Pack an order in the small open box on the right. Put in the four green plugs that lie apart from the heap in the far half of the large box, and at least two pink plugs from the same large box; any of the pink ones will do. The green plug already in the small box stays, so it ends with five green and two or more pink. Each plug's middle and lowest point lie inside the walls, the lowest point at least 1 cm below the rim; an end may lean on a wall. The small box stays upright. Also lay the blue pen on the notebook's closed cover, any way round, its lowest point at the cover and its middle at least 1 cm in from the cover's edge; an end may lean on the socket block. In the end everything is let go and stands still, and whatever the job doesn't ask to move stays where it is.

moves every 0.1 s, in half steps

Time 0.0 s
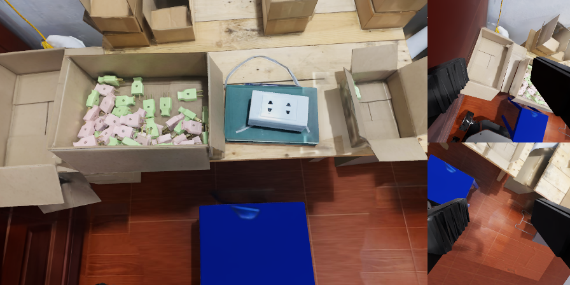C575 R596547229503596527586484549072e634526184 L368547286503587548589475538072e400542253

R481516524500492498500 L525516505497518506500
R462532551500484498500 L548532513492534515500
R453546564500478496500 L568546514488548518500
R442554575499474494500 L579554519488558519500
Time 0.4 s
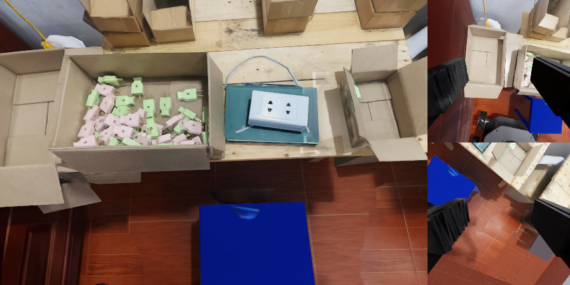C575 R586554241500596529578482560072e635516185 L380554289507590542598487511072e405547246

R441558577497474492493 L583556519490560517500
R443560579497474492493 L585558518490560515500
R443562579497474492500 L585558518490562515500
R441562579499472492500 L584558516489562513500
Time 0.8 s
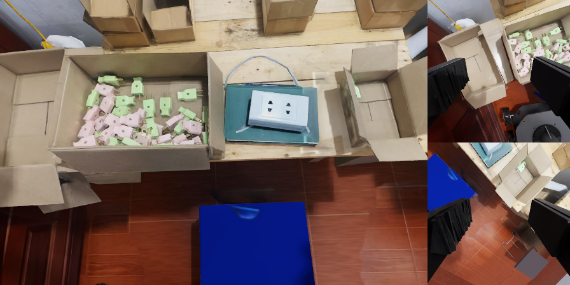C575 R571566259497596529563479575065e629494195 L399565293513594531594498465072e410553239

R441562581499472492495 L583558519493562511500
R439562582499472492495 L583556519493562511500
R439562582501472494500 L584556516493562509500e480520500
R439562584501474494500 L585558518495564505500e473520509
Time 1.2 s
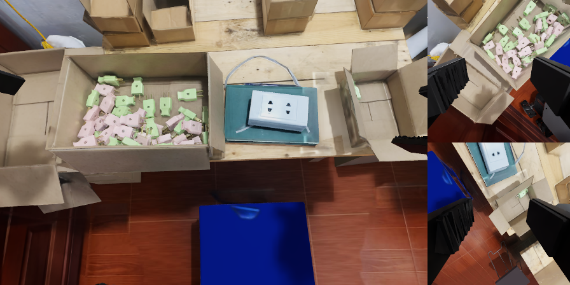C575 R558577275495596529546477585061e617486213 L416575296518596520570502429072e409556236

R439560584501474492494 L579560519496564504500
R437560584501472494494 L580558517496562502500
R437560584501472494500 L582556517496562498500
R437560584501474494500 L583556519498560496500
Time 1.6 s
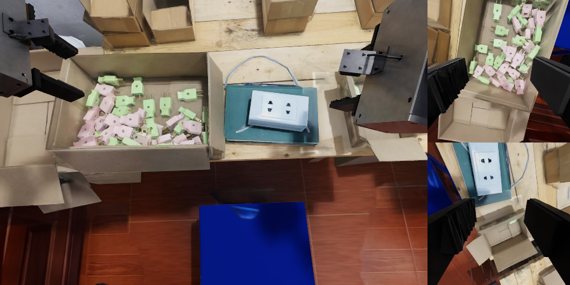C575 R542591296493595529523473594056e597493231 L437589301524597506521501402072e407555239

R439562582501474494495 L572558516500546498500e482490522
R441566581503476494495 L564562511498532498500e482492520
R451568566504484496500 L545560509498518500500
R462568551502490498500 L533550504
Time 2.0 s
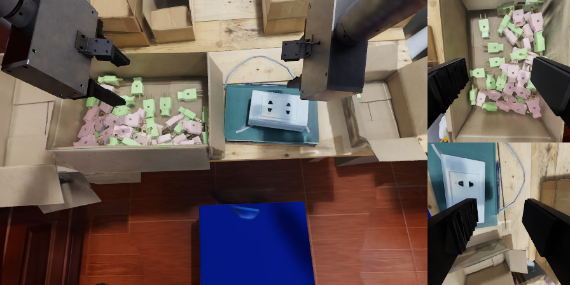C575 R529605312491595529508471595051e580505241 L450601304525597500501500400072e405553242

R474562539 L518528500
R481558528 L504510498
R494532515 L500506500
R503506506 L498506502
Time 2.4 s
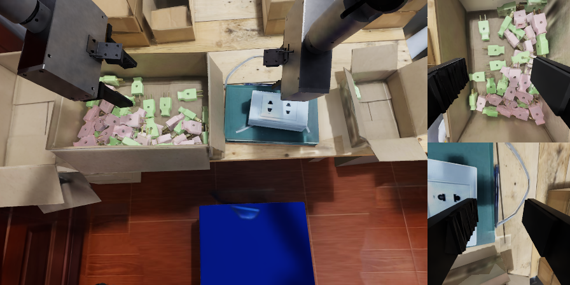C575 R525615316491595529507472596051e572513244 L451602304525597500500500400072e405553242

R507496505 L498504500
R505498505
R505498505
R507498505
R504498504
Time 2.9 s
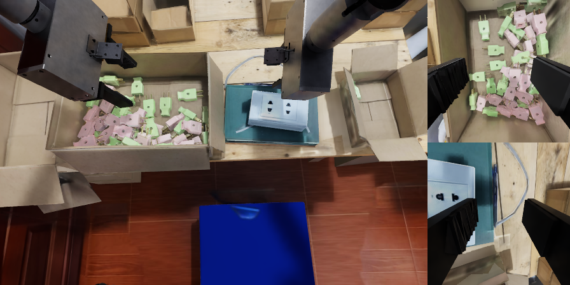C575 R525615316491595529507472596051e572514244 L451602304525597500500500400072e405553242

hold
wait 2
R509520509498500500486 L496506504508518503495
R518538518496502500486 L493510509517536506495
R524554519496502500481 L489514511519548510494
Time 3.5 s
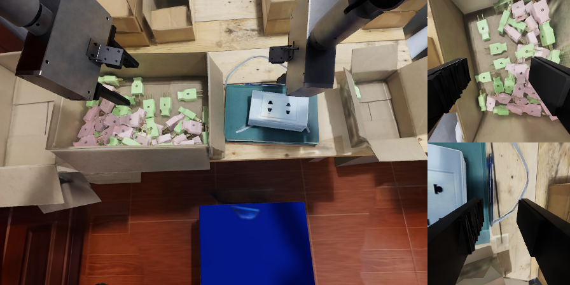C575 R529620320491596528507472596032e570518244 L450604305522597504480509402066e405554242

R525560521496502500483 L485516514523556511495
R518554514496502500492 L484516516524558513494
R505544509496502500495 L485518514522560518495
R499540508 L484518516518560520494
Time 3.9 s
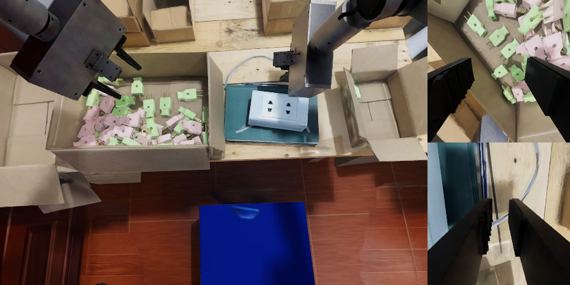C575 R532629323491596526508475596018e563528243 L448606308516598512442519421059e403556241

R495540509 L484520514517560522495e481500510
R496524504 L484520516517560522493e481502510
R496508498 L482524518517560524493
R499502492 L484530520515560524492
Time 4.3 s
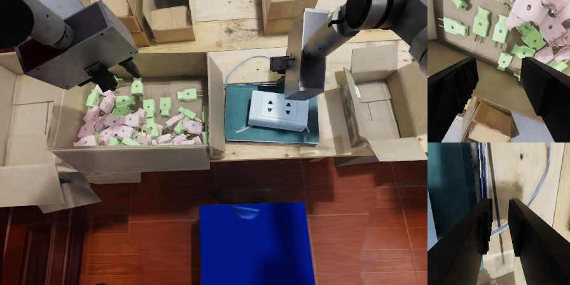C575 R531635323491596525508475597018e557533242 L444612313505598521407512466046e399557243

R498500484 L486536520515560522494
R500498482 L486542520512548519500
R500500482 L488552519510538515500
R501504492 L494552517505522507500
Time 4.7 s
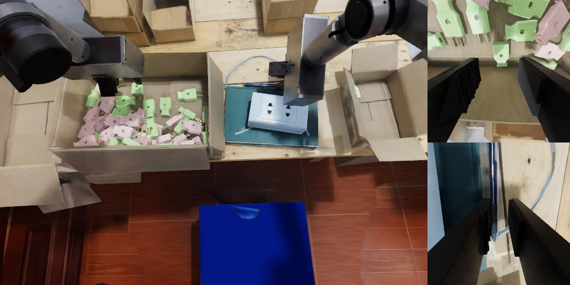C575 R531634321491596526508475596018e563530243 L443620317502596528400502500043e397560242

R502504500 L495552513
L497528506
L498504500
hold
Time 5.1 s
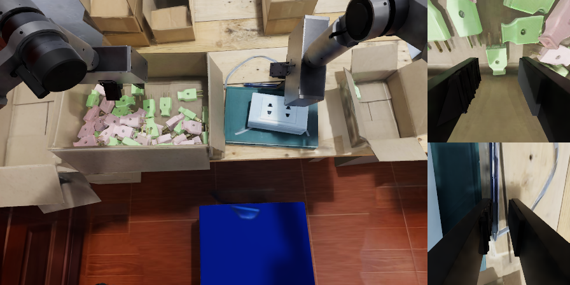C575 R531635321491596526508475596018e563530243 L442627318501596527400501502043e397560242

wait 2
R500502498
R500504496
R500504496
R500504496
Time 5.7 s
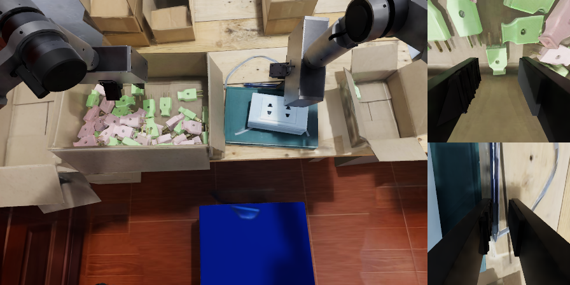C575 R531635321491596526508474596017e564530243 L442627318501596527400501502043e397560242

R500502496
R500504498
R500506500
R498506500
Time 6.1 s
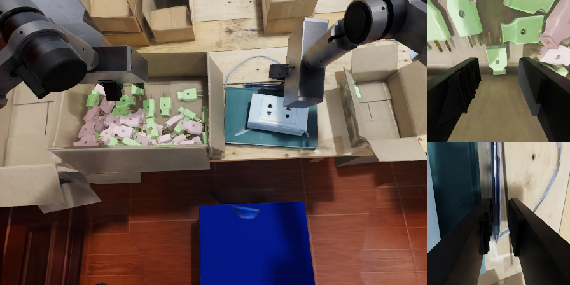C575 R531636320491596526508475596017e563531243 L442627318501596528400501502043e397560242

R498504500
R500500500
hold
R500500500
hold
R500498498
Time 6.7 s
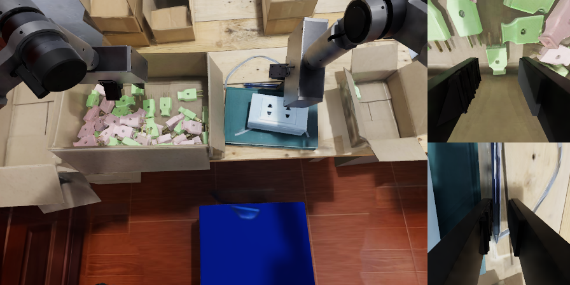C575 R531636320491596526508475596017e563531243 L442627318501596528400501502043e397560242

R500498496
R499500494
R499500494
hold
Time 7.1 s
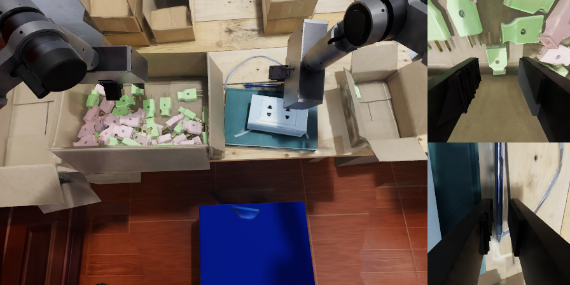C575 R531636320491596526508475596017e564530243 L442627318501596528400501502043e397560242

hold
hold
hold
R500502502
R500504502
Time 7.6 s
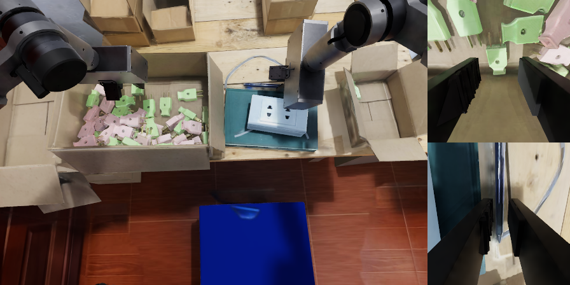C575 R531636320491596526508475596017e564531243 L442627318501596528400501502043e397560242

R500504502
R500504502
R498504502
R500504502
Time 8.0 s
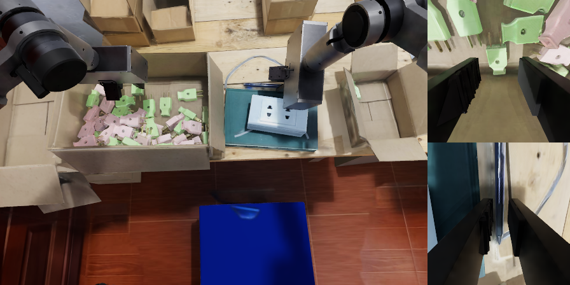C575 R531637320492596526508475596017e563531243 L442627318501596528400501502043e397560242

R500504502
R500504502
hold
R500504502
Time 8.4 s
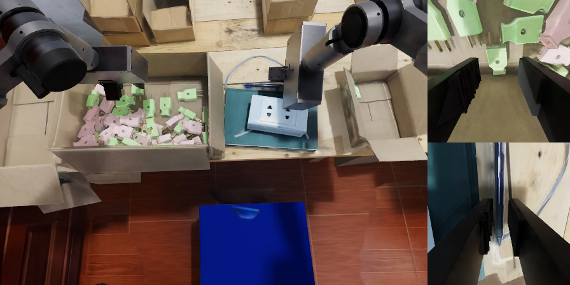C575 R531638320491596526508475596017e563532243 L442627318501596528400501502043e397560242

R500504502
R498504500
R500500500
R500500500
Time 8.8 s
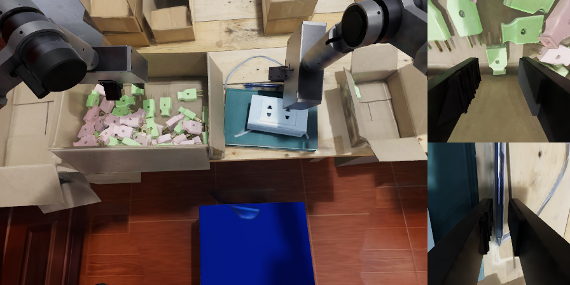C575 R531638320491596525508475597017e562532242 L442627318501596528400501502043e397560242

R500500498
hold
hold
hold
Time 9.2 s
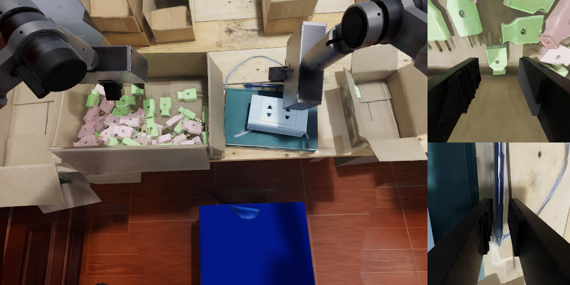C575 R531638320491596526508475596017e563532243 L442627318501596528400501502043e397560242

hold
R500500500500500500482 L503512508502500498495
R500500500500500500482 L506526513503500494495
R500502502500500500492 L501528510
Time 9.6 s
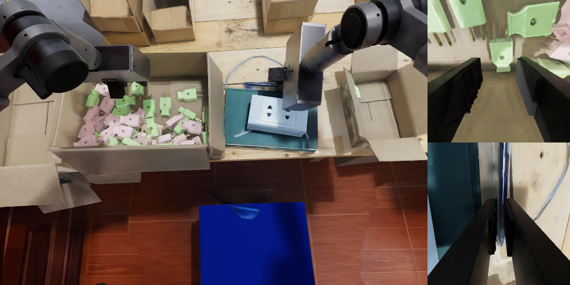C575 R531638320491596526508475597008e563532243 L443628321504595530400503502039e396560242

R500502502500500500492 L499526506
R503474494500500500492 L501524506
R504448485 L499524508
R502430482498510502492 L498516504
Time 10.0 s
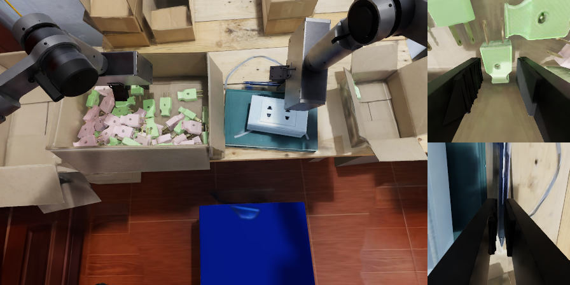C575 R531631317491597525510476597008e568526243 L442636322503596529400503502039e397559243

R495422474497520506492 L498506500
R479444472493542513492 L500502500500500500478
R464468468490562519492 L500500500500500500478
R458484465488564519492 L500500500500500500491
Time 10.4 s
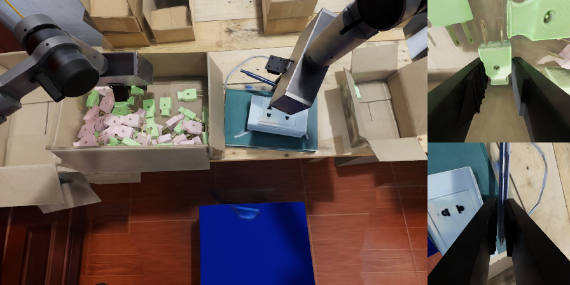C575 R525621310489597522548486587008e573517244 L442636322504596529400503502026e397558243

R458492467486564518492 L500500500500500500491
R458494467486566518492 L500474498500500500491
R456494467486566518492 L502448498
R456494469486566516492 L509428491498492496490
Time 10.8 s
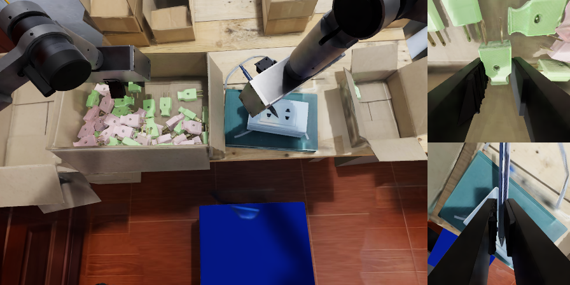C575 R516620302486598517587504550008e571515244 L442628321503596528400503500026e397558243

R456494469485566514492 L512416482495482493490
R456496467484564514492 L527424471488460483490
R456500469483564512492 L536438460481442476490
R463522480489548509492 L539450455481440476490
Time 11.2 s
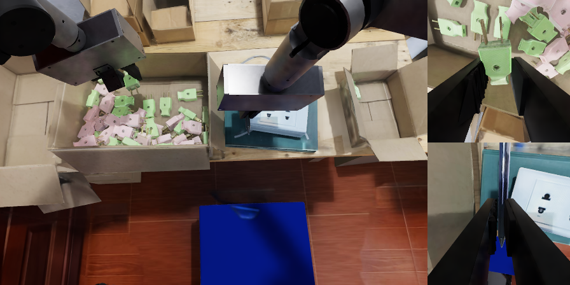C575 R508619296484598513599515504008e568514245 L446615315507597521405513471026e399556244

R471544489493528507492 L539460455479438478490
R483552496494514503492 L539462455476438483490e517478504
R490550503 L539462455476438483490e515478504
R494540503 L537462457476440487490
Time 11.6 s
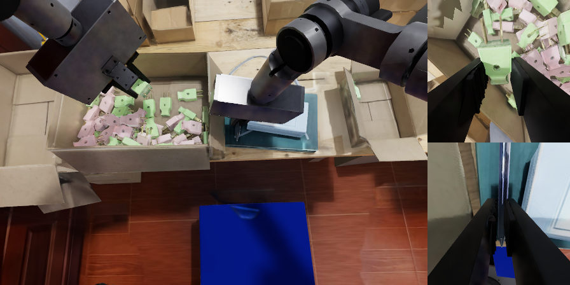C575 R503630295483598511598518491008e562522244 L456605303515599508439515422026e404552243

R494530501 L539464455475440489490
R496514500 L534468464479450490490
L527474469481460492490
R500500502500500500514 L512486484490478497490
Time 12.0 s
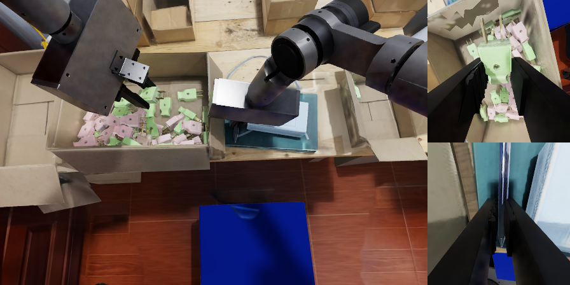C575 R503633296483598511598518491008e560525244 L462600296519598499470505405026e408548243

R500500502500500500508 L504496498
hold
hold
hold
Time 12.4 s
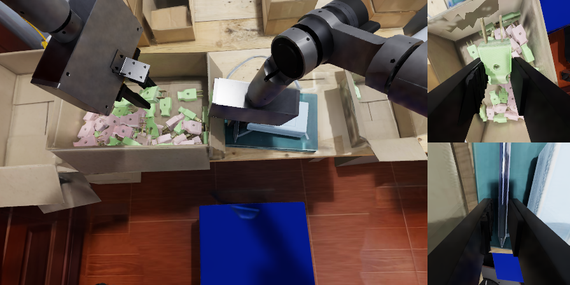C575 R503633296483598511598518491016e561524244 L462599296520598498472504404026e408548243

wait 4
R506472497 Le489500509
R509444493 Le487500510
R504424496507488505500 L496502502
R497416492512474513500
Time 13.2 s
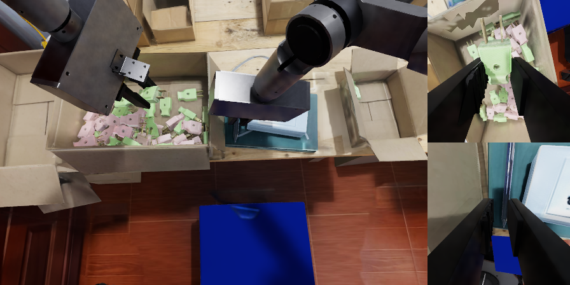C575 R503623294481597511598520496016e566517245 L462599296520598498472504404026e407548243

R487426493518460520505
R477440495523450526505
R477450493527450525500
R475454493529452525500
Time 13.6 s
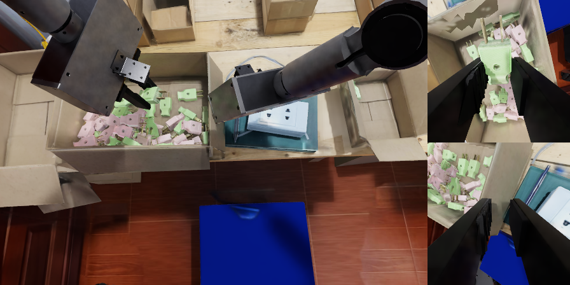C575 R497607292456588518585534541020e584514240 L462599295519598498472504404026e407548244

R475456491533454524506 Le487500510
R473456493535456524506 Le485498512
R475458493539458524505
R475458493541462523500
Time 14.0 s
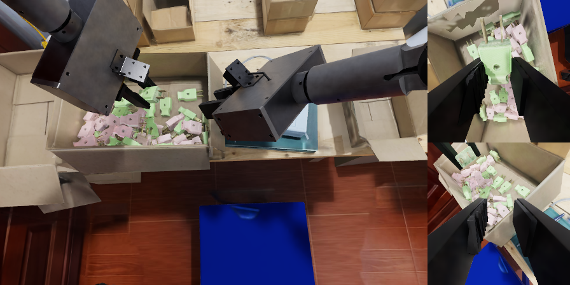C575 R490596291433571523557529577029e596522234 L462599296519598498472504404026e405548245

R475460489543464521500
R471460491547466523500
R457476497543472519506
R444490502536476516506
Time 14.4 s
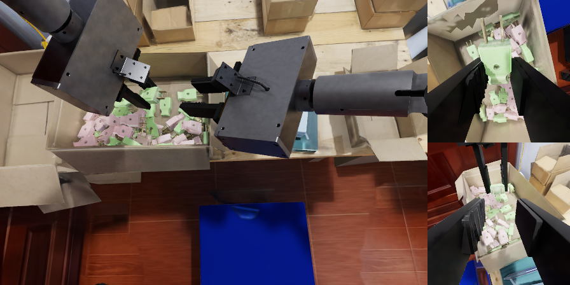C575 R482588290417550525532504595035e600534230 L462599295519598498472504404026e405548245

R442510507519488510500
R447528512 Le489498509
R468518504 Le489498509
R492504499
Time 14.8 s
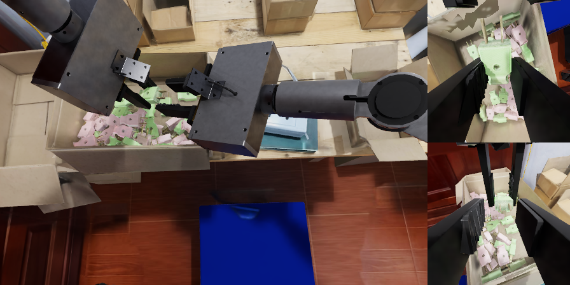C575 R473591292415546525529501596036e593541231 L462599296520598498472504404026e404547246

hold
hold
hold
hold
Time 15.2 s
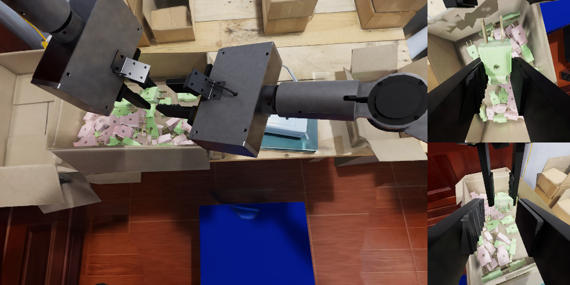C575 R473591292415546525529501596036e593541231 L462599295520598498472504404026e404547246

hold
hold
R497506508502494498500
R494512515502488498500
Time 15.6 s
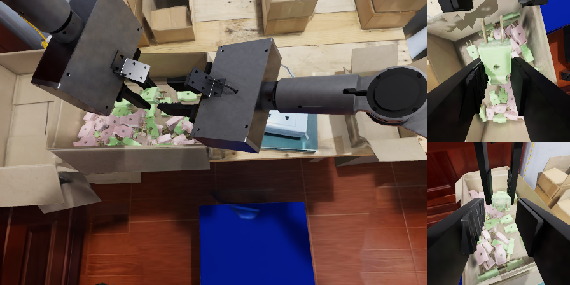C575 R473593293415547523526500597036e591542231 L462599295520598498472504404026e404547246

R483512512500494500500
R475514509
R482510502
R494504501
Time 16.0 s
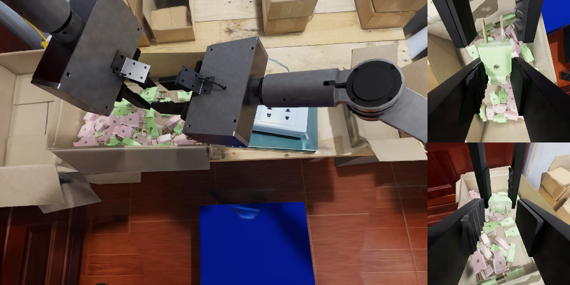C575 R469595294414547521524500597036e587544232 L462599295520598498472504404026e404547246

R498500500500500500471
R500500500500500500471 Le489498507
R500500500500500500494 Le489498509
R500500500500500500494
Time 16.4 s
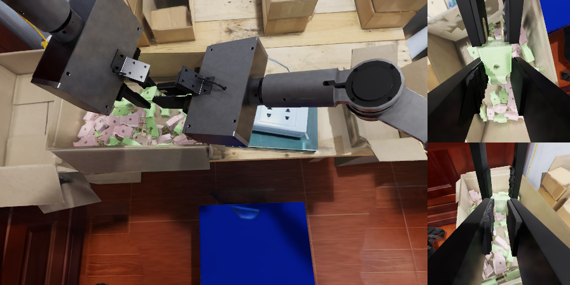C575 R469595294414547521524500597014e586544232 L462599296520598498472504404026e402547247

R500500500500500500494 L500500500500500500517
L500500500500500500517
R522488495
R545476489
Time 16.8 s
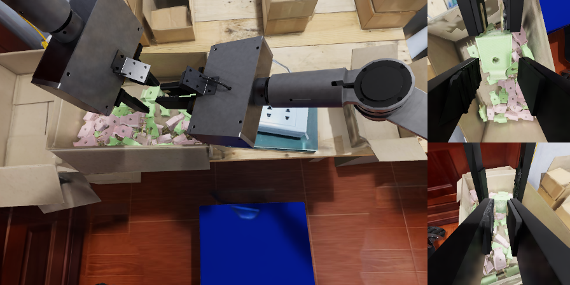C575 R472593293414547521524500597014e590542231 L462599296520598498471504404042e402547247

R569474488498506496490 L500506502500478502500
R583476486493510493490 L500512504500456504500
R604486490484520486490 L498518502502442504500
R618496492478530480490 L498520504502432504500
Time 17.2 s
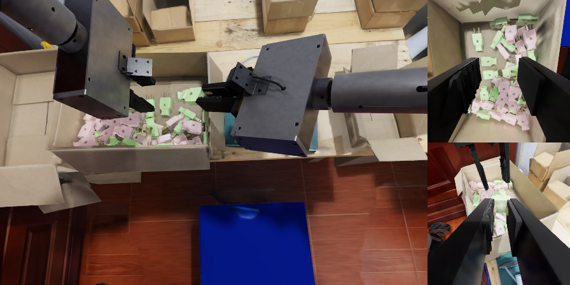C575 R492590290421556526536508593014e605531227 L462601297516598507510505401042e403551244

R620496494480532480490 L498524504504430502500e498524482
R620496494482534482490 L500524502506428497500
R622496494484536482490 L498526502507430493500
R622496494484538482490 L497526506509430491500
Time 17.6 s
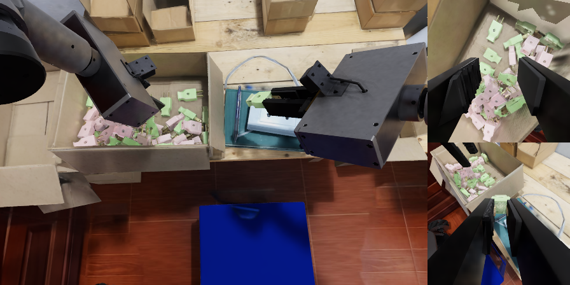C575 R519590288440572535562515577014e617516218 L462606299512597520563508423042e403558239

R620494494486538484490 L498528504509430489500
R618494494488538483490 L498530504509430489500
R620498494488540485490 L499534506507430491500
R618498496490542485490 L501536508507432489500e506506485
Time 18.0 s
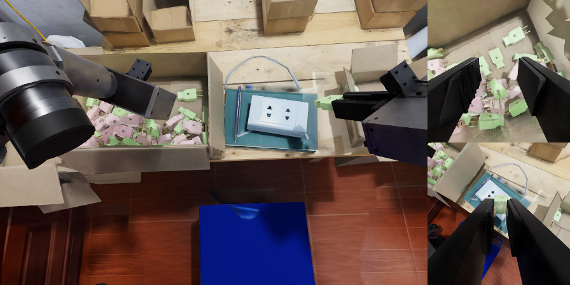C575 R546591286462582542584513552014e625510208 L462612301506594533595504470042e405562233

R616516497492542485490 L499544512509440491500e503502492
R613530499494542485490 L498552514507446493500
R602550498494542487490 L496554519504468496500
R591560502497540488490 L500554518500492500500
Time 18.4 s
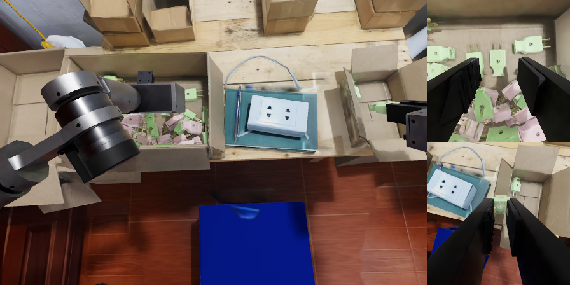C575 R570599287486587547598505521014e628509204 L461624304500593537600500501042e406562231

R564564499497528490490 L499530510
R538562498499516494490 L498504502
R520562498500508496490
R508560497 Le489498511
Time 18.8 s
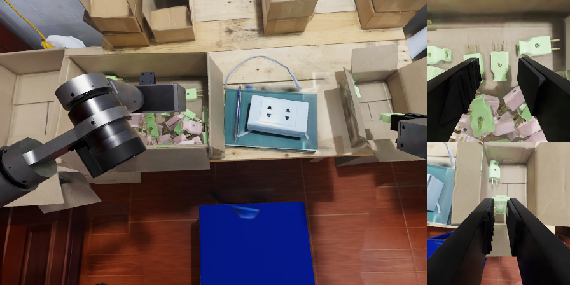C575 R577612287495588548600501509014e626510207 L461627305499593537600500502042e407561232

R502532496 Le489498511
R502508496
hold
hold
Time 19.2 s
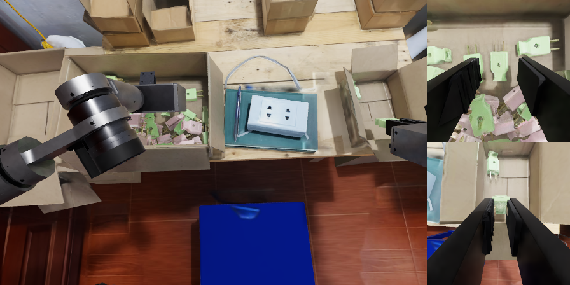C575 R578616286496588547600500509014e625511208 L461627305499593537600500502042e406561233

hold
hold
hold
hold
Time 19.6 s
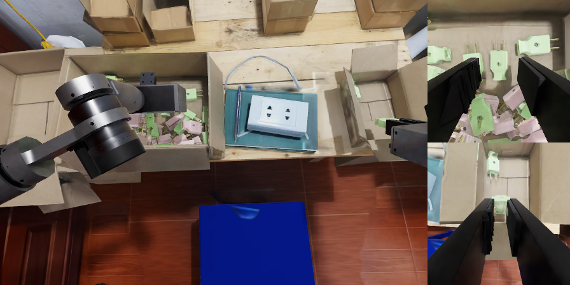C575 R578616286496588547600500509014e624511209 L461627305499593537600501502042e406560233

R494514515 L502514502498500498489
R487528530498502500490 L502528502494498499489
R489532527 L500528504
R491530523 L501524508
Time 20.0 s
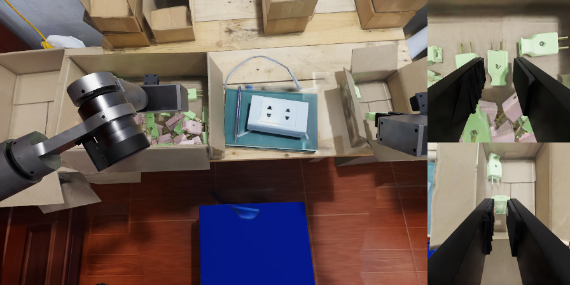C575 R576620291496588547600501508014e621512214 L461631306499594535600500502032e407559234

R494530517 L501524508
R497528512 L499524508
R501516506500500500514 L499514506
R500504500500500500511 L500504502
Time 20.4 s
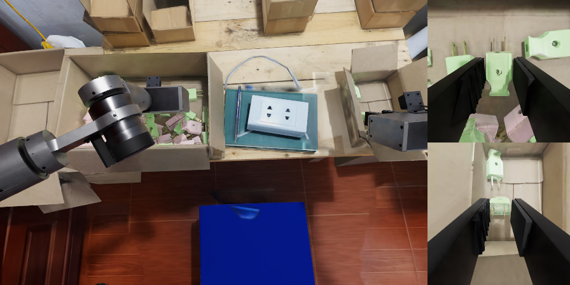C575 R575625294496588546600501508025e618514218 L461636307499594535600500503031e409557234

L500500502500500500485
L500500500500500500485
L500500500500500500492
L500500500500500500492
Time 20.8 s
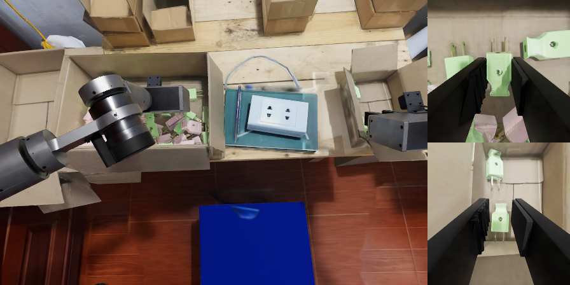C575 R575625294496588547600501508025e618514218 L461636308499594535600500503025e409556234

L500500500500500500492
R501478488
R503454475
R489434477500494502500 L500474498
R477424476500488504500 L502448496
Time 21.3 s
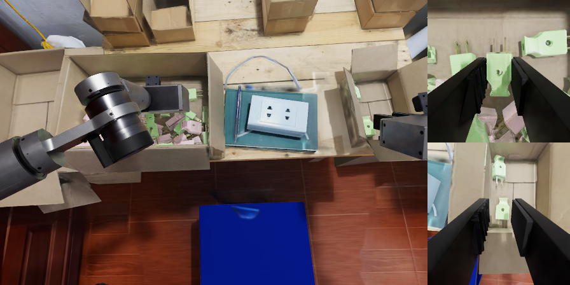C575 R574614289493589546599501512025e622511212 L461632307499594534600500503025e407557235

R447420492505476509500 L503430494500518496490e454522521
R420420505506464513500 L503420490499536492490e437530529
R408426507508460515500 L499434492497554490490
R402434507510458517500 L501452488495566489490
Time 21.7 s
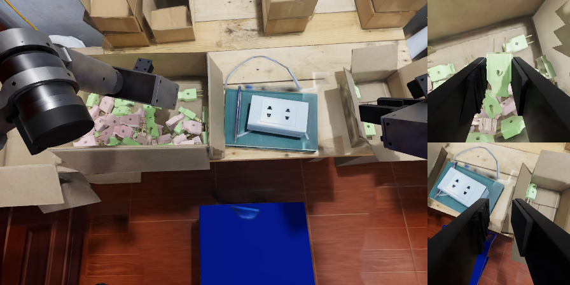C575 R556598288472585545591509540025e625509209 L463616304516594530595494469025e396562240

R394450506510458517500 L501462488494566487490
R388462507512460517500 L501468488494566487490
R386478503514460515500 L501470488496564486490
R383488501514462515500 L501474488498564484490
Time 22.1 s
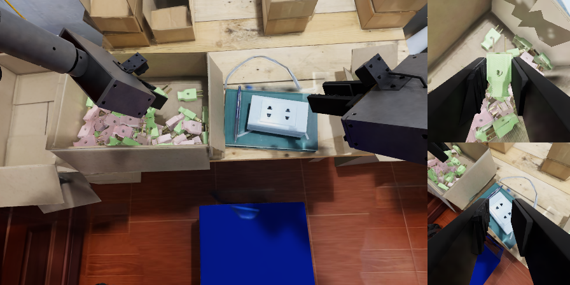C575 R531590290448575541572514568025e621511214 L463610300536592512564484425025e386563245

R381492500514462516506 L501474490504564479490
R381492500516462518506 L499472490507562475490
R383494499518466518500 L499474488511560473490e477506507
R383494499520468518500 L501474490515558470490e482504504
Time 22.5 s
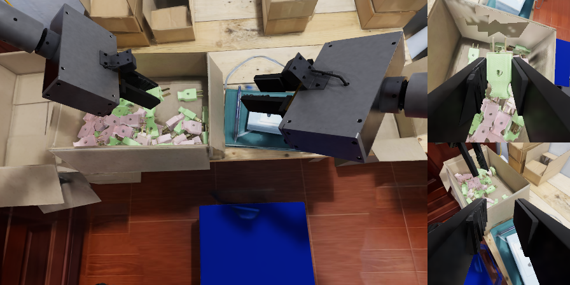C575 R505587291428561533548509587030e612520223 L464604298556583495516483403025e380562248

R383496499520468518505 L503474488516556468490
R385498501520470520505 L501474488518554466490
R404510505514480515500 L501478490517544470490
R420522507505490507500 L501480494515534474490
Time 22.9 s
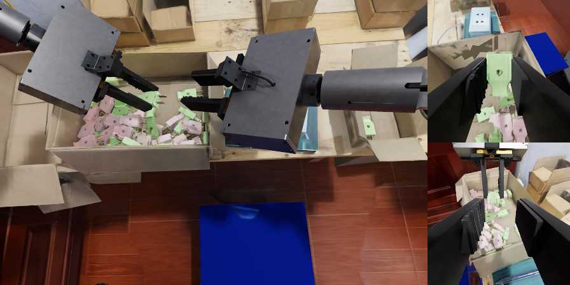C575 R482587292416547526530501595035e600534229 L464599294569570480475498403025e376562250

R433524510 L500490496509518487490
R443526513
R471516507
R492504499
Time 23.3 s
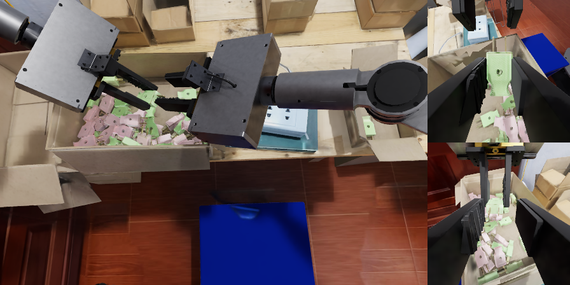C575 R473591294415546525528501596035e591539232 L464599294571568479471501404025e376562250

hold
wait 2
R497514494500500504500
R492530487503500510500
R481530492501500506500
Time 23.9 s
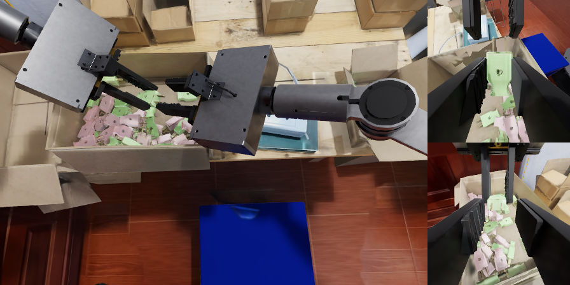C575 R472595293413543525528501596035e591545230 L464599294571568479471501404025e376562250

R472522503
R481508506
R494502501
R500500500500500500472
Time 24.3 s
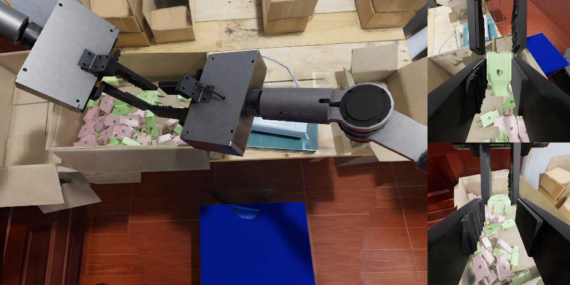C575 R468596293413543525528502596025e588547231 L464599294571568479471501404025e376562250

R500500500500500500472
R498500500500500500494
R500500500500500500494
R500500500500500500494
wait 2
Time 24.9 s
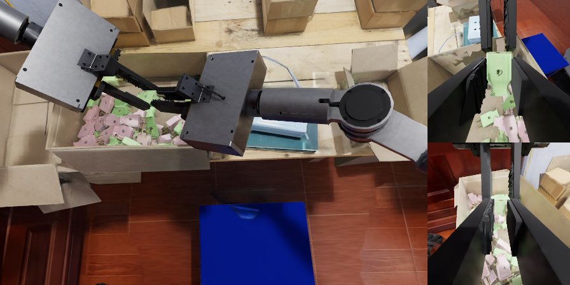C575 R468596293413543525528501596014e588547231 L464599294571568479471500404025e376562250

L500500500500500500518
L500500500500500500518
hold
hold
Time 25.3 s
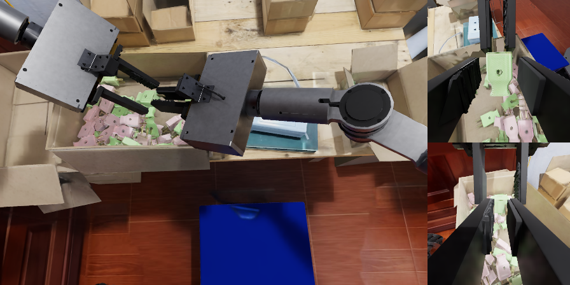C575 R468596293413543525528501596014e589546231 L464599294571568479471501404042e376562250

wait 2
R525488493
R551476486
R577476485496506496490 L496506504491482511500
R593478485491512493490 L491512509485466524500
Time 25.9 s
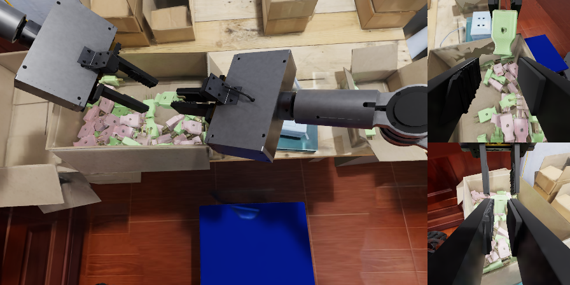C575 R481592290415545526531504595014e599540227 L463599296568571483481494402042e376562250

R614486491484520486490 L487518512483456530500
R628494495478528480490 L485520514480446535500
R631494497480532480490 L485520514482442532500
R628492495482532480490 L487520514485440530500
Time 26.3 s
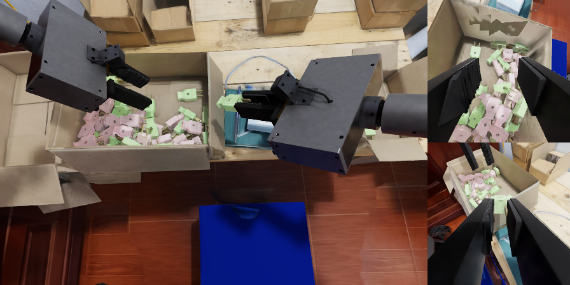C575 R508592288429561534553514584014e614521221 L460603299553585498528480406042e379563248

R628492495482532480490 L487522514489438529500
R629490499484534482490 L487520514491436527500e544504479
R629490499486536484490 L487518514496434521500e541514471
R629490497486536484490 L489518513502432514500
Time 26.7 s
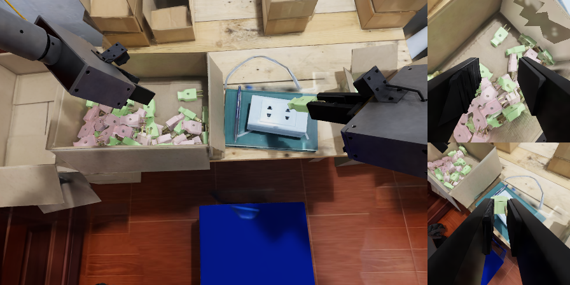C575 R536591287449576541575516564014e624510210 L456607303533593516575485436042e387564244

R626490495488536483490 L485524512506432513500
R627492497490538485490 L485526514507432511500
R625508498492540485490 L486532516507432511500
R623522498492542485490 L486536518507432511500
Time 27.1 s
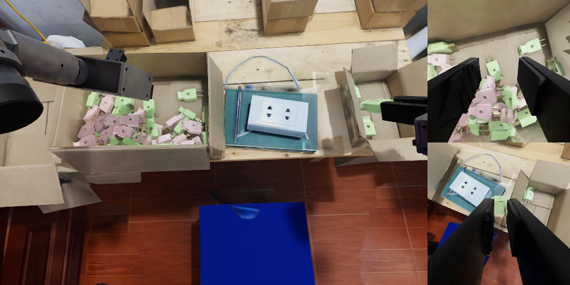C575 R565593285473585546593510536014e629508200 L452614307510594533599495485042e393566238

R613544499492538485490 L488542519505444509500
R605560502494538485490 L489548523505454509500
R576566499497528488490 L492552521503474506500
R546566499499518492490 L498550518500494502500
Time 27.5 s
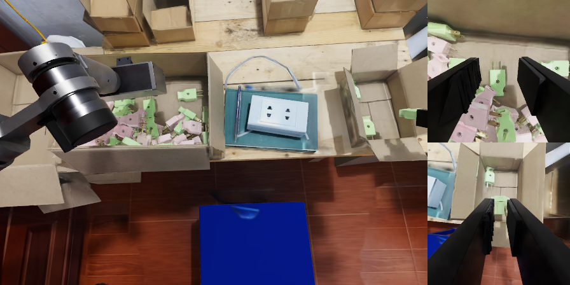C575 R584605286493588548599502511014e630508200 L450625312496593537599500513042e401562237

R526566497498510496490 L495528511
R510562497 L496506502
R504536496
R502510496
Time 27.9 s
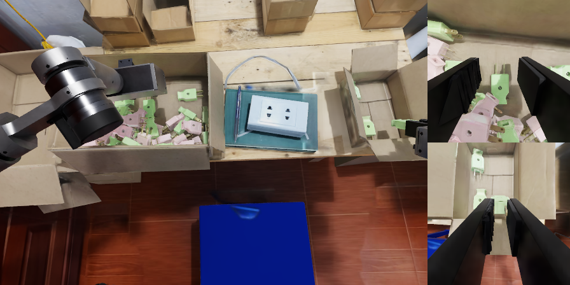C575 R587615285495588546600501509014e627508204 L450627313495593537599500513042e401561237

hold
hold
R500514516 L502512504502500502483
R498528534 L503526510502502502483
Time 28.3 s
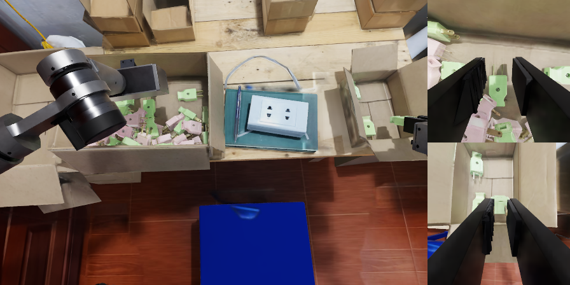C575 R587616287495588547600501508014e627508206 L450628313495593537599500513029e401561237

R498534530 L499526510500502500495
R499532526 L497524508
R498530520 L499524508
R498530514 L499522508
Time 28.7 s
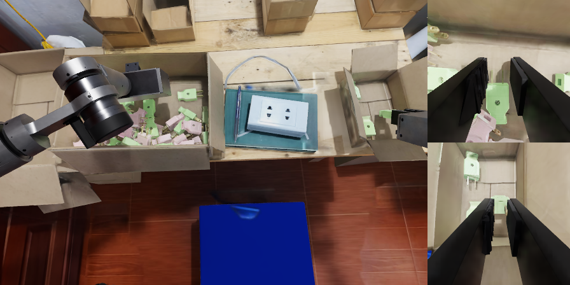C575 R586623294495588547600501509014e622510213 L450634315495593538599500512025e403560237

R499518508500500498514 L499514506
R500504500500500498511 L498506502
L500502502500500500482
L500500500500500500482
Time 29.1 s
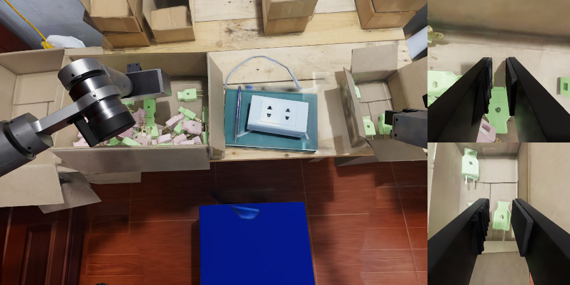C575 R586625295496588547600500509025e620511215 L450636316495593538599500512014e403558237

L500498500500500500493
L500500500500500500494
L500500500500500500494
R501478488
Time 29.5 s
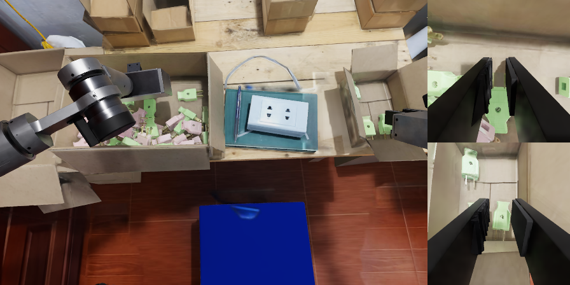C575 R586624294496588547600500509025e621511214 L450636316495593538599500512014e403559237

R501456476
R491436477500496502500 L500478498
R479424476502490504500 L500454496
R448422490505478507500 L503434494498492496490
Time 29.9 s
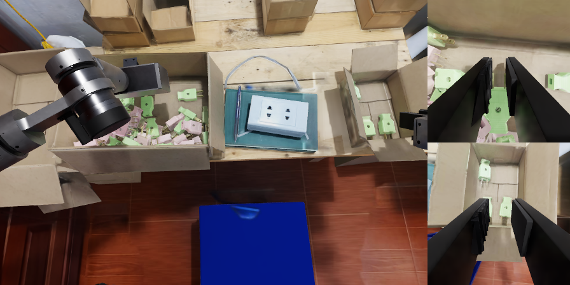C575 R582611288491588546599501516025e627508206 L450629315495593537599500514014e402559238

R422422503503468512500 L507422487495484493490
R408426509506464513500 L512426479490466483490e499476522
R402432507508464515500 L515436472483450476490e503470524
R396450504508464515500 L515448472481446476490
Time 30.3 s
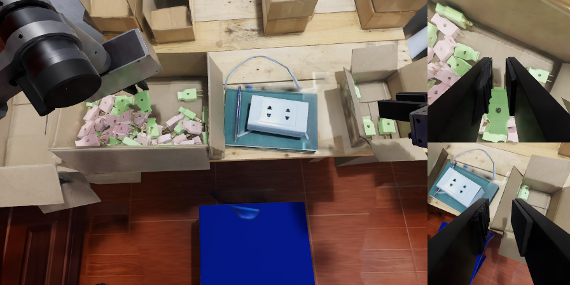C575 R562595289469584545590510543025e627507204 L452615309498597526589490544014e402554242

R390464505510462513500 L517458470481444476490
R387478501512464513500 L517464470480444480490
R383488499512464515500 L517468470476442483490
R383494497512464515505 L517466470476444485490
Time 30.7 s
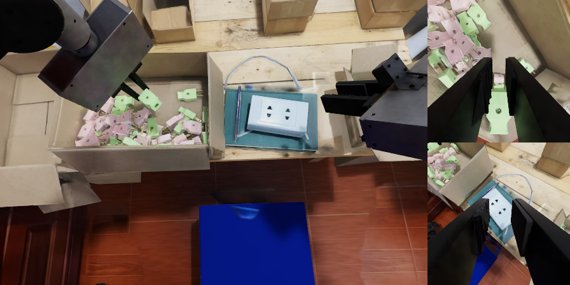C575 R536590290448575541572513568027e622509212 L455607303504599510559489580014e405549244

R385496499512468515505 L515466470476446487490
R385496497514468515500 L513472476481454490490
R383494497516468514500 L512476482483464494490
R383496497518468516500 L507488489492482497490
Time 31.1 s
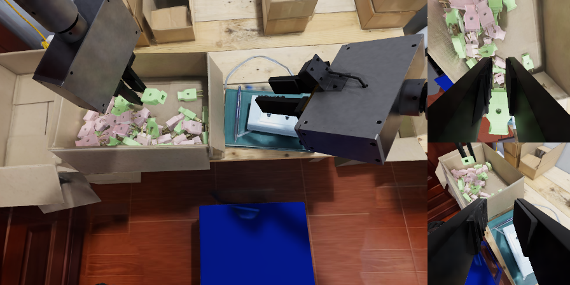C575 R510587290430563534550510586029e614516221 L457602298510600498530499595014e407544246

R381494498518470518500 L502496500
R385498497516474516506
R389498497518474516506
R406510503511482511500 Le491494509
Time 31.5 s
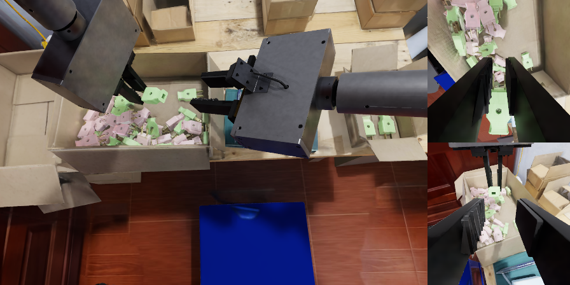C575 R488585291418550527532502595035e604529228 L457601298510599498529499596014e407544246

R421524509505492507500 Le489494509
R435526512504496504500 L496500502
R447528510
R470514505
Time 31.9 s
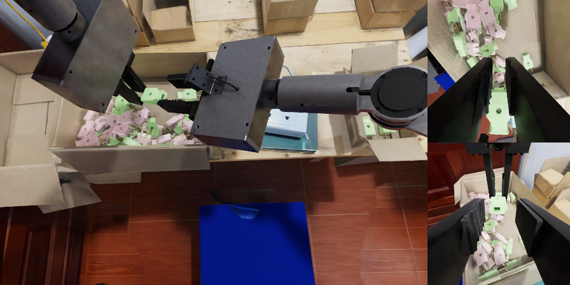C575 R473591293415547525529500596035e593537233 L457601297509600498529499596014e406544246

R492504499
hold
hold
hold
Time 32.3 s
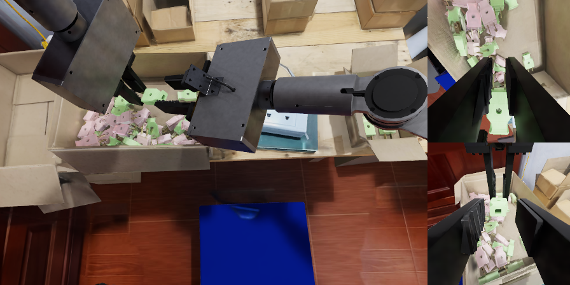C575 R473591293415547525529500596035e592538233 L457601297509600498529499596014e406544247

hold
R494510499500500502500
R490520499500502504500
R484520502
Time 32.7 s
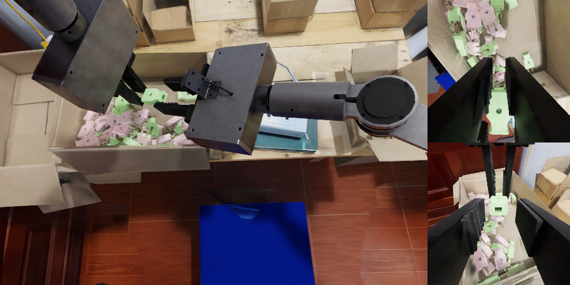C575 R472593293415545526529500596035e591540232 L457601297509600498529499596014e406544247

R478516505
R484508504
R494504501
R498502500500500500476
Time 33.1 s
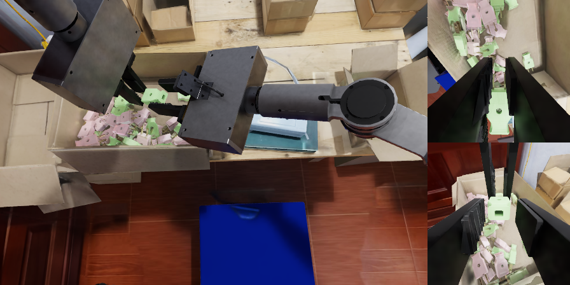C575 R469595294415545526530501595028e588542233 L457601297509600498529499596014e406544247

R500500500500500500476
R500500500500500500492
R500500500500500500492
R500500500500500500492
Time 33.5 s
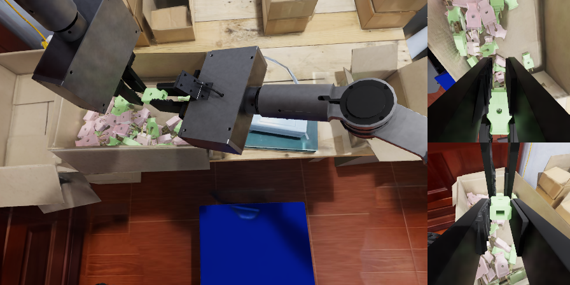C575 R469595294415545526530501596021e588542233 L457601297509600498529499596014e406544247

hold
hold
L498500500500500500528
L500502498498500500528
L500502500500500500509
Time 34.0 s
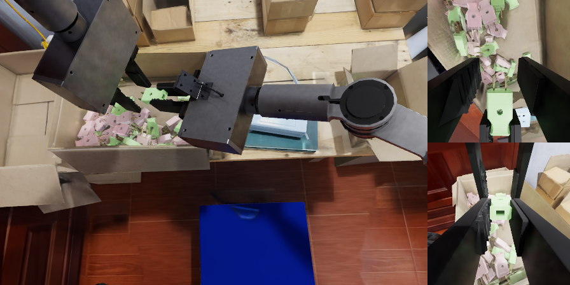C575 R469595294415545526530500596021e588542233 L457602297510600498529500596041e405544247

hold
hold
hold
R525488493
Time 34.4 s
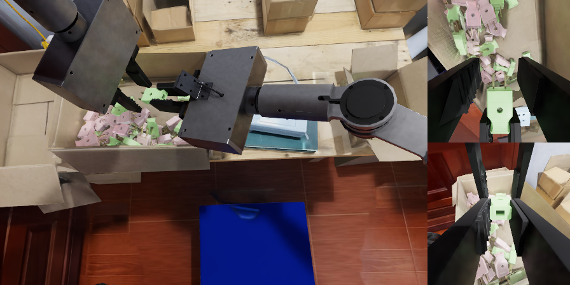C575 R469595293415545526529500596021e589541232 L458601297510599498529499596041e405544247

R549474484
R575474489496508496490 L500504502506518497500
R592478495491512493490 L501508506509536493500e474526503
R612488509484520486490 L499514508515548490500e464536502
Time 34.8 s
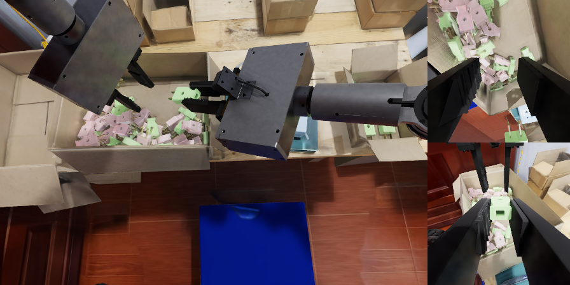C575 R483590291417548528534503594021e601534229 L458602298512599500543495590041e403546247

R625496518478528482490 L495518513521560492500
R629494521482530482490 L497522510523562493500
R629494521482532482490 L497520510525562493500
R627492519482534482490 L497520508528562497500
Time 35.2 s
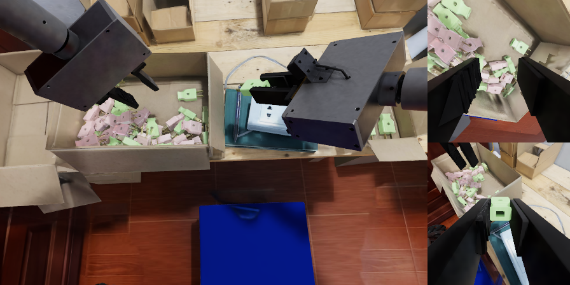C575 R511591295433565536556513582021e612517224 L458605301521597510579477557041e395556246

R625492522484534482490 L499520510528560499500
R625492522486534484490 L503520510530560501500
R627494521486536485490 L503518508530560501500
R627496521486538485490 L503518506530560501500
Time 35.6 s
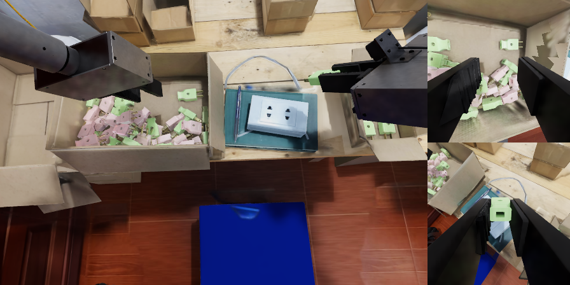C575 R543591299456579542580514558021e619506216 L459609303531593521595469500041e386564244

R625494520488538485490 L503518508532558502500e466532484
R623508516492538485490 L505520507534558502500e470530483
R623524516492540485490 L511518505532558502500
R614546509492540485490 L509520507535556508507
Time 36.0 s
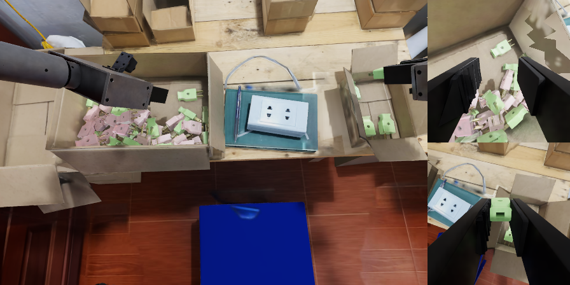C575 R570595303479586546595507529021e621502213 L462613305541587529583478449044e378570241

R603562504494538485490 L511520509541554509507
R574568499497526488490 L513524509539552510500
R548566498499518494490 L515528508537550510500
R526566497498510496490 L520536514527532507500e499510488
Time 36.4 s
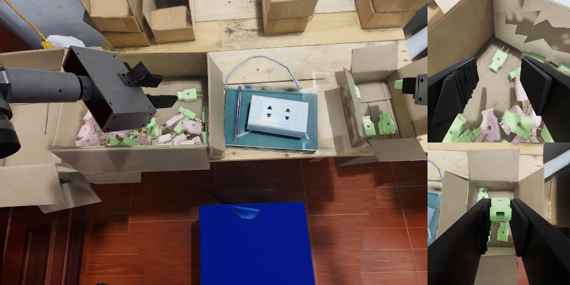C575 R585609303494588547600501510021e619504216 L466617307548580537558503418048e372572240

R508564497 L524548517515516504500e519504490
R502536496 L530546515506508501500
R502510496 L526544515
L515522508
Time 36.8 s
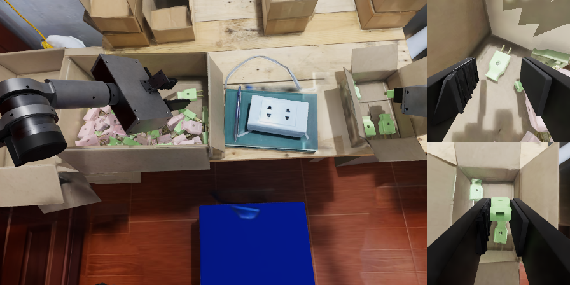C575 R585616302495589546600500510021e618506218 L471627311549578538553507416048e377572239

L504504502
hold
hold
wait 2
R500514516 L509510505498500502500
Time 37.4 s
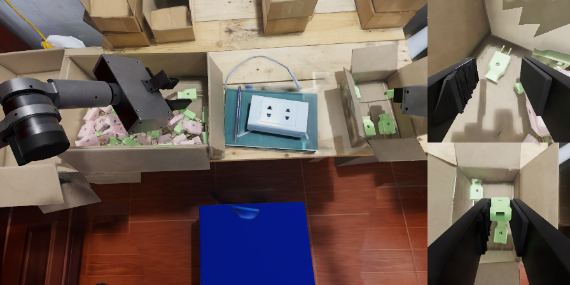C575 R585616304495588547600500509021e617506219 L472628311549579537553507416048e378572239

R500528532 L518522512
R497534529500502500490 L518522512
R499534524 L513520509
R498530518 L513520507
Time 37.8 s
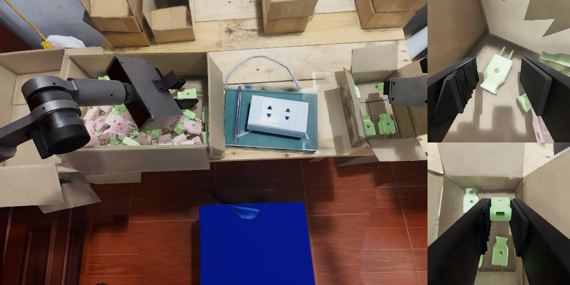C575 R585622310496588547600501508020e612511224 L475633313548579537553507416048e383569240

R498528514 L515520508
R499516506500500500514 L509514505
R500506500500500500511 L504504502
L502500502500500500468
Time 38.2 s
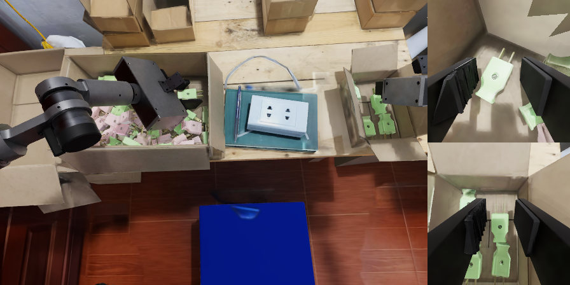C575 R585625311495588547600501508032e611513225 L477635314548579537553507416040e386568239

L500500500500500500468
L500500500500500500485
L500502500500500500485
L500500500500500500485
R501478488
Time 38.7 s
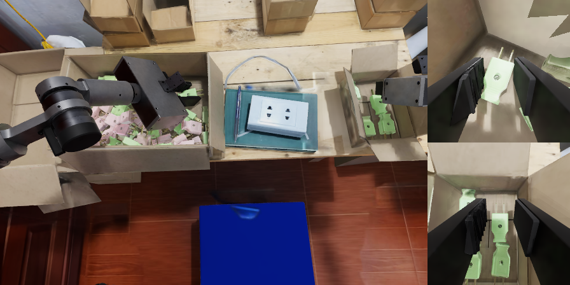C575 R585624311495588547600501508031e611512225 L477635314548579537553507416032e386568240

R503456475
R491434477500496502500 L498476498
R479424476500490504500 L496452496
R449420492503478508500 L493432493500506496490
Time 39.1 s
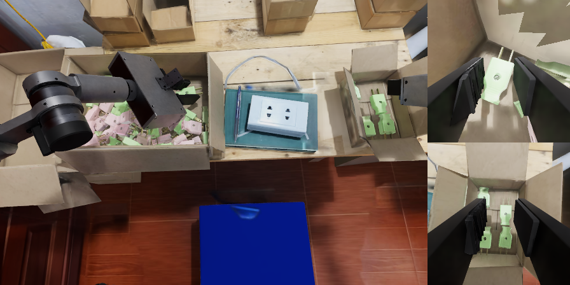C575 R581611305491588546599503515031e617506218 L477628313549579536552506415032e383568241

R424420503505468511500 L489420489499512494490
R408426505508464513500 L481420478500530484490
R405432501508464513500 L478422464499546474490
R397448494508464515500 L471434461499550470490e432510508
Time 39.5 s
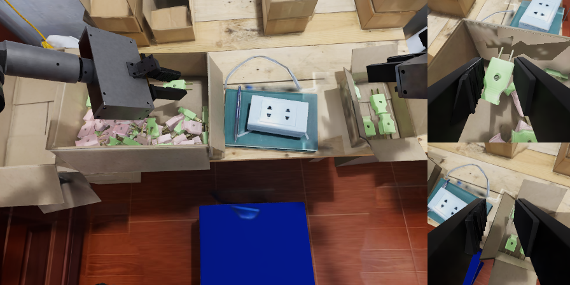C575 R560595305469584545590510543031e619505216 L473611307568571519527501404032e370569245

R392462490510462515500 L471442459500554466490e450506506
R389476483510464513500 L473446459502550462490
R387486479512466515500 L472446463504546461490
R384492475514466515500 L478456468502538468490
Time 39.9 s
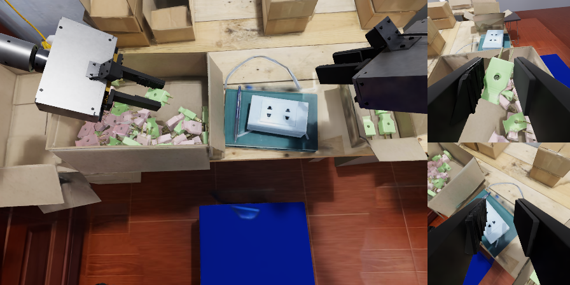C575 R536590302448575541572513568031e617509219 L467600296586550489487501401032e363569246

R386494473514466515500 L483462478503528471490
R386494473514466515500 L493478491500514484490
R386494475514468516500 L500494500
R384492475518470516500
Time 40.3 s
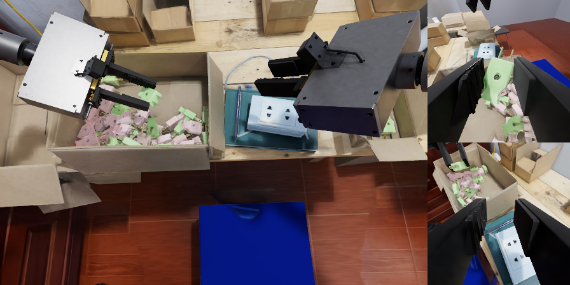C575 R510587297430563534551510586031e611518224 L465596295589541481478503403032e363568247

R386494473518470516500
R388496475518472516504
R389498477518476518500
R404510487512482513500
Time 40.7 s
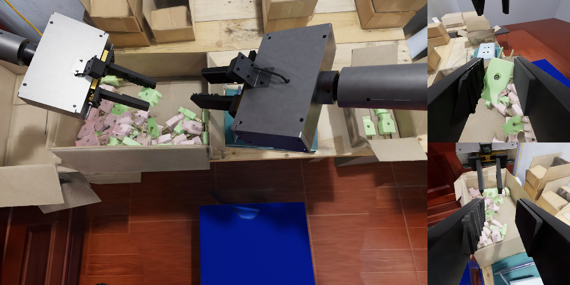C575 R486586292417549527532502595035e602530229 L465596295589541481478503403032e363568247

R421522499505490505500
R436526507502496502500
R447528512
R470514505
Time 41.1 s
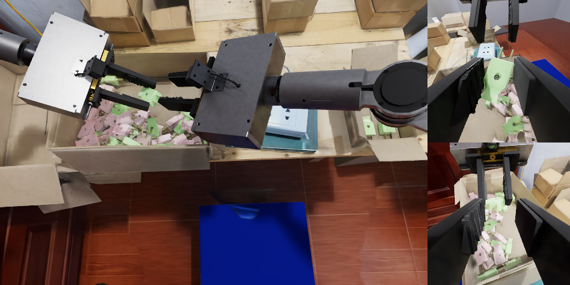C575 R474590294415547525529501596035e593536233 L465596295589541481478503403032e363568247

R492502499
hold
hold
R501504494506510497500
R503508488509520495500
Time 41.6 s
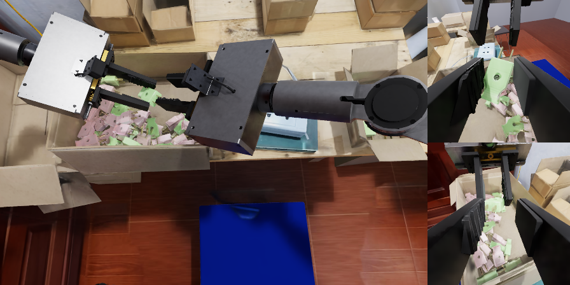C575 R473591293418547532535498594035e592533234 L465596295589541481478503403032e363568247

R501510476511524493494
R495508472509526493494
R500502484509514493500
R500504500509508493500
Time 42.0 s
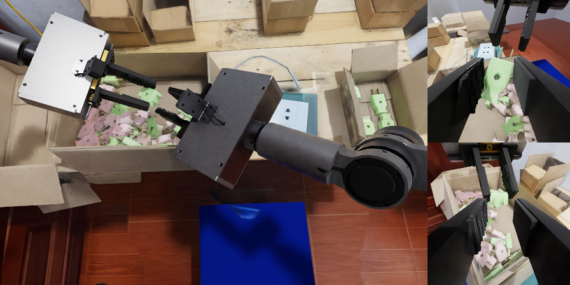C575 R473593290426548548550491586029e585515241 L465596295589541481478503403032e363568247

R490512501505510495500
R489510495502506498500
R496502496
hold
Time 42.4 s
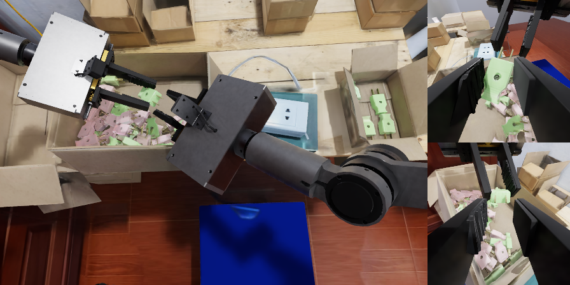C575 R472595290429548551553489584029e578512243 L465596295589541481478503403032e363568247

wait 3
R489504507
R480508514
R485506508
R496502502
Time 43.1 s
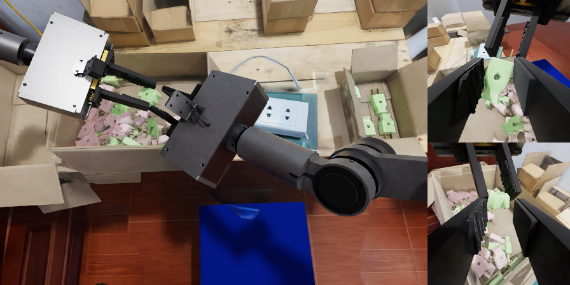C575 R470596292429548551553488584029e576513243 L465596295589541481478503403032e363568247

R500500502500500498478
R500500500500500498478
R498500500500500500493
R500500500500500500494
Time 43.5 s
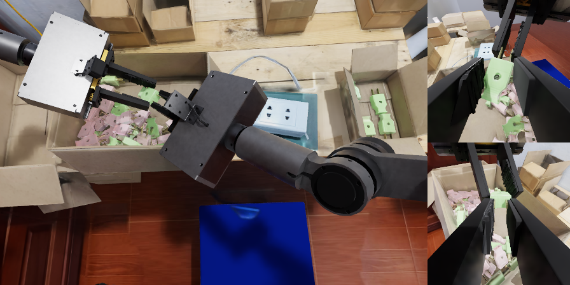C575 R469596292429549551553489584014e576512243 L465596295589541481478503402032e363568247

R500500500500500500494
hold
hold
L500500500500500500519
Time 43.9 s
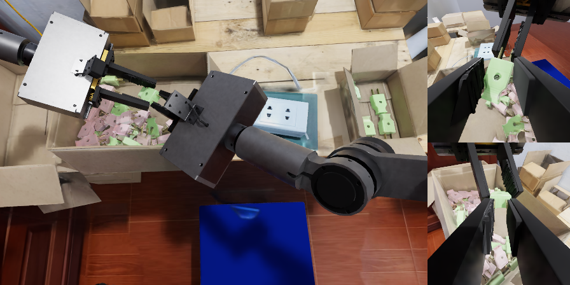C575 R469596292429549551553488584014e576512243 L465596295589541481478503402032e363568247

L500500500500500500519
hold
hold
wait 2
R518488486
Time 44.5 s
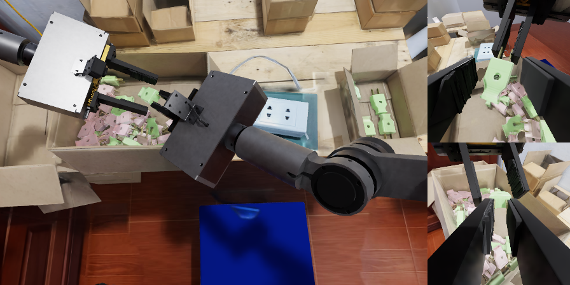C575 R470595291429549551553489584014e577511243 L465596295589541481478503402050e362568247

R539474471
R563472475496504498490 L485506508494490517500
R582472480492508497490 L467512514488482534500
R604484496483518494490 L454518517487474546500
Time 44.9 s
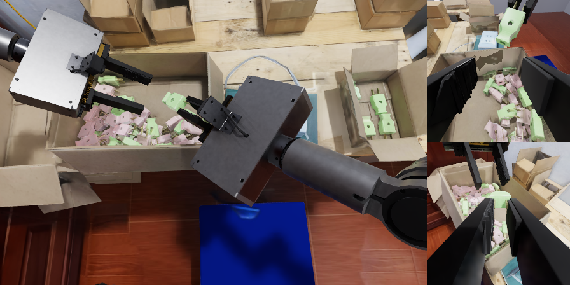C575 R485591286433553552557492582014e587502239 L461598296582555487489492401050e360566249

R618494510477524493490e539422471 L446520522484466554500
R623496516479526492490 L444518525488462554494
R623494516481528490490 L444516525490460553494
R623496516479528492490 L442516523492456551500e530478515
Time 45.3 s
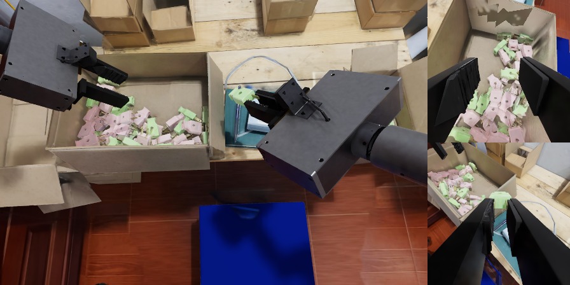C575 R512591289448567553572502569014e594486232 L448603302554584501526484405045e360560253

R621494516481528492490 L445514527498454551500e542480511
R623494516481530492490e501432470 L448514524501452546500
R620494514483530492490e495438472 L447512526505450546500
R623496518487530489490 L448522524507452543493
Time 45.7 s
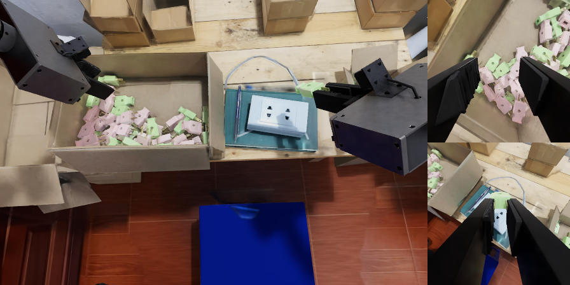C575 R536591291462576553585506553014e597475226 L436606306521597515560499420045e367557255

R622500514485532492490 L454528523511454539493
R620516510485534490490 L466542518509466529500
R616530511487534489490 L482552514506478519500
R605550506487532491490 L491556509503488512500
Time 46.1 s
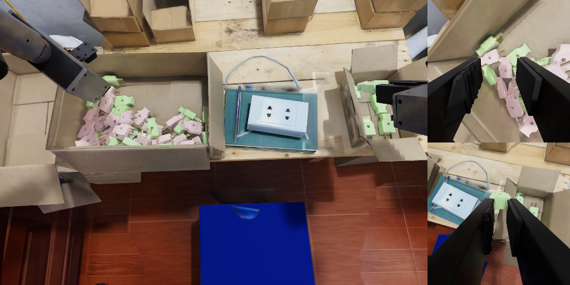C575 R562594294481584551596504528014e595470224 L428614311493597523578520441038e377555254

R599564501489532491490 L501554506e520518482
R570568498491522493490 L500530502
R544566499493512495490 L502508498
R522562497498508496490
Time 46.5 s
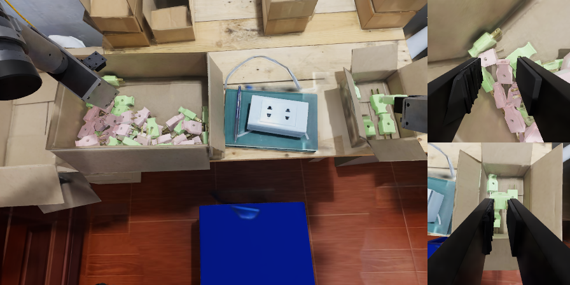C575 R579609294495588547600500509014e592478231 L428622312491597523578522442038e379558251

R508560497
R504536496
R502510498
hold
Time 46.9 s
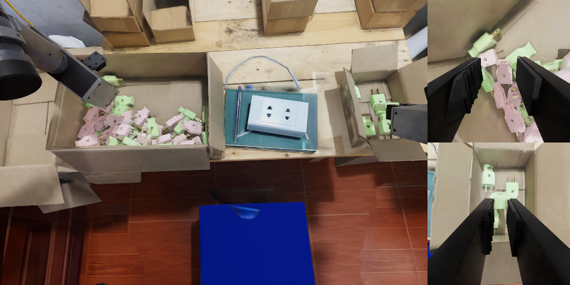C575 R580616294496588547600500508014e591483234 L428622312491597523578522442038e380558251

hold
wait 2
R499514512 L498512502496496500494
R499526526 L496526504492490501494
R499530524 L498528502494492501500
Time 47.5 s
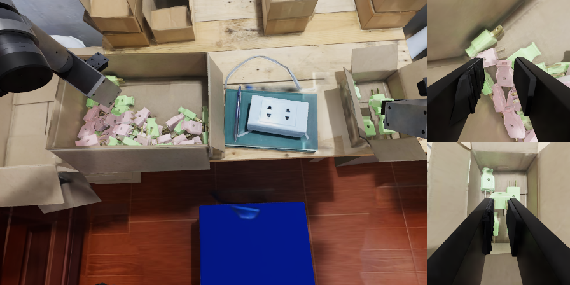C575 R579619298496588547600500508014e591487235 L428625313489597520581520444033e382557251

R500528520498500500490 L500528502
R500528514 L500530502
R499526512 L500530502
R501516506500500500514 L502518500
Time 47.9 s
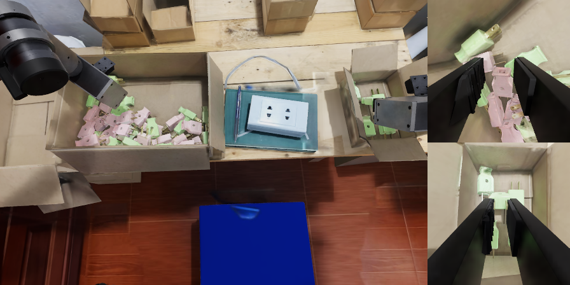C575 R579624301496588546600500508019e591493237 L428631314489597520581520445033e384557250

R500504500500500500511 L500506500
L500502500500500500479
L500502500500500500479
L500502500500500500491
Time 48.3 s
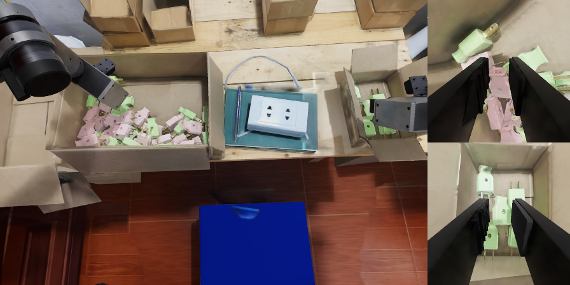C575 R579624301496589546600500508025e591493237 L428631314489597520581520445022e384557250

L500500500500500500491
L500500500500500500491
R501476488
R503452475
R489432475500494504500 L502480504
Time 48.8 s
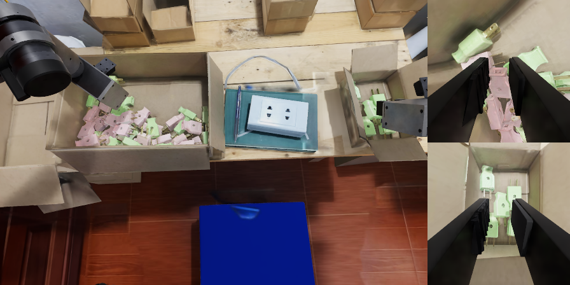C575 R579620298496589546600500509025e591488235 L428631314489597520581520445022e384557250

R473422477501488506500 L505460507
R441418493505474509500e552458448 L504436502500498498490
R414418506506462513500 L501420494498494496490
R400426508508460515500e584522444 L515430486492472483490
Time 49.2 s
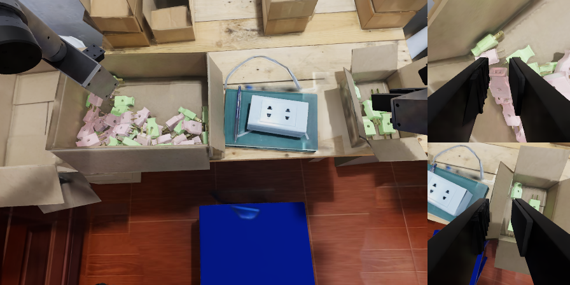C575 R564601294478587544595508532025e602480225 L429618312491598516585516449022e383553253

R394432504512460517500e579546453 L529442476484450470490
R383442501516454516500e561558469 L533462474480444466490
R383460496514458516500 L535478476480444466490e501514494
R381480484512462517500 L535484476474444471490e509512491
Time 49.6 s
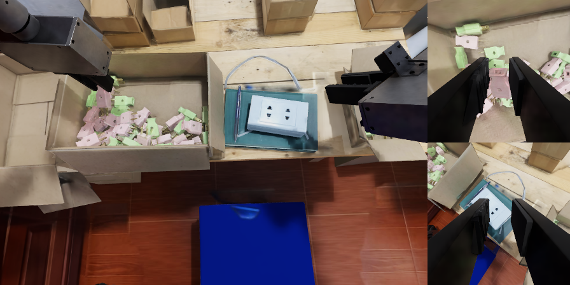C575 R542591294456579542579513559025e613489219 L435610308509599504598491485022e382553254

R381488482514464518500 L539488471469444473490
R381492480516464516506 L537486474467444476490
R381492480516464516506 L535486476465446478490
R381492478518464518500 L535486474462448482490
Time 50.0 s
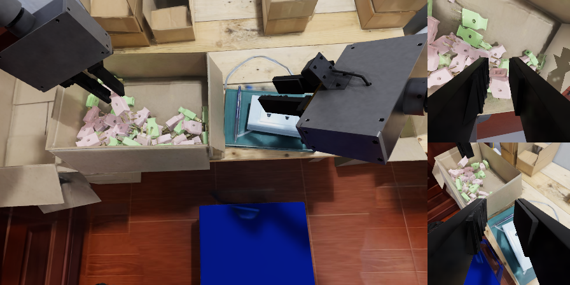C575 R511587290432565535553511584030e612506224 L444607301532594486589475538022e383554253

R381494478518468520500 L537486474458448483490
R383496479518470520500 L537484476456448485490
R385496479520470518500 L533484476454450489490
R400510489514480513505 L535484476450454490490
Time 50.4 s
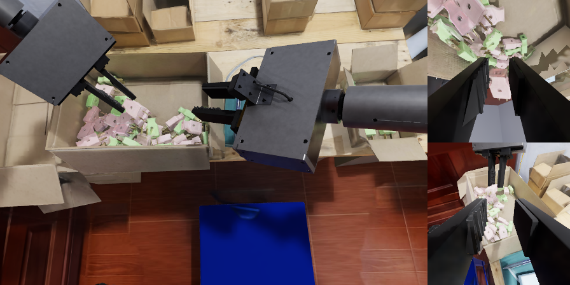C575 R486585286417550527532502595032e604523229 L452604295549582471563489576022e384553254

R415520500507490509505 L535486474449458492490
R430526506504494504500 L530486478455466495490
R443530511 L524488483461472496490
R468516506e473526507 L513494490480486498490
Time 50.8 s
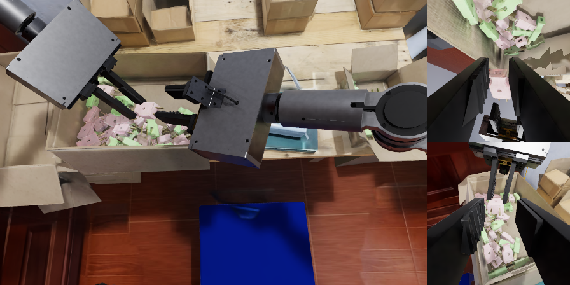C575 R473590288415547525528501596035e594531233 L457602291560569461543513589022e385552255

R492504499e496516498
hold
hold
hold
R502514496499500506500
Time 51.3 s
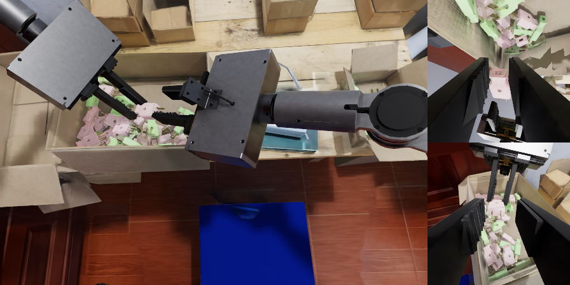C575 R472590288414545525528501596035e594534233 L457602290561569460542514589022e385551255

R503528492499500510500
R497532492499502506500
R488522497498502504500
R482516502
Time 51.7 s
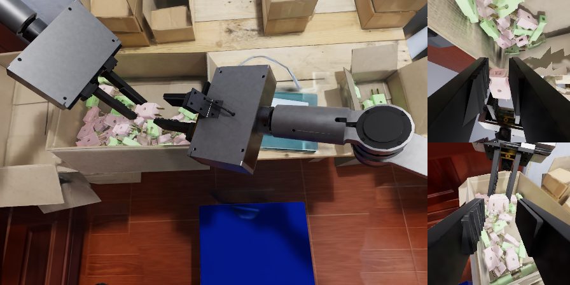C575 R471596287413542525529502596035e593542230 L457602290561569460542514589022e385551255

R478514505
R486506504
R496502500
R498500500500500500472
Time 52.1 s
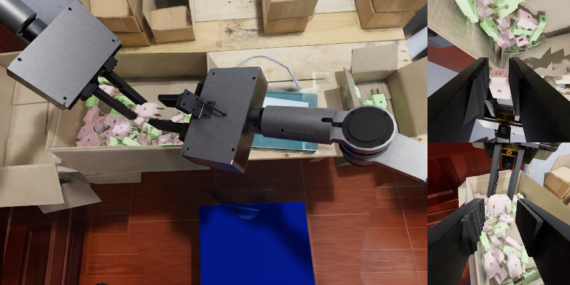C575 R468597288413542525529503596025e591544231 L457602290561569460543514589022e385551255

R500500500500500500472
R500500500500500500494
R500500500500500500494
R500500500500500500494
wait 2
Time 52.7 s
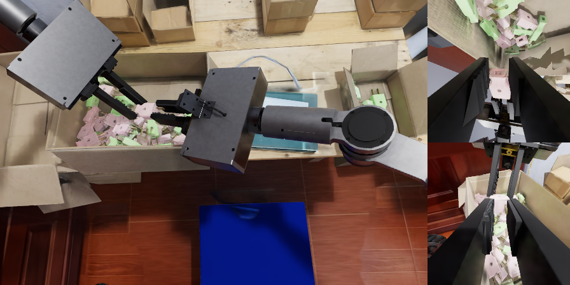C575 R468597288413542525529503596014e591544231 L457602290561569460543514589021e385551255

L500500500500500500521
L500500500500500500521
L500500500500500500505
hold
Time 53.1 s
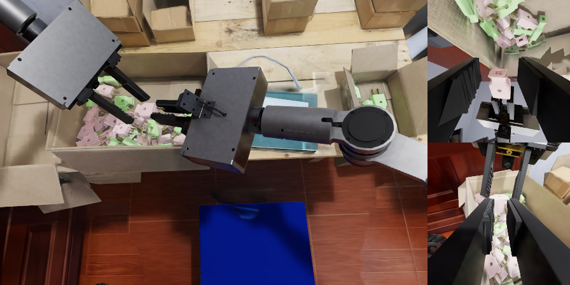C575 R468597288413542525529503596014e592543230 L457602290561569460543514589042e385552255

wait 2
R525488493
R551476486
R578476493495506495490 L489502505505490511500
R595480499491512491490 L475502511509482525500
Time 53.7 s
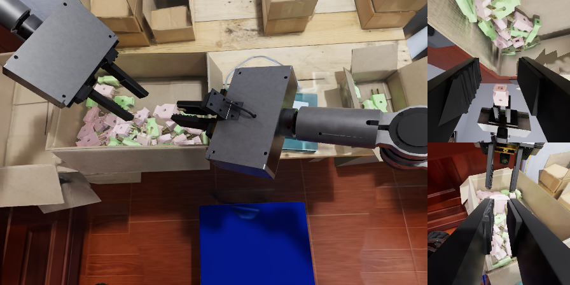C575 R481593285414544526531505595014e601536228 L456601292559573466536514592042e384554253

R611486515484520486490e564428476 L463510512514474535500
R624494526478528480490 L457512515519466542500
R628492529480530480490 L457520515521464542500
R626490530482532480490 L460526517523464540500
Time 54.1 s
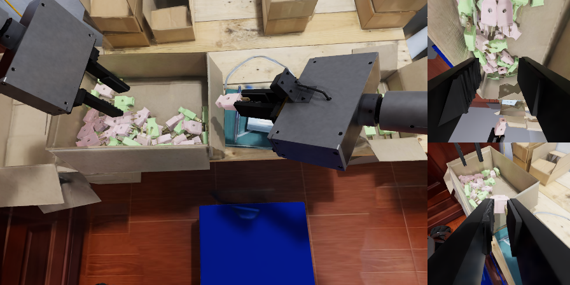C575 R504592289426559533549514586014e612521224 L448603295542590488510509599042e383561248

R626490530482534480490 L475540511518474530500
R626490530484534482490 L491552507512482521500
R626490532486534484490 L500554502505490511500e517518476
R624490530486536484490 L510550497e518512480
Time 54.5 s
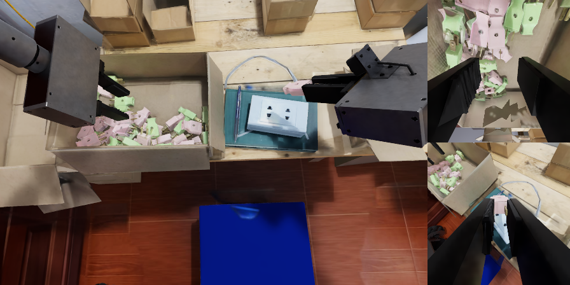C575 R535592295448575541575517564014e618505217 L445614298526596503494499600042e385566243

R624492530488538483490 L508528497
R626492530490538483490 L500506498
R624506524490538483490
R621520520492540483490
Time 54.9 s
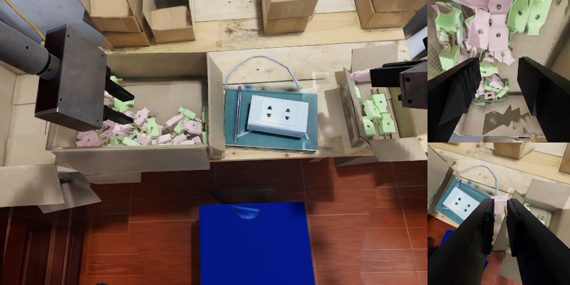C575 R563593301472585545592511536014e620497214 L446617297526596502494500600042e386567242

R612544511492540483490
R603562504494538485490
R576568499497528488490e488512519
R550566498497518492490
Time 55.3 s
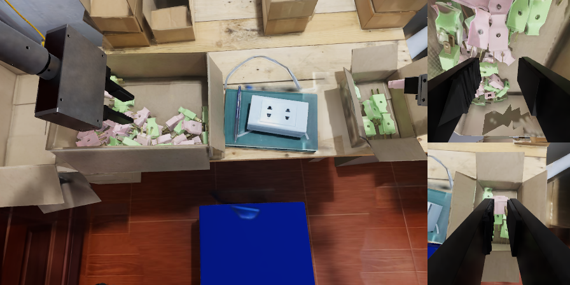C575 R583606302493588547599502511014e617497217 L446617297526596502494500600042e386567242

R524566497498510496490
R508562499
R504536498
R504510496
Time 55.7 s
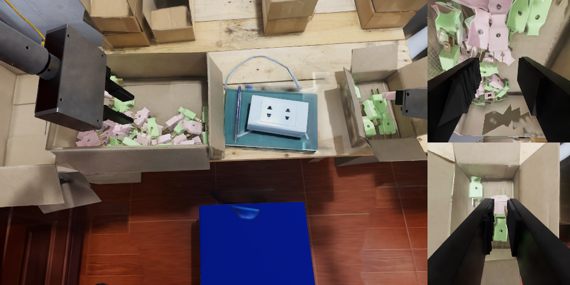C575 R586616302495589546600501509014e614501221 L446617297526596502494500600042e386567242

hold
hold
hold
R498510518 L508514501504502500481
R498518536 L514528502508504499481
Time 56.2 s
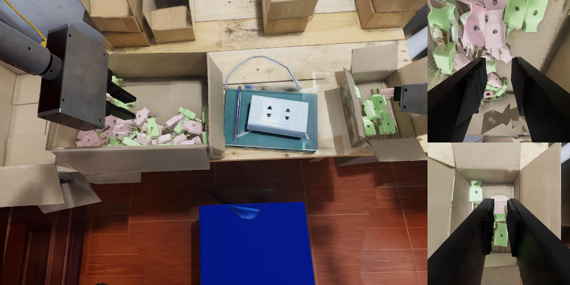C575 R585617305495588546600501509014e613502223 L447618298527596504495497600026e386568241

R498524532 L510530499504502502495
R499524526500500498490 L506528497
R500526518 L508526499
R498526514 L508526499
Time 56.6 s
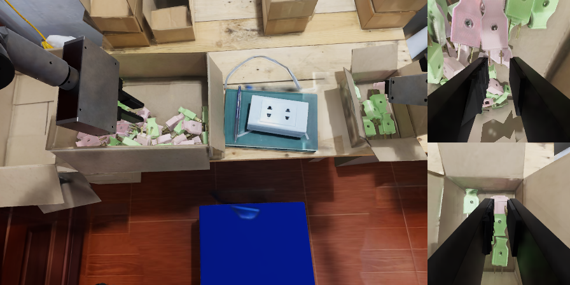C575 R585622310496588546600500509014e609507226 L449624298526596505495496600023e387569240

R499516506500500500514 L504516500
R500506500500500500511 L500508500
L500502500500500500484
L500500500500500500484
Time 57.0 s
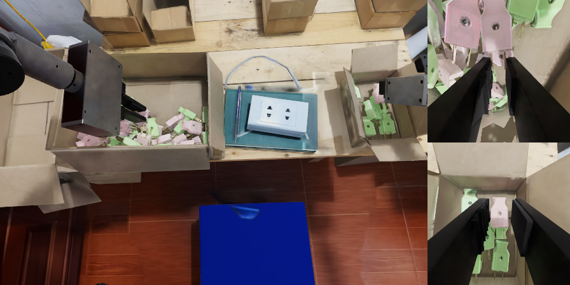C575 R585624311496588546600500509025e608508227 L449626298526596505495496600015e387569239

L500500500500500500493
L500500500500500500493
L500500500500500500493
R501474488
R501448474
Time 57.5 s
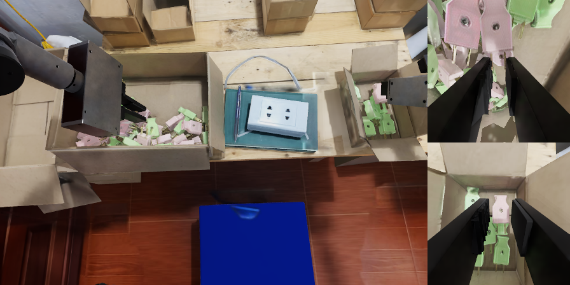C575 R585620309496589546600500509025e610506225 L449626298526596505495496600014e387569240

R485428476502492504500 L496472500
R467418478503486506500 L494446501
R435416493503474510500 L494428503504510498490
R406418507506462513500 L492420501506518497490
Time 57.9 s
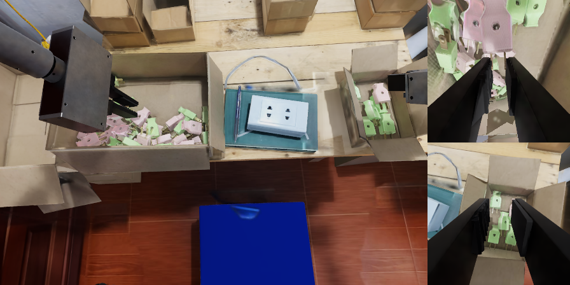C575 R574603305483587546596505526025e616499218 L448615297526596505501495600014e387567241

R392432505508460515500 L500446502511542495490e501492508
R387444497510460517500 L508476501517566492490e496498504
R382462488510460517500 L508488499517568494490
R379478482510460515500 L508492501519568494490
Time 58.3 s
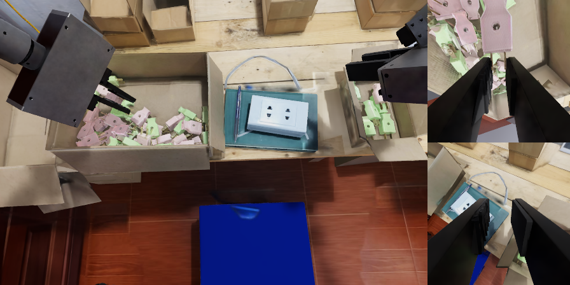C575 R548592304459580543582512556025e617503218 L449609297533594502547482586014e385566244

R376488476512462515504 L506494501519568492490
R376492474514464516500 L506494499519568494490
R376496472516464516500 L508494501523566491490
R376496472516464516500 L508494501525566489490
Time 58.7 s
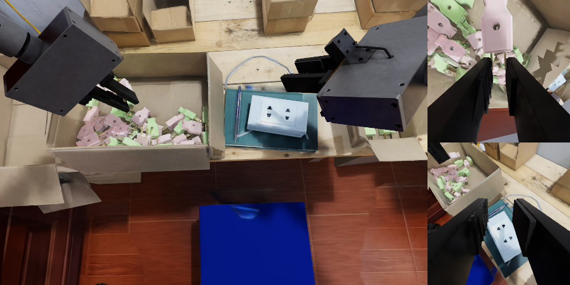C575 R521589298438569537560512579028e613511222 L451607297539592498582466545014e381564246

R376496472516466516505 L506496499527566489490e492502501
R376496472518468518505 L506496501527566489490e496502500
R376496472520468520500 L508496499527564489490
R378496472520470520500 L510496497527564489490
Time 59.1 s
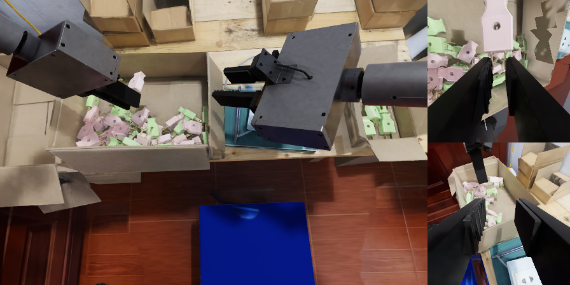C575 R493587293420553529537504593033e605524228 L453606296546589495588454489014e379564247

R393510484514480513500 L508496499529564489490
R409522496507488509500 L506496501529564487490
R426526507505492505500 L506496501529564487490
R441532511 L508494501531562486490
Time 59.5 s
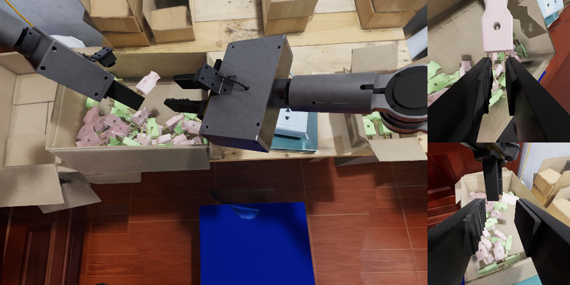C575 R475591293415546525529501596033e594535232 L455605296552585490563455437014e376562249

R468516506 L508494501531562486490e507494505
R492504499 L508496499530562484490e509492505
L512494499532560482490
L508494501536560482490
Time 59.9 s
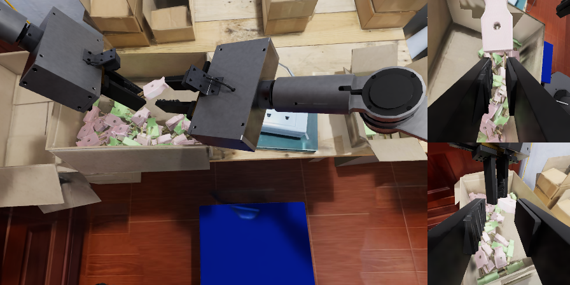C575 R472592293415546525528501596033e591537233 L458604296556581485518470406014e377561251

L506494501536558482490
L508496499536556482490
L508496499530548482490
L506496499524538485490
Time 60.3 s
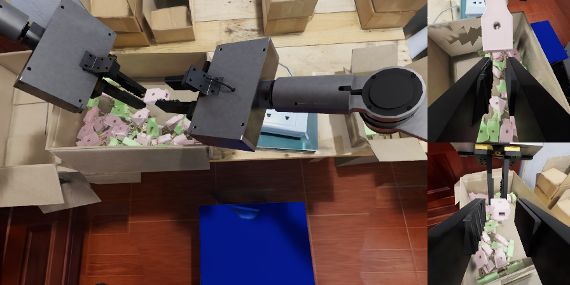C575 R472592293415546525528501596033e591537233 L459603296560578482475496403014e376560252

L502498502513520492490
hold
hold
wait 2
R502504498501500506500
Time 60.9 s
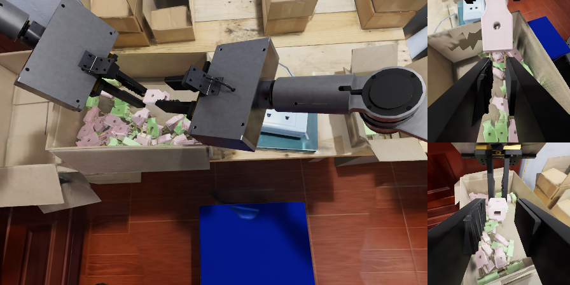C575 R472592294414545525528500596033e591538233 L459603296561577481470500405014e376559252

R505510495502500514500
R503518494502500514500
R498518496502500514500
R484516502499500508500
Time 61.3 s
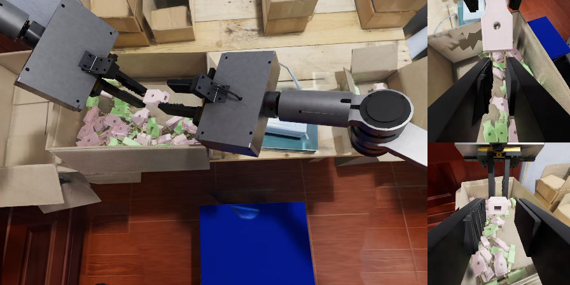C575 R472595293410536526528501596033e591548229 L459603296561577481470500405014e376559252

R476516505
R482506504
R494502501
R498500500500500500478
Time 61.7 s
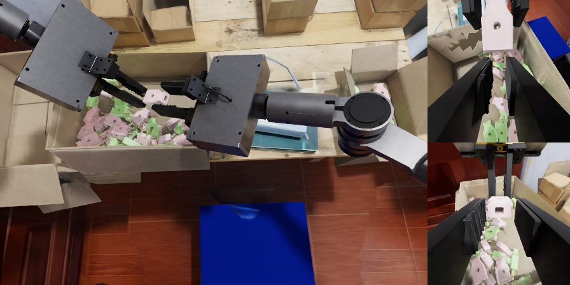C575 R469597294410536525528502596028e588550229 L459603296561577481470500405014e376559252

R500500500500500500479
R500500500500500500490
R500500500500500500490
R500500500500500500490
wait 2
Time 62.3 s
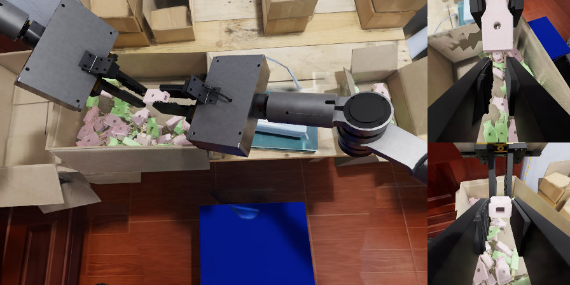C575 R469597293410536525528502596022e588550229 L459603296561577481470500404014e376559252

L500500500500500500528
L500500500500500500528
L500500500500500500509
hold
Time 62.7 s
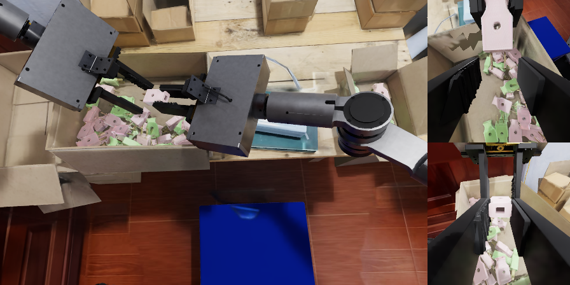C575 R469597294410536525528502596022e589549229 L459603296561577481470500405041e376559252

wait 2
R523490493
R547480487 L500500500
R571480490496504496490e562476477 L490482503
R586480492491510493490e570460476 L479464507
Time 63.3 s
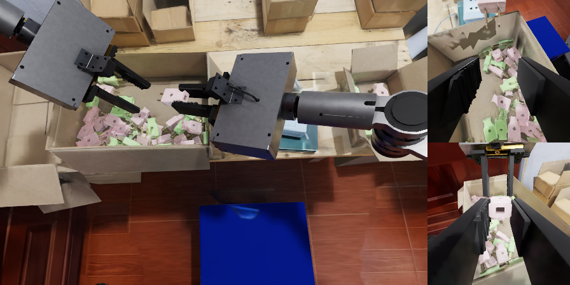C575 R481592291411538526530504595022e598544226 L458601296561577481470500405041e375558253

R605488504484520484490 L469450512500498500509
R618494514477526478490 L463442512500498500509
R621490520479530478490 L463438512502500500507
R621490520477532478490 L463438514502500500506
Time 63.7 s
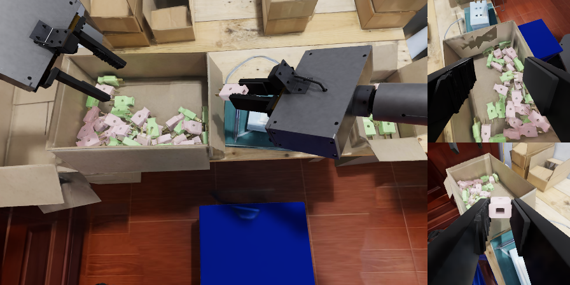C575 R503592293423554534548514587022e611528223 L451590298560577481471500404054e371556256

R621488520479532478490 L469448514500500498505
R621488522481534478490 L475456511
R619488522484536480490 L487476506
R619486520486536482490 L496494502e508502499
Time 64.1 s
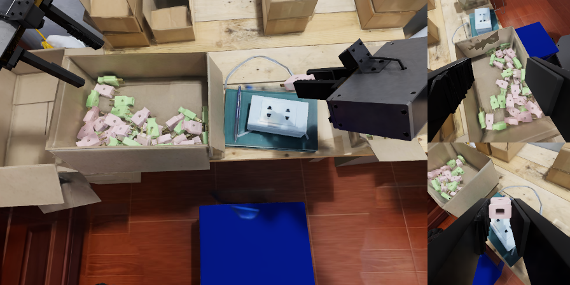C575 R533591297446574541574518565022e618510218 L445580301561577481471500404059e369552258

R619490518488538481490 Le510504497
R619492520488540481490
R617510517490540481490
R614526513492542481490
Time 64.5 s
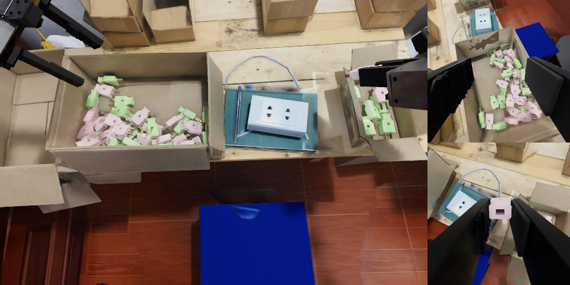C575 R559593301473584546593510536022e621503214 L445580301561577482471500404059e369552258

R603546506492540483490
R591558506494536485490
R566564500494526487490
R540564497497516492490
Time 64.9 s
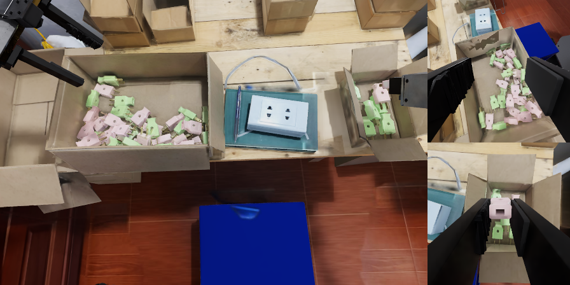C575 R577606302493588547599502511022e619503216 L445580301561577481471500404059e369552258

R520562498498508496490
R508558497
R502534496
R502510496
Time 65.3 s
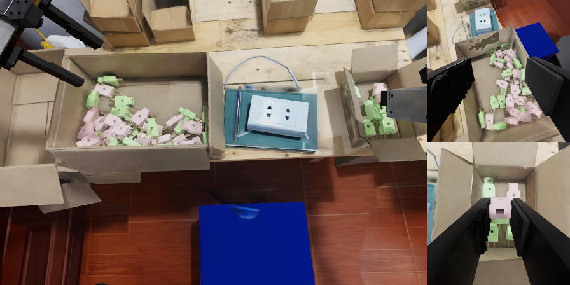C575 R579615301496589546600500509022e616506220 L445580301561577481471500404059e369552258

hold
hold
R498514518
R498528534
R498536532
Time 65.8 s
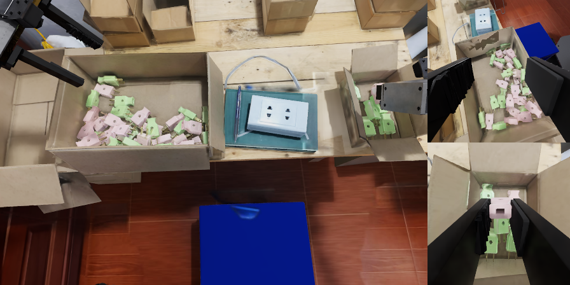C575 R579619306495588547600500509021e613509223 L445580301561577481471500404059e369552258

R498536530
R499532522
R498530514
R499518506502500500514
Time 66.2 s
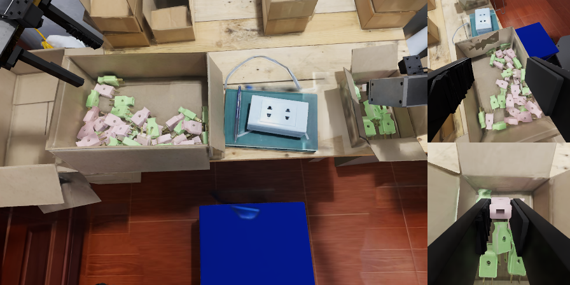C575 R578625311495588546600500509021e609513227 L445580301561577481471500404059e369552258

R500506500502500500512
hold
hold
hold
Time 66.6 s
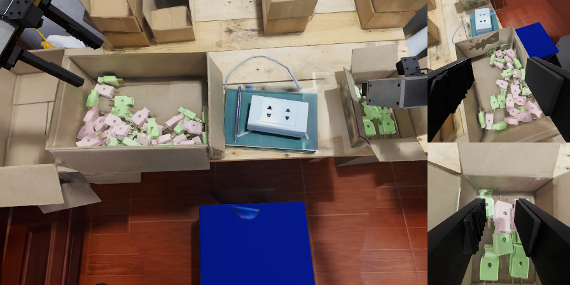C575 R578625311495588547600500509033e609513227 L445580301561577481471500404059e369552258

hold
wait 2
R501480490
R501460478
R503440473
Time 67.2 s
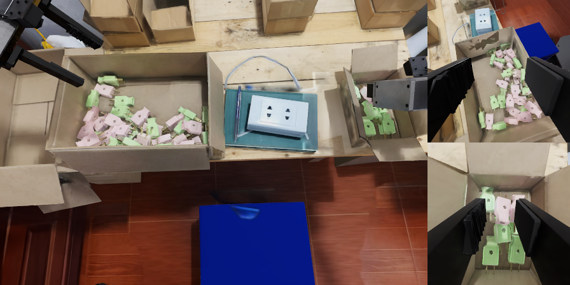C575 R578621308495588547600500509033e611510225 L445580301561577481471500404059e369552258

R502430470
R502422470500500500518
R502418468500500500518
R501430476502500502512
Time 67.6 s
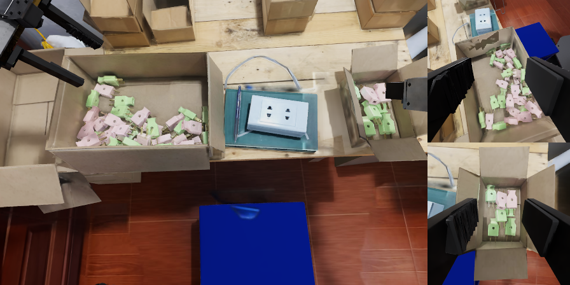C575 R579604300496588546600500509054e619503215 L445580301561577481471500404059e369552258

R502444482502500502509
R503470490
R500492500
hold
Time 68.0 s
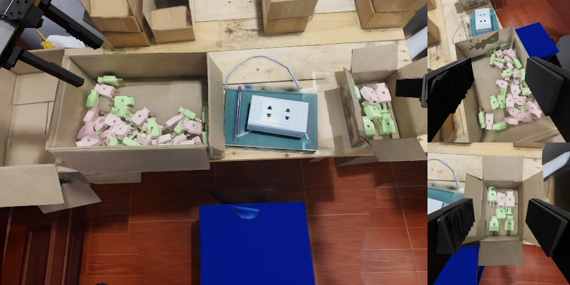C575 R579598298495588547600501509060e622501211 L445580301561577481471500404059e369552258

hold
hold
hold
hold
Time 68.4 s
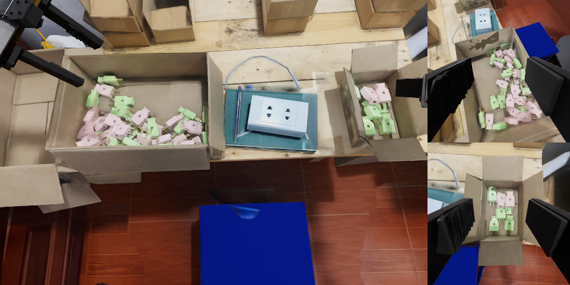C575 R579598298495588547600501509060e622501211 L445580301561577481471500404059e369552258

hold
hold
hold
hold
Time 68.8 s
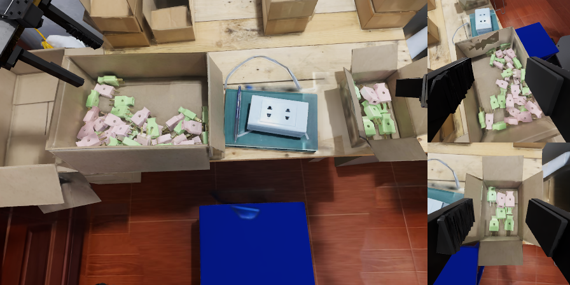C575 R579598298495588547600501509060e622501211 L445580301561577481471500404059e369552258

hold
hold
hold
hold
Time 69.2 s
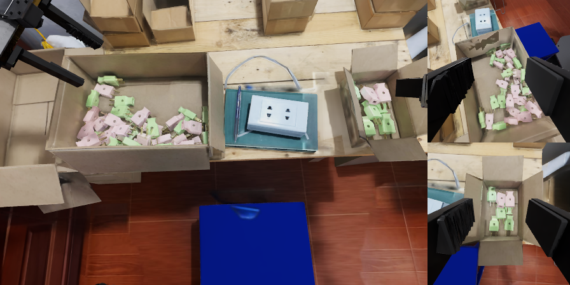C575 R579598298495588547600501509060e622501211 L445580301561577481471500404059e369552258

done
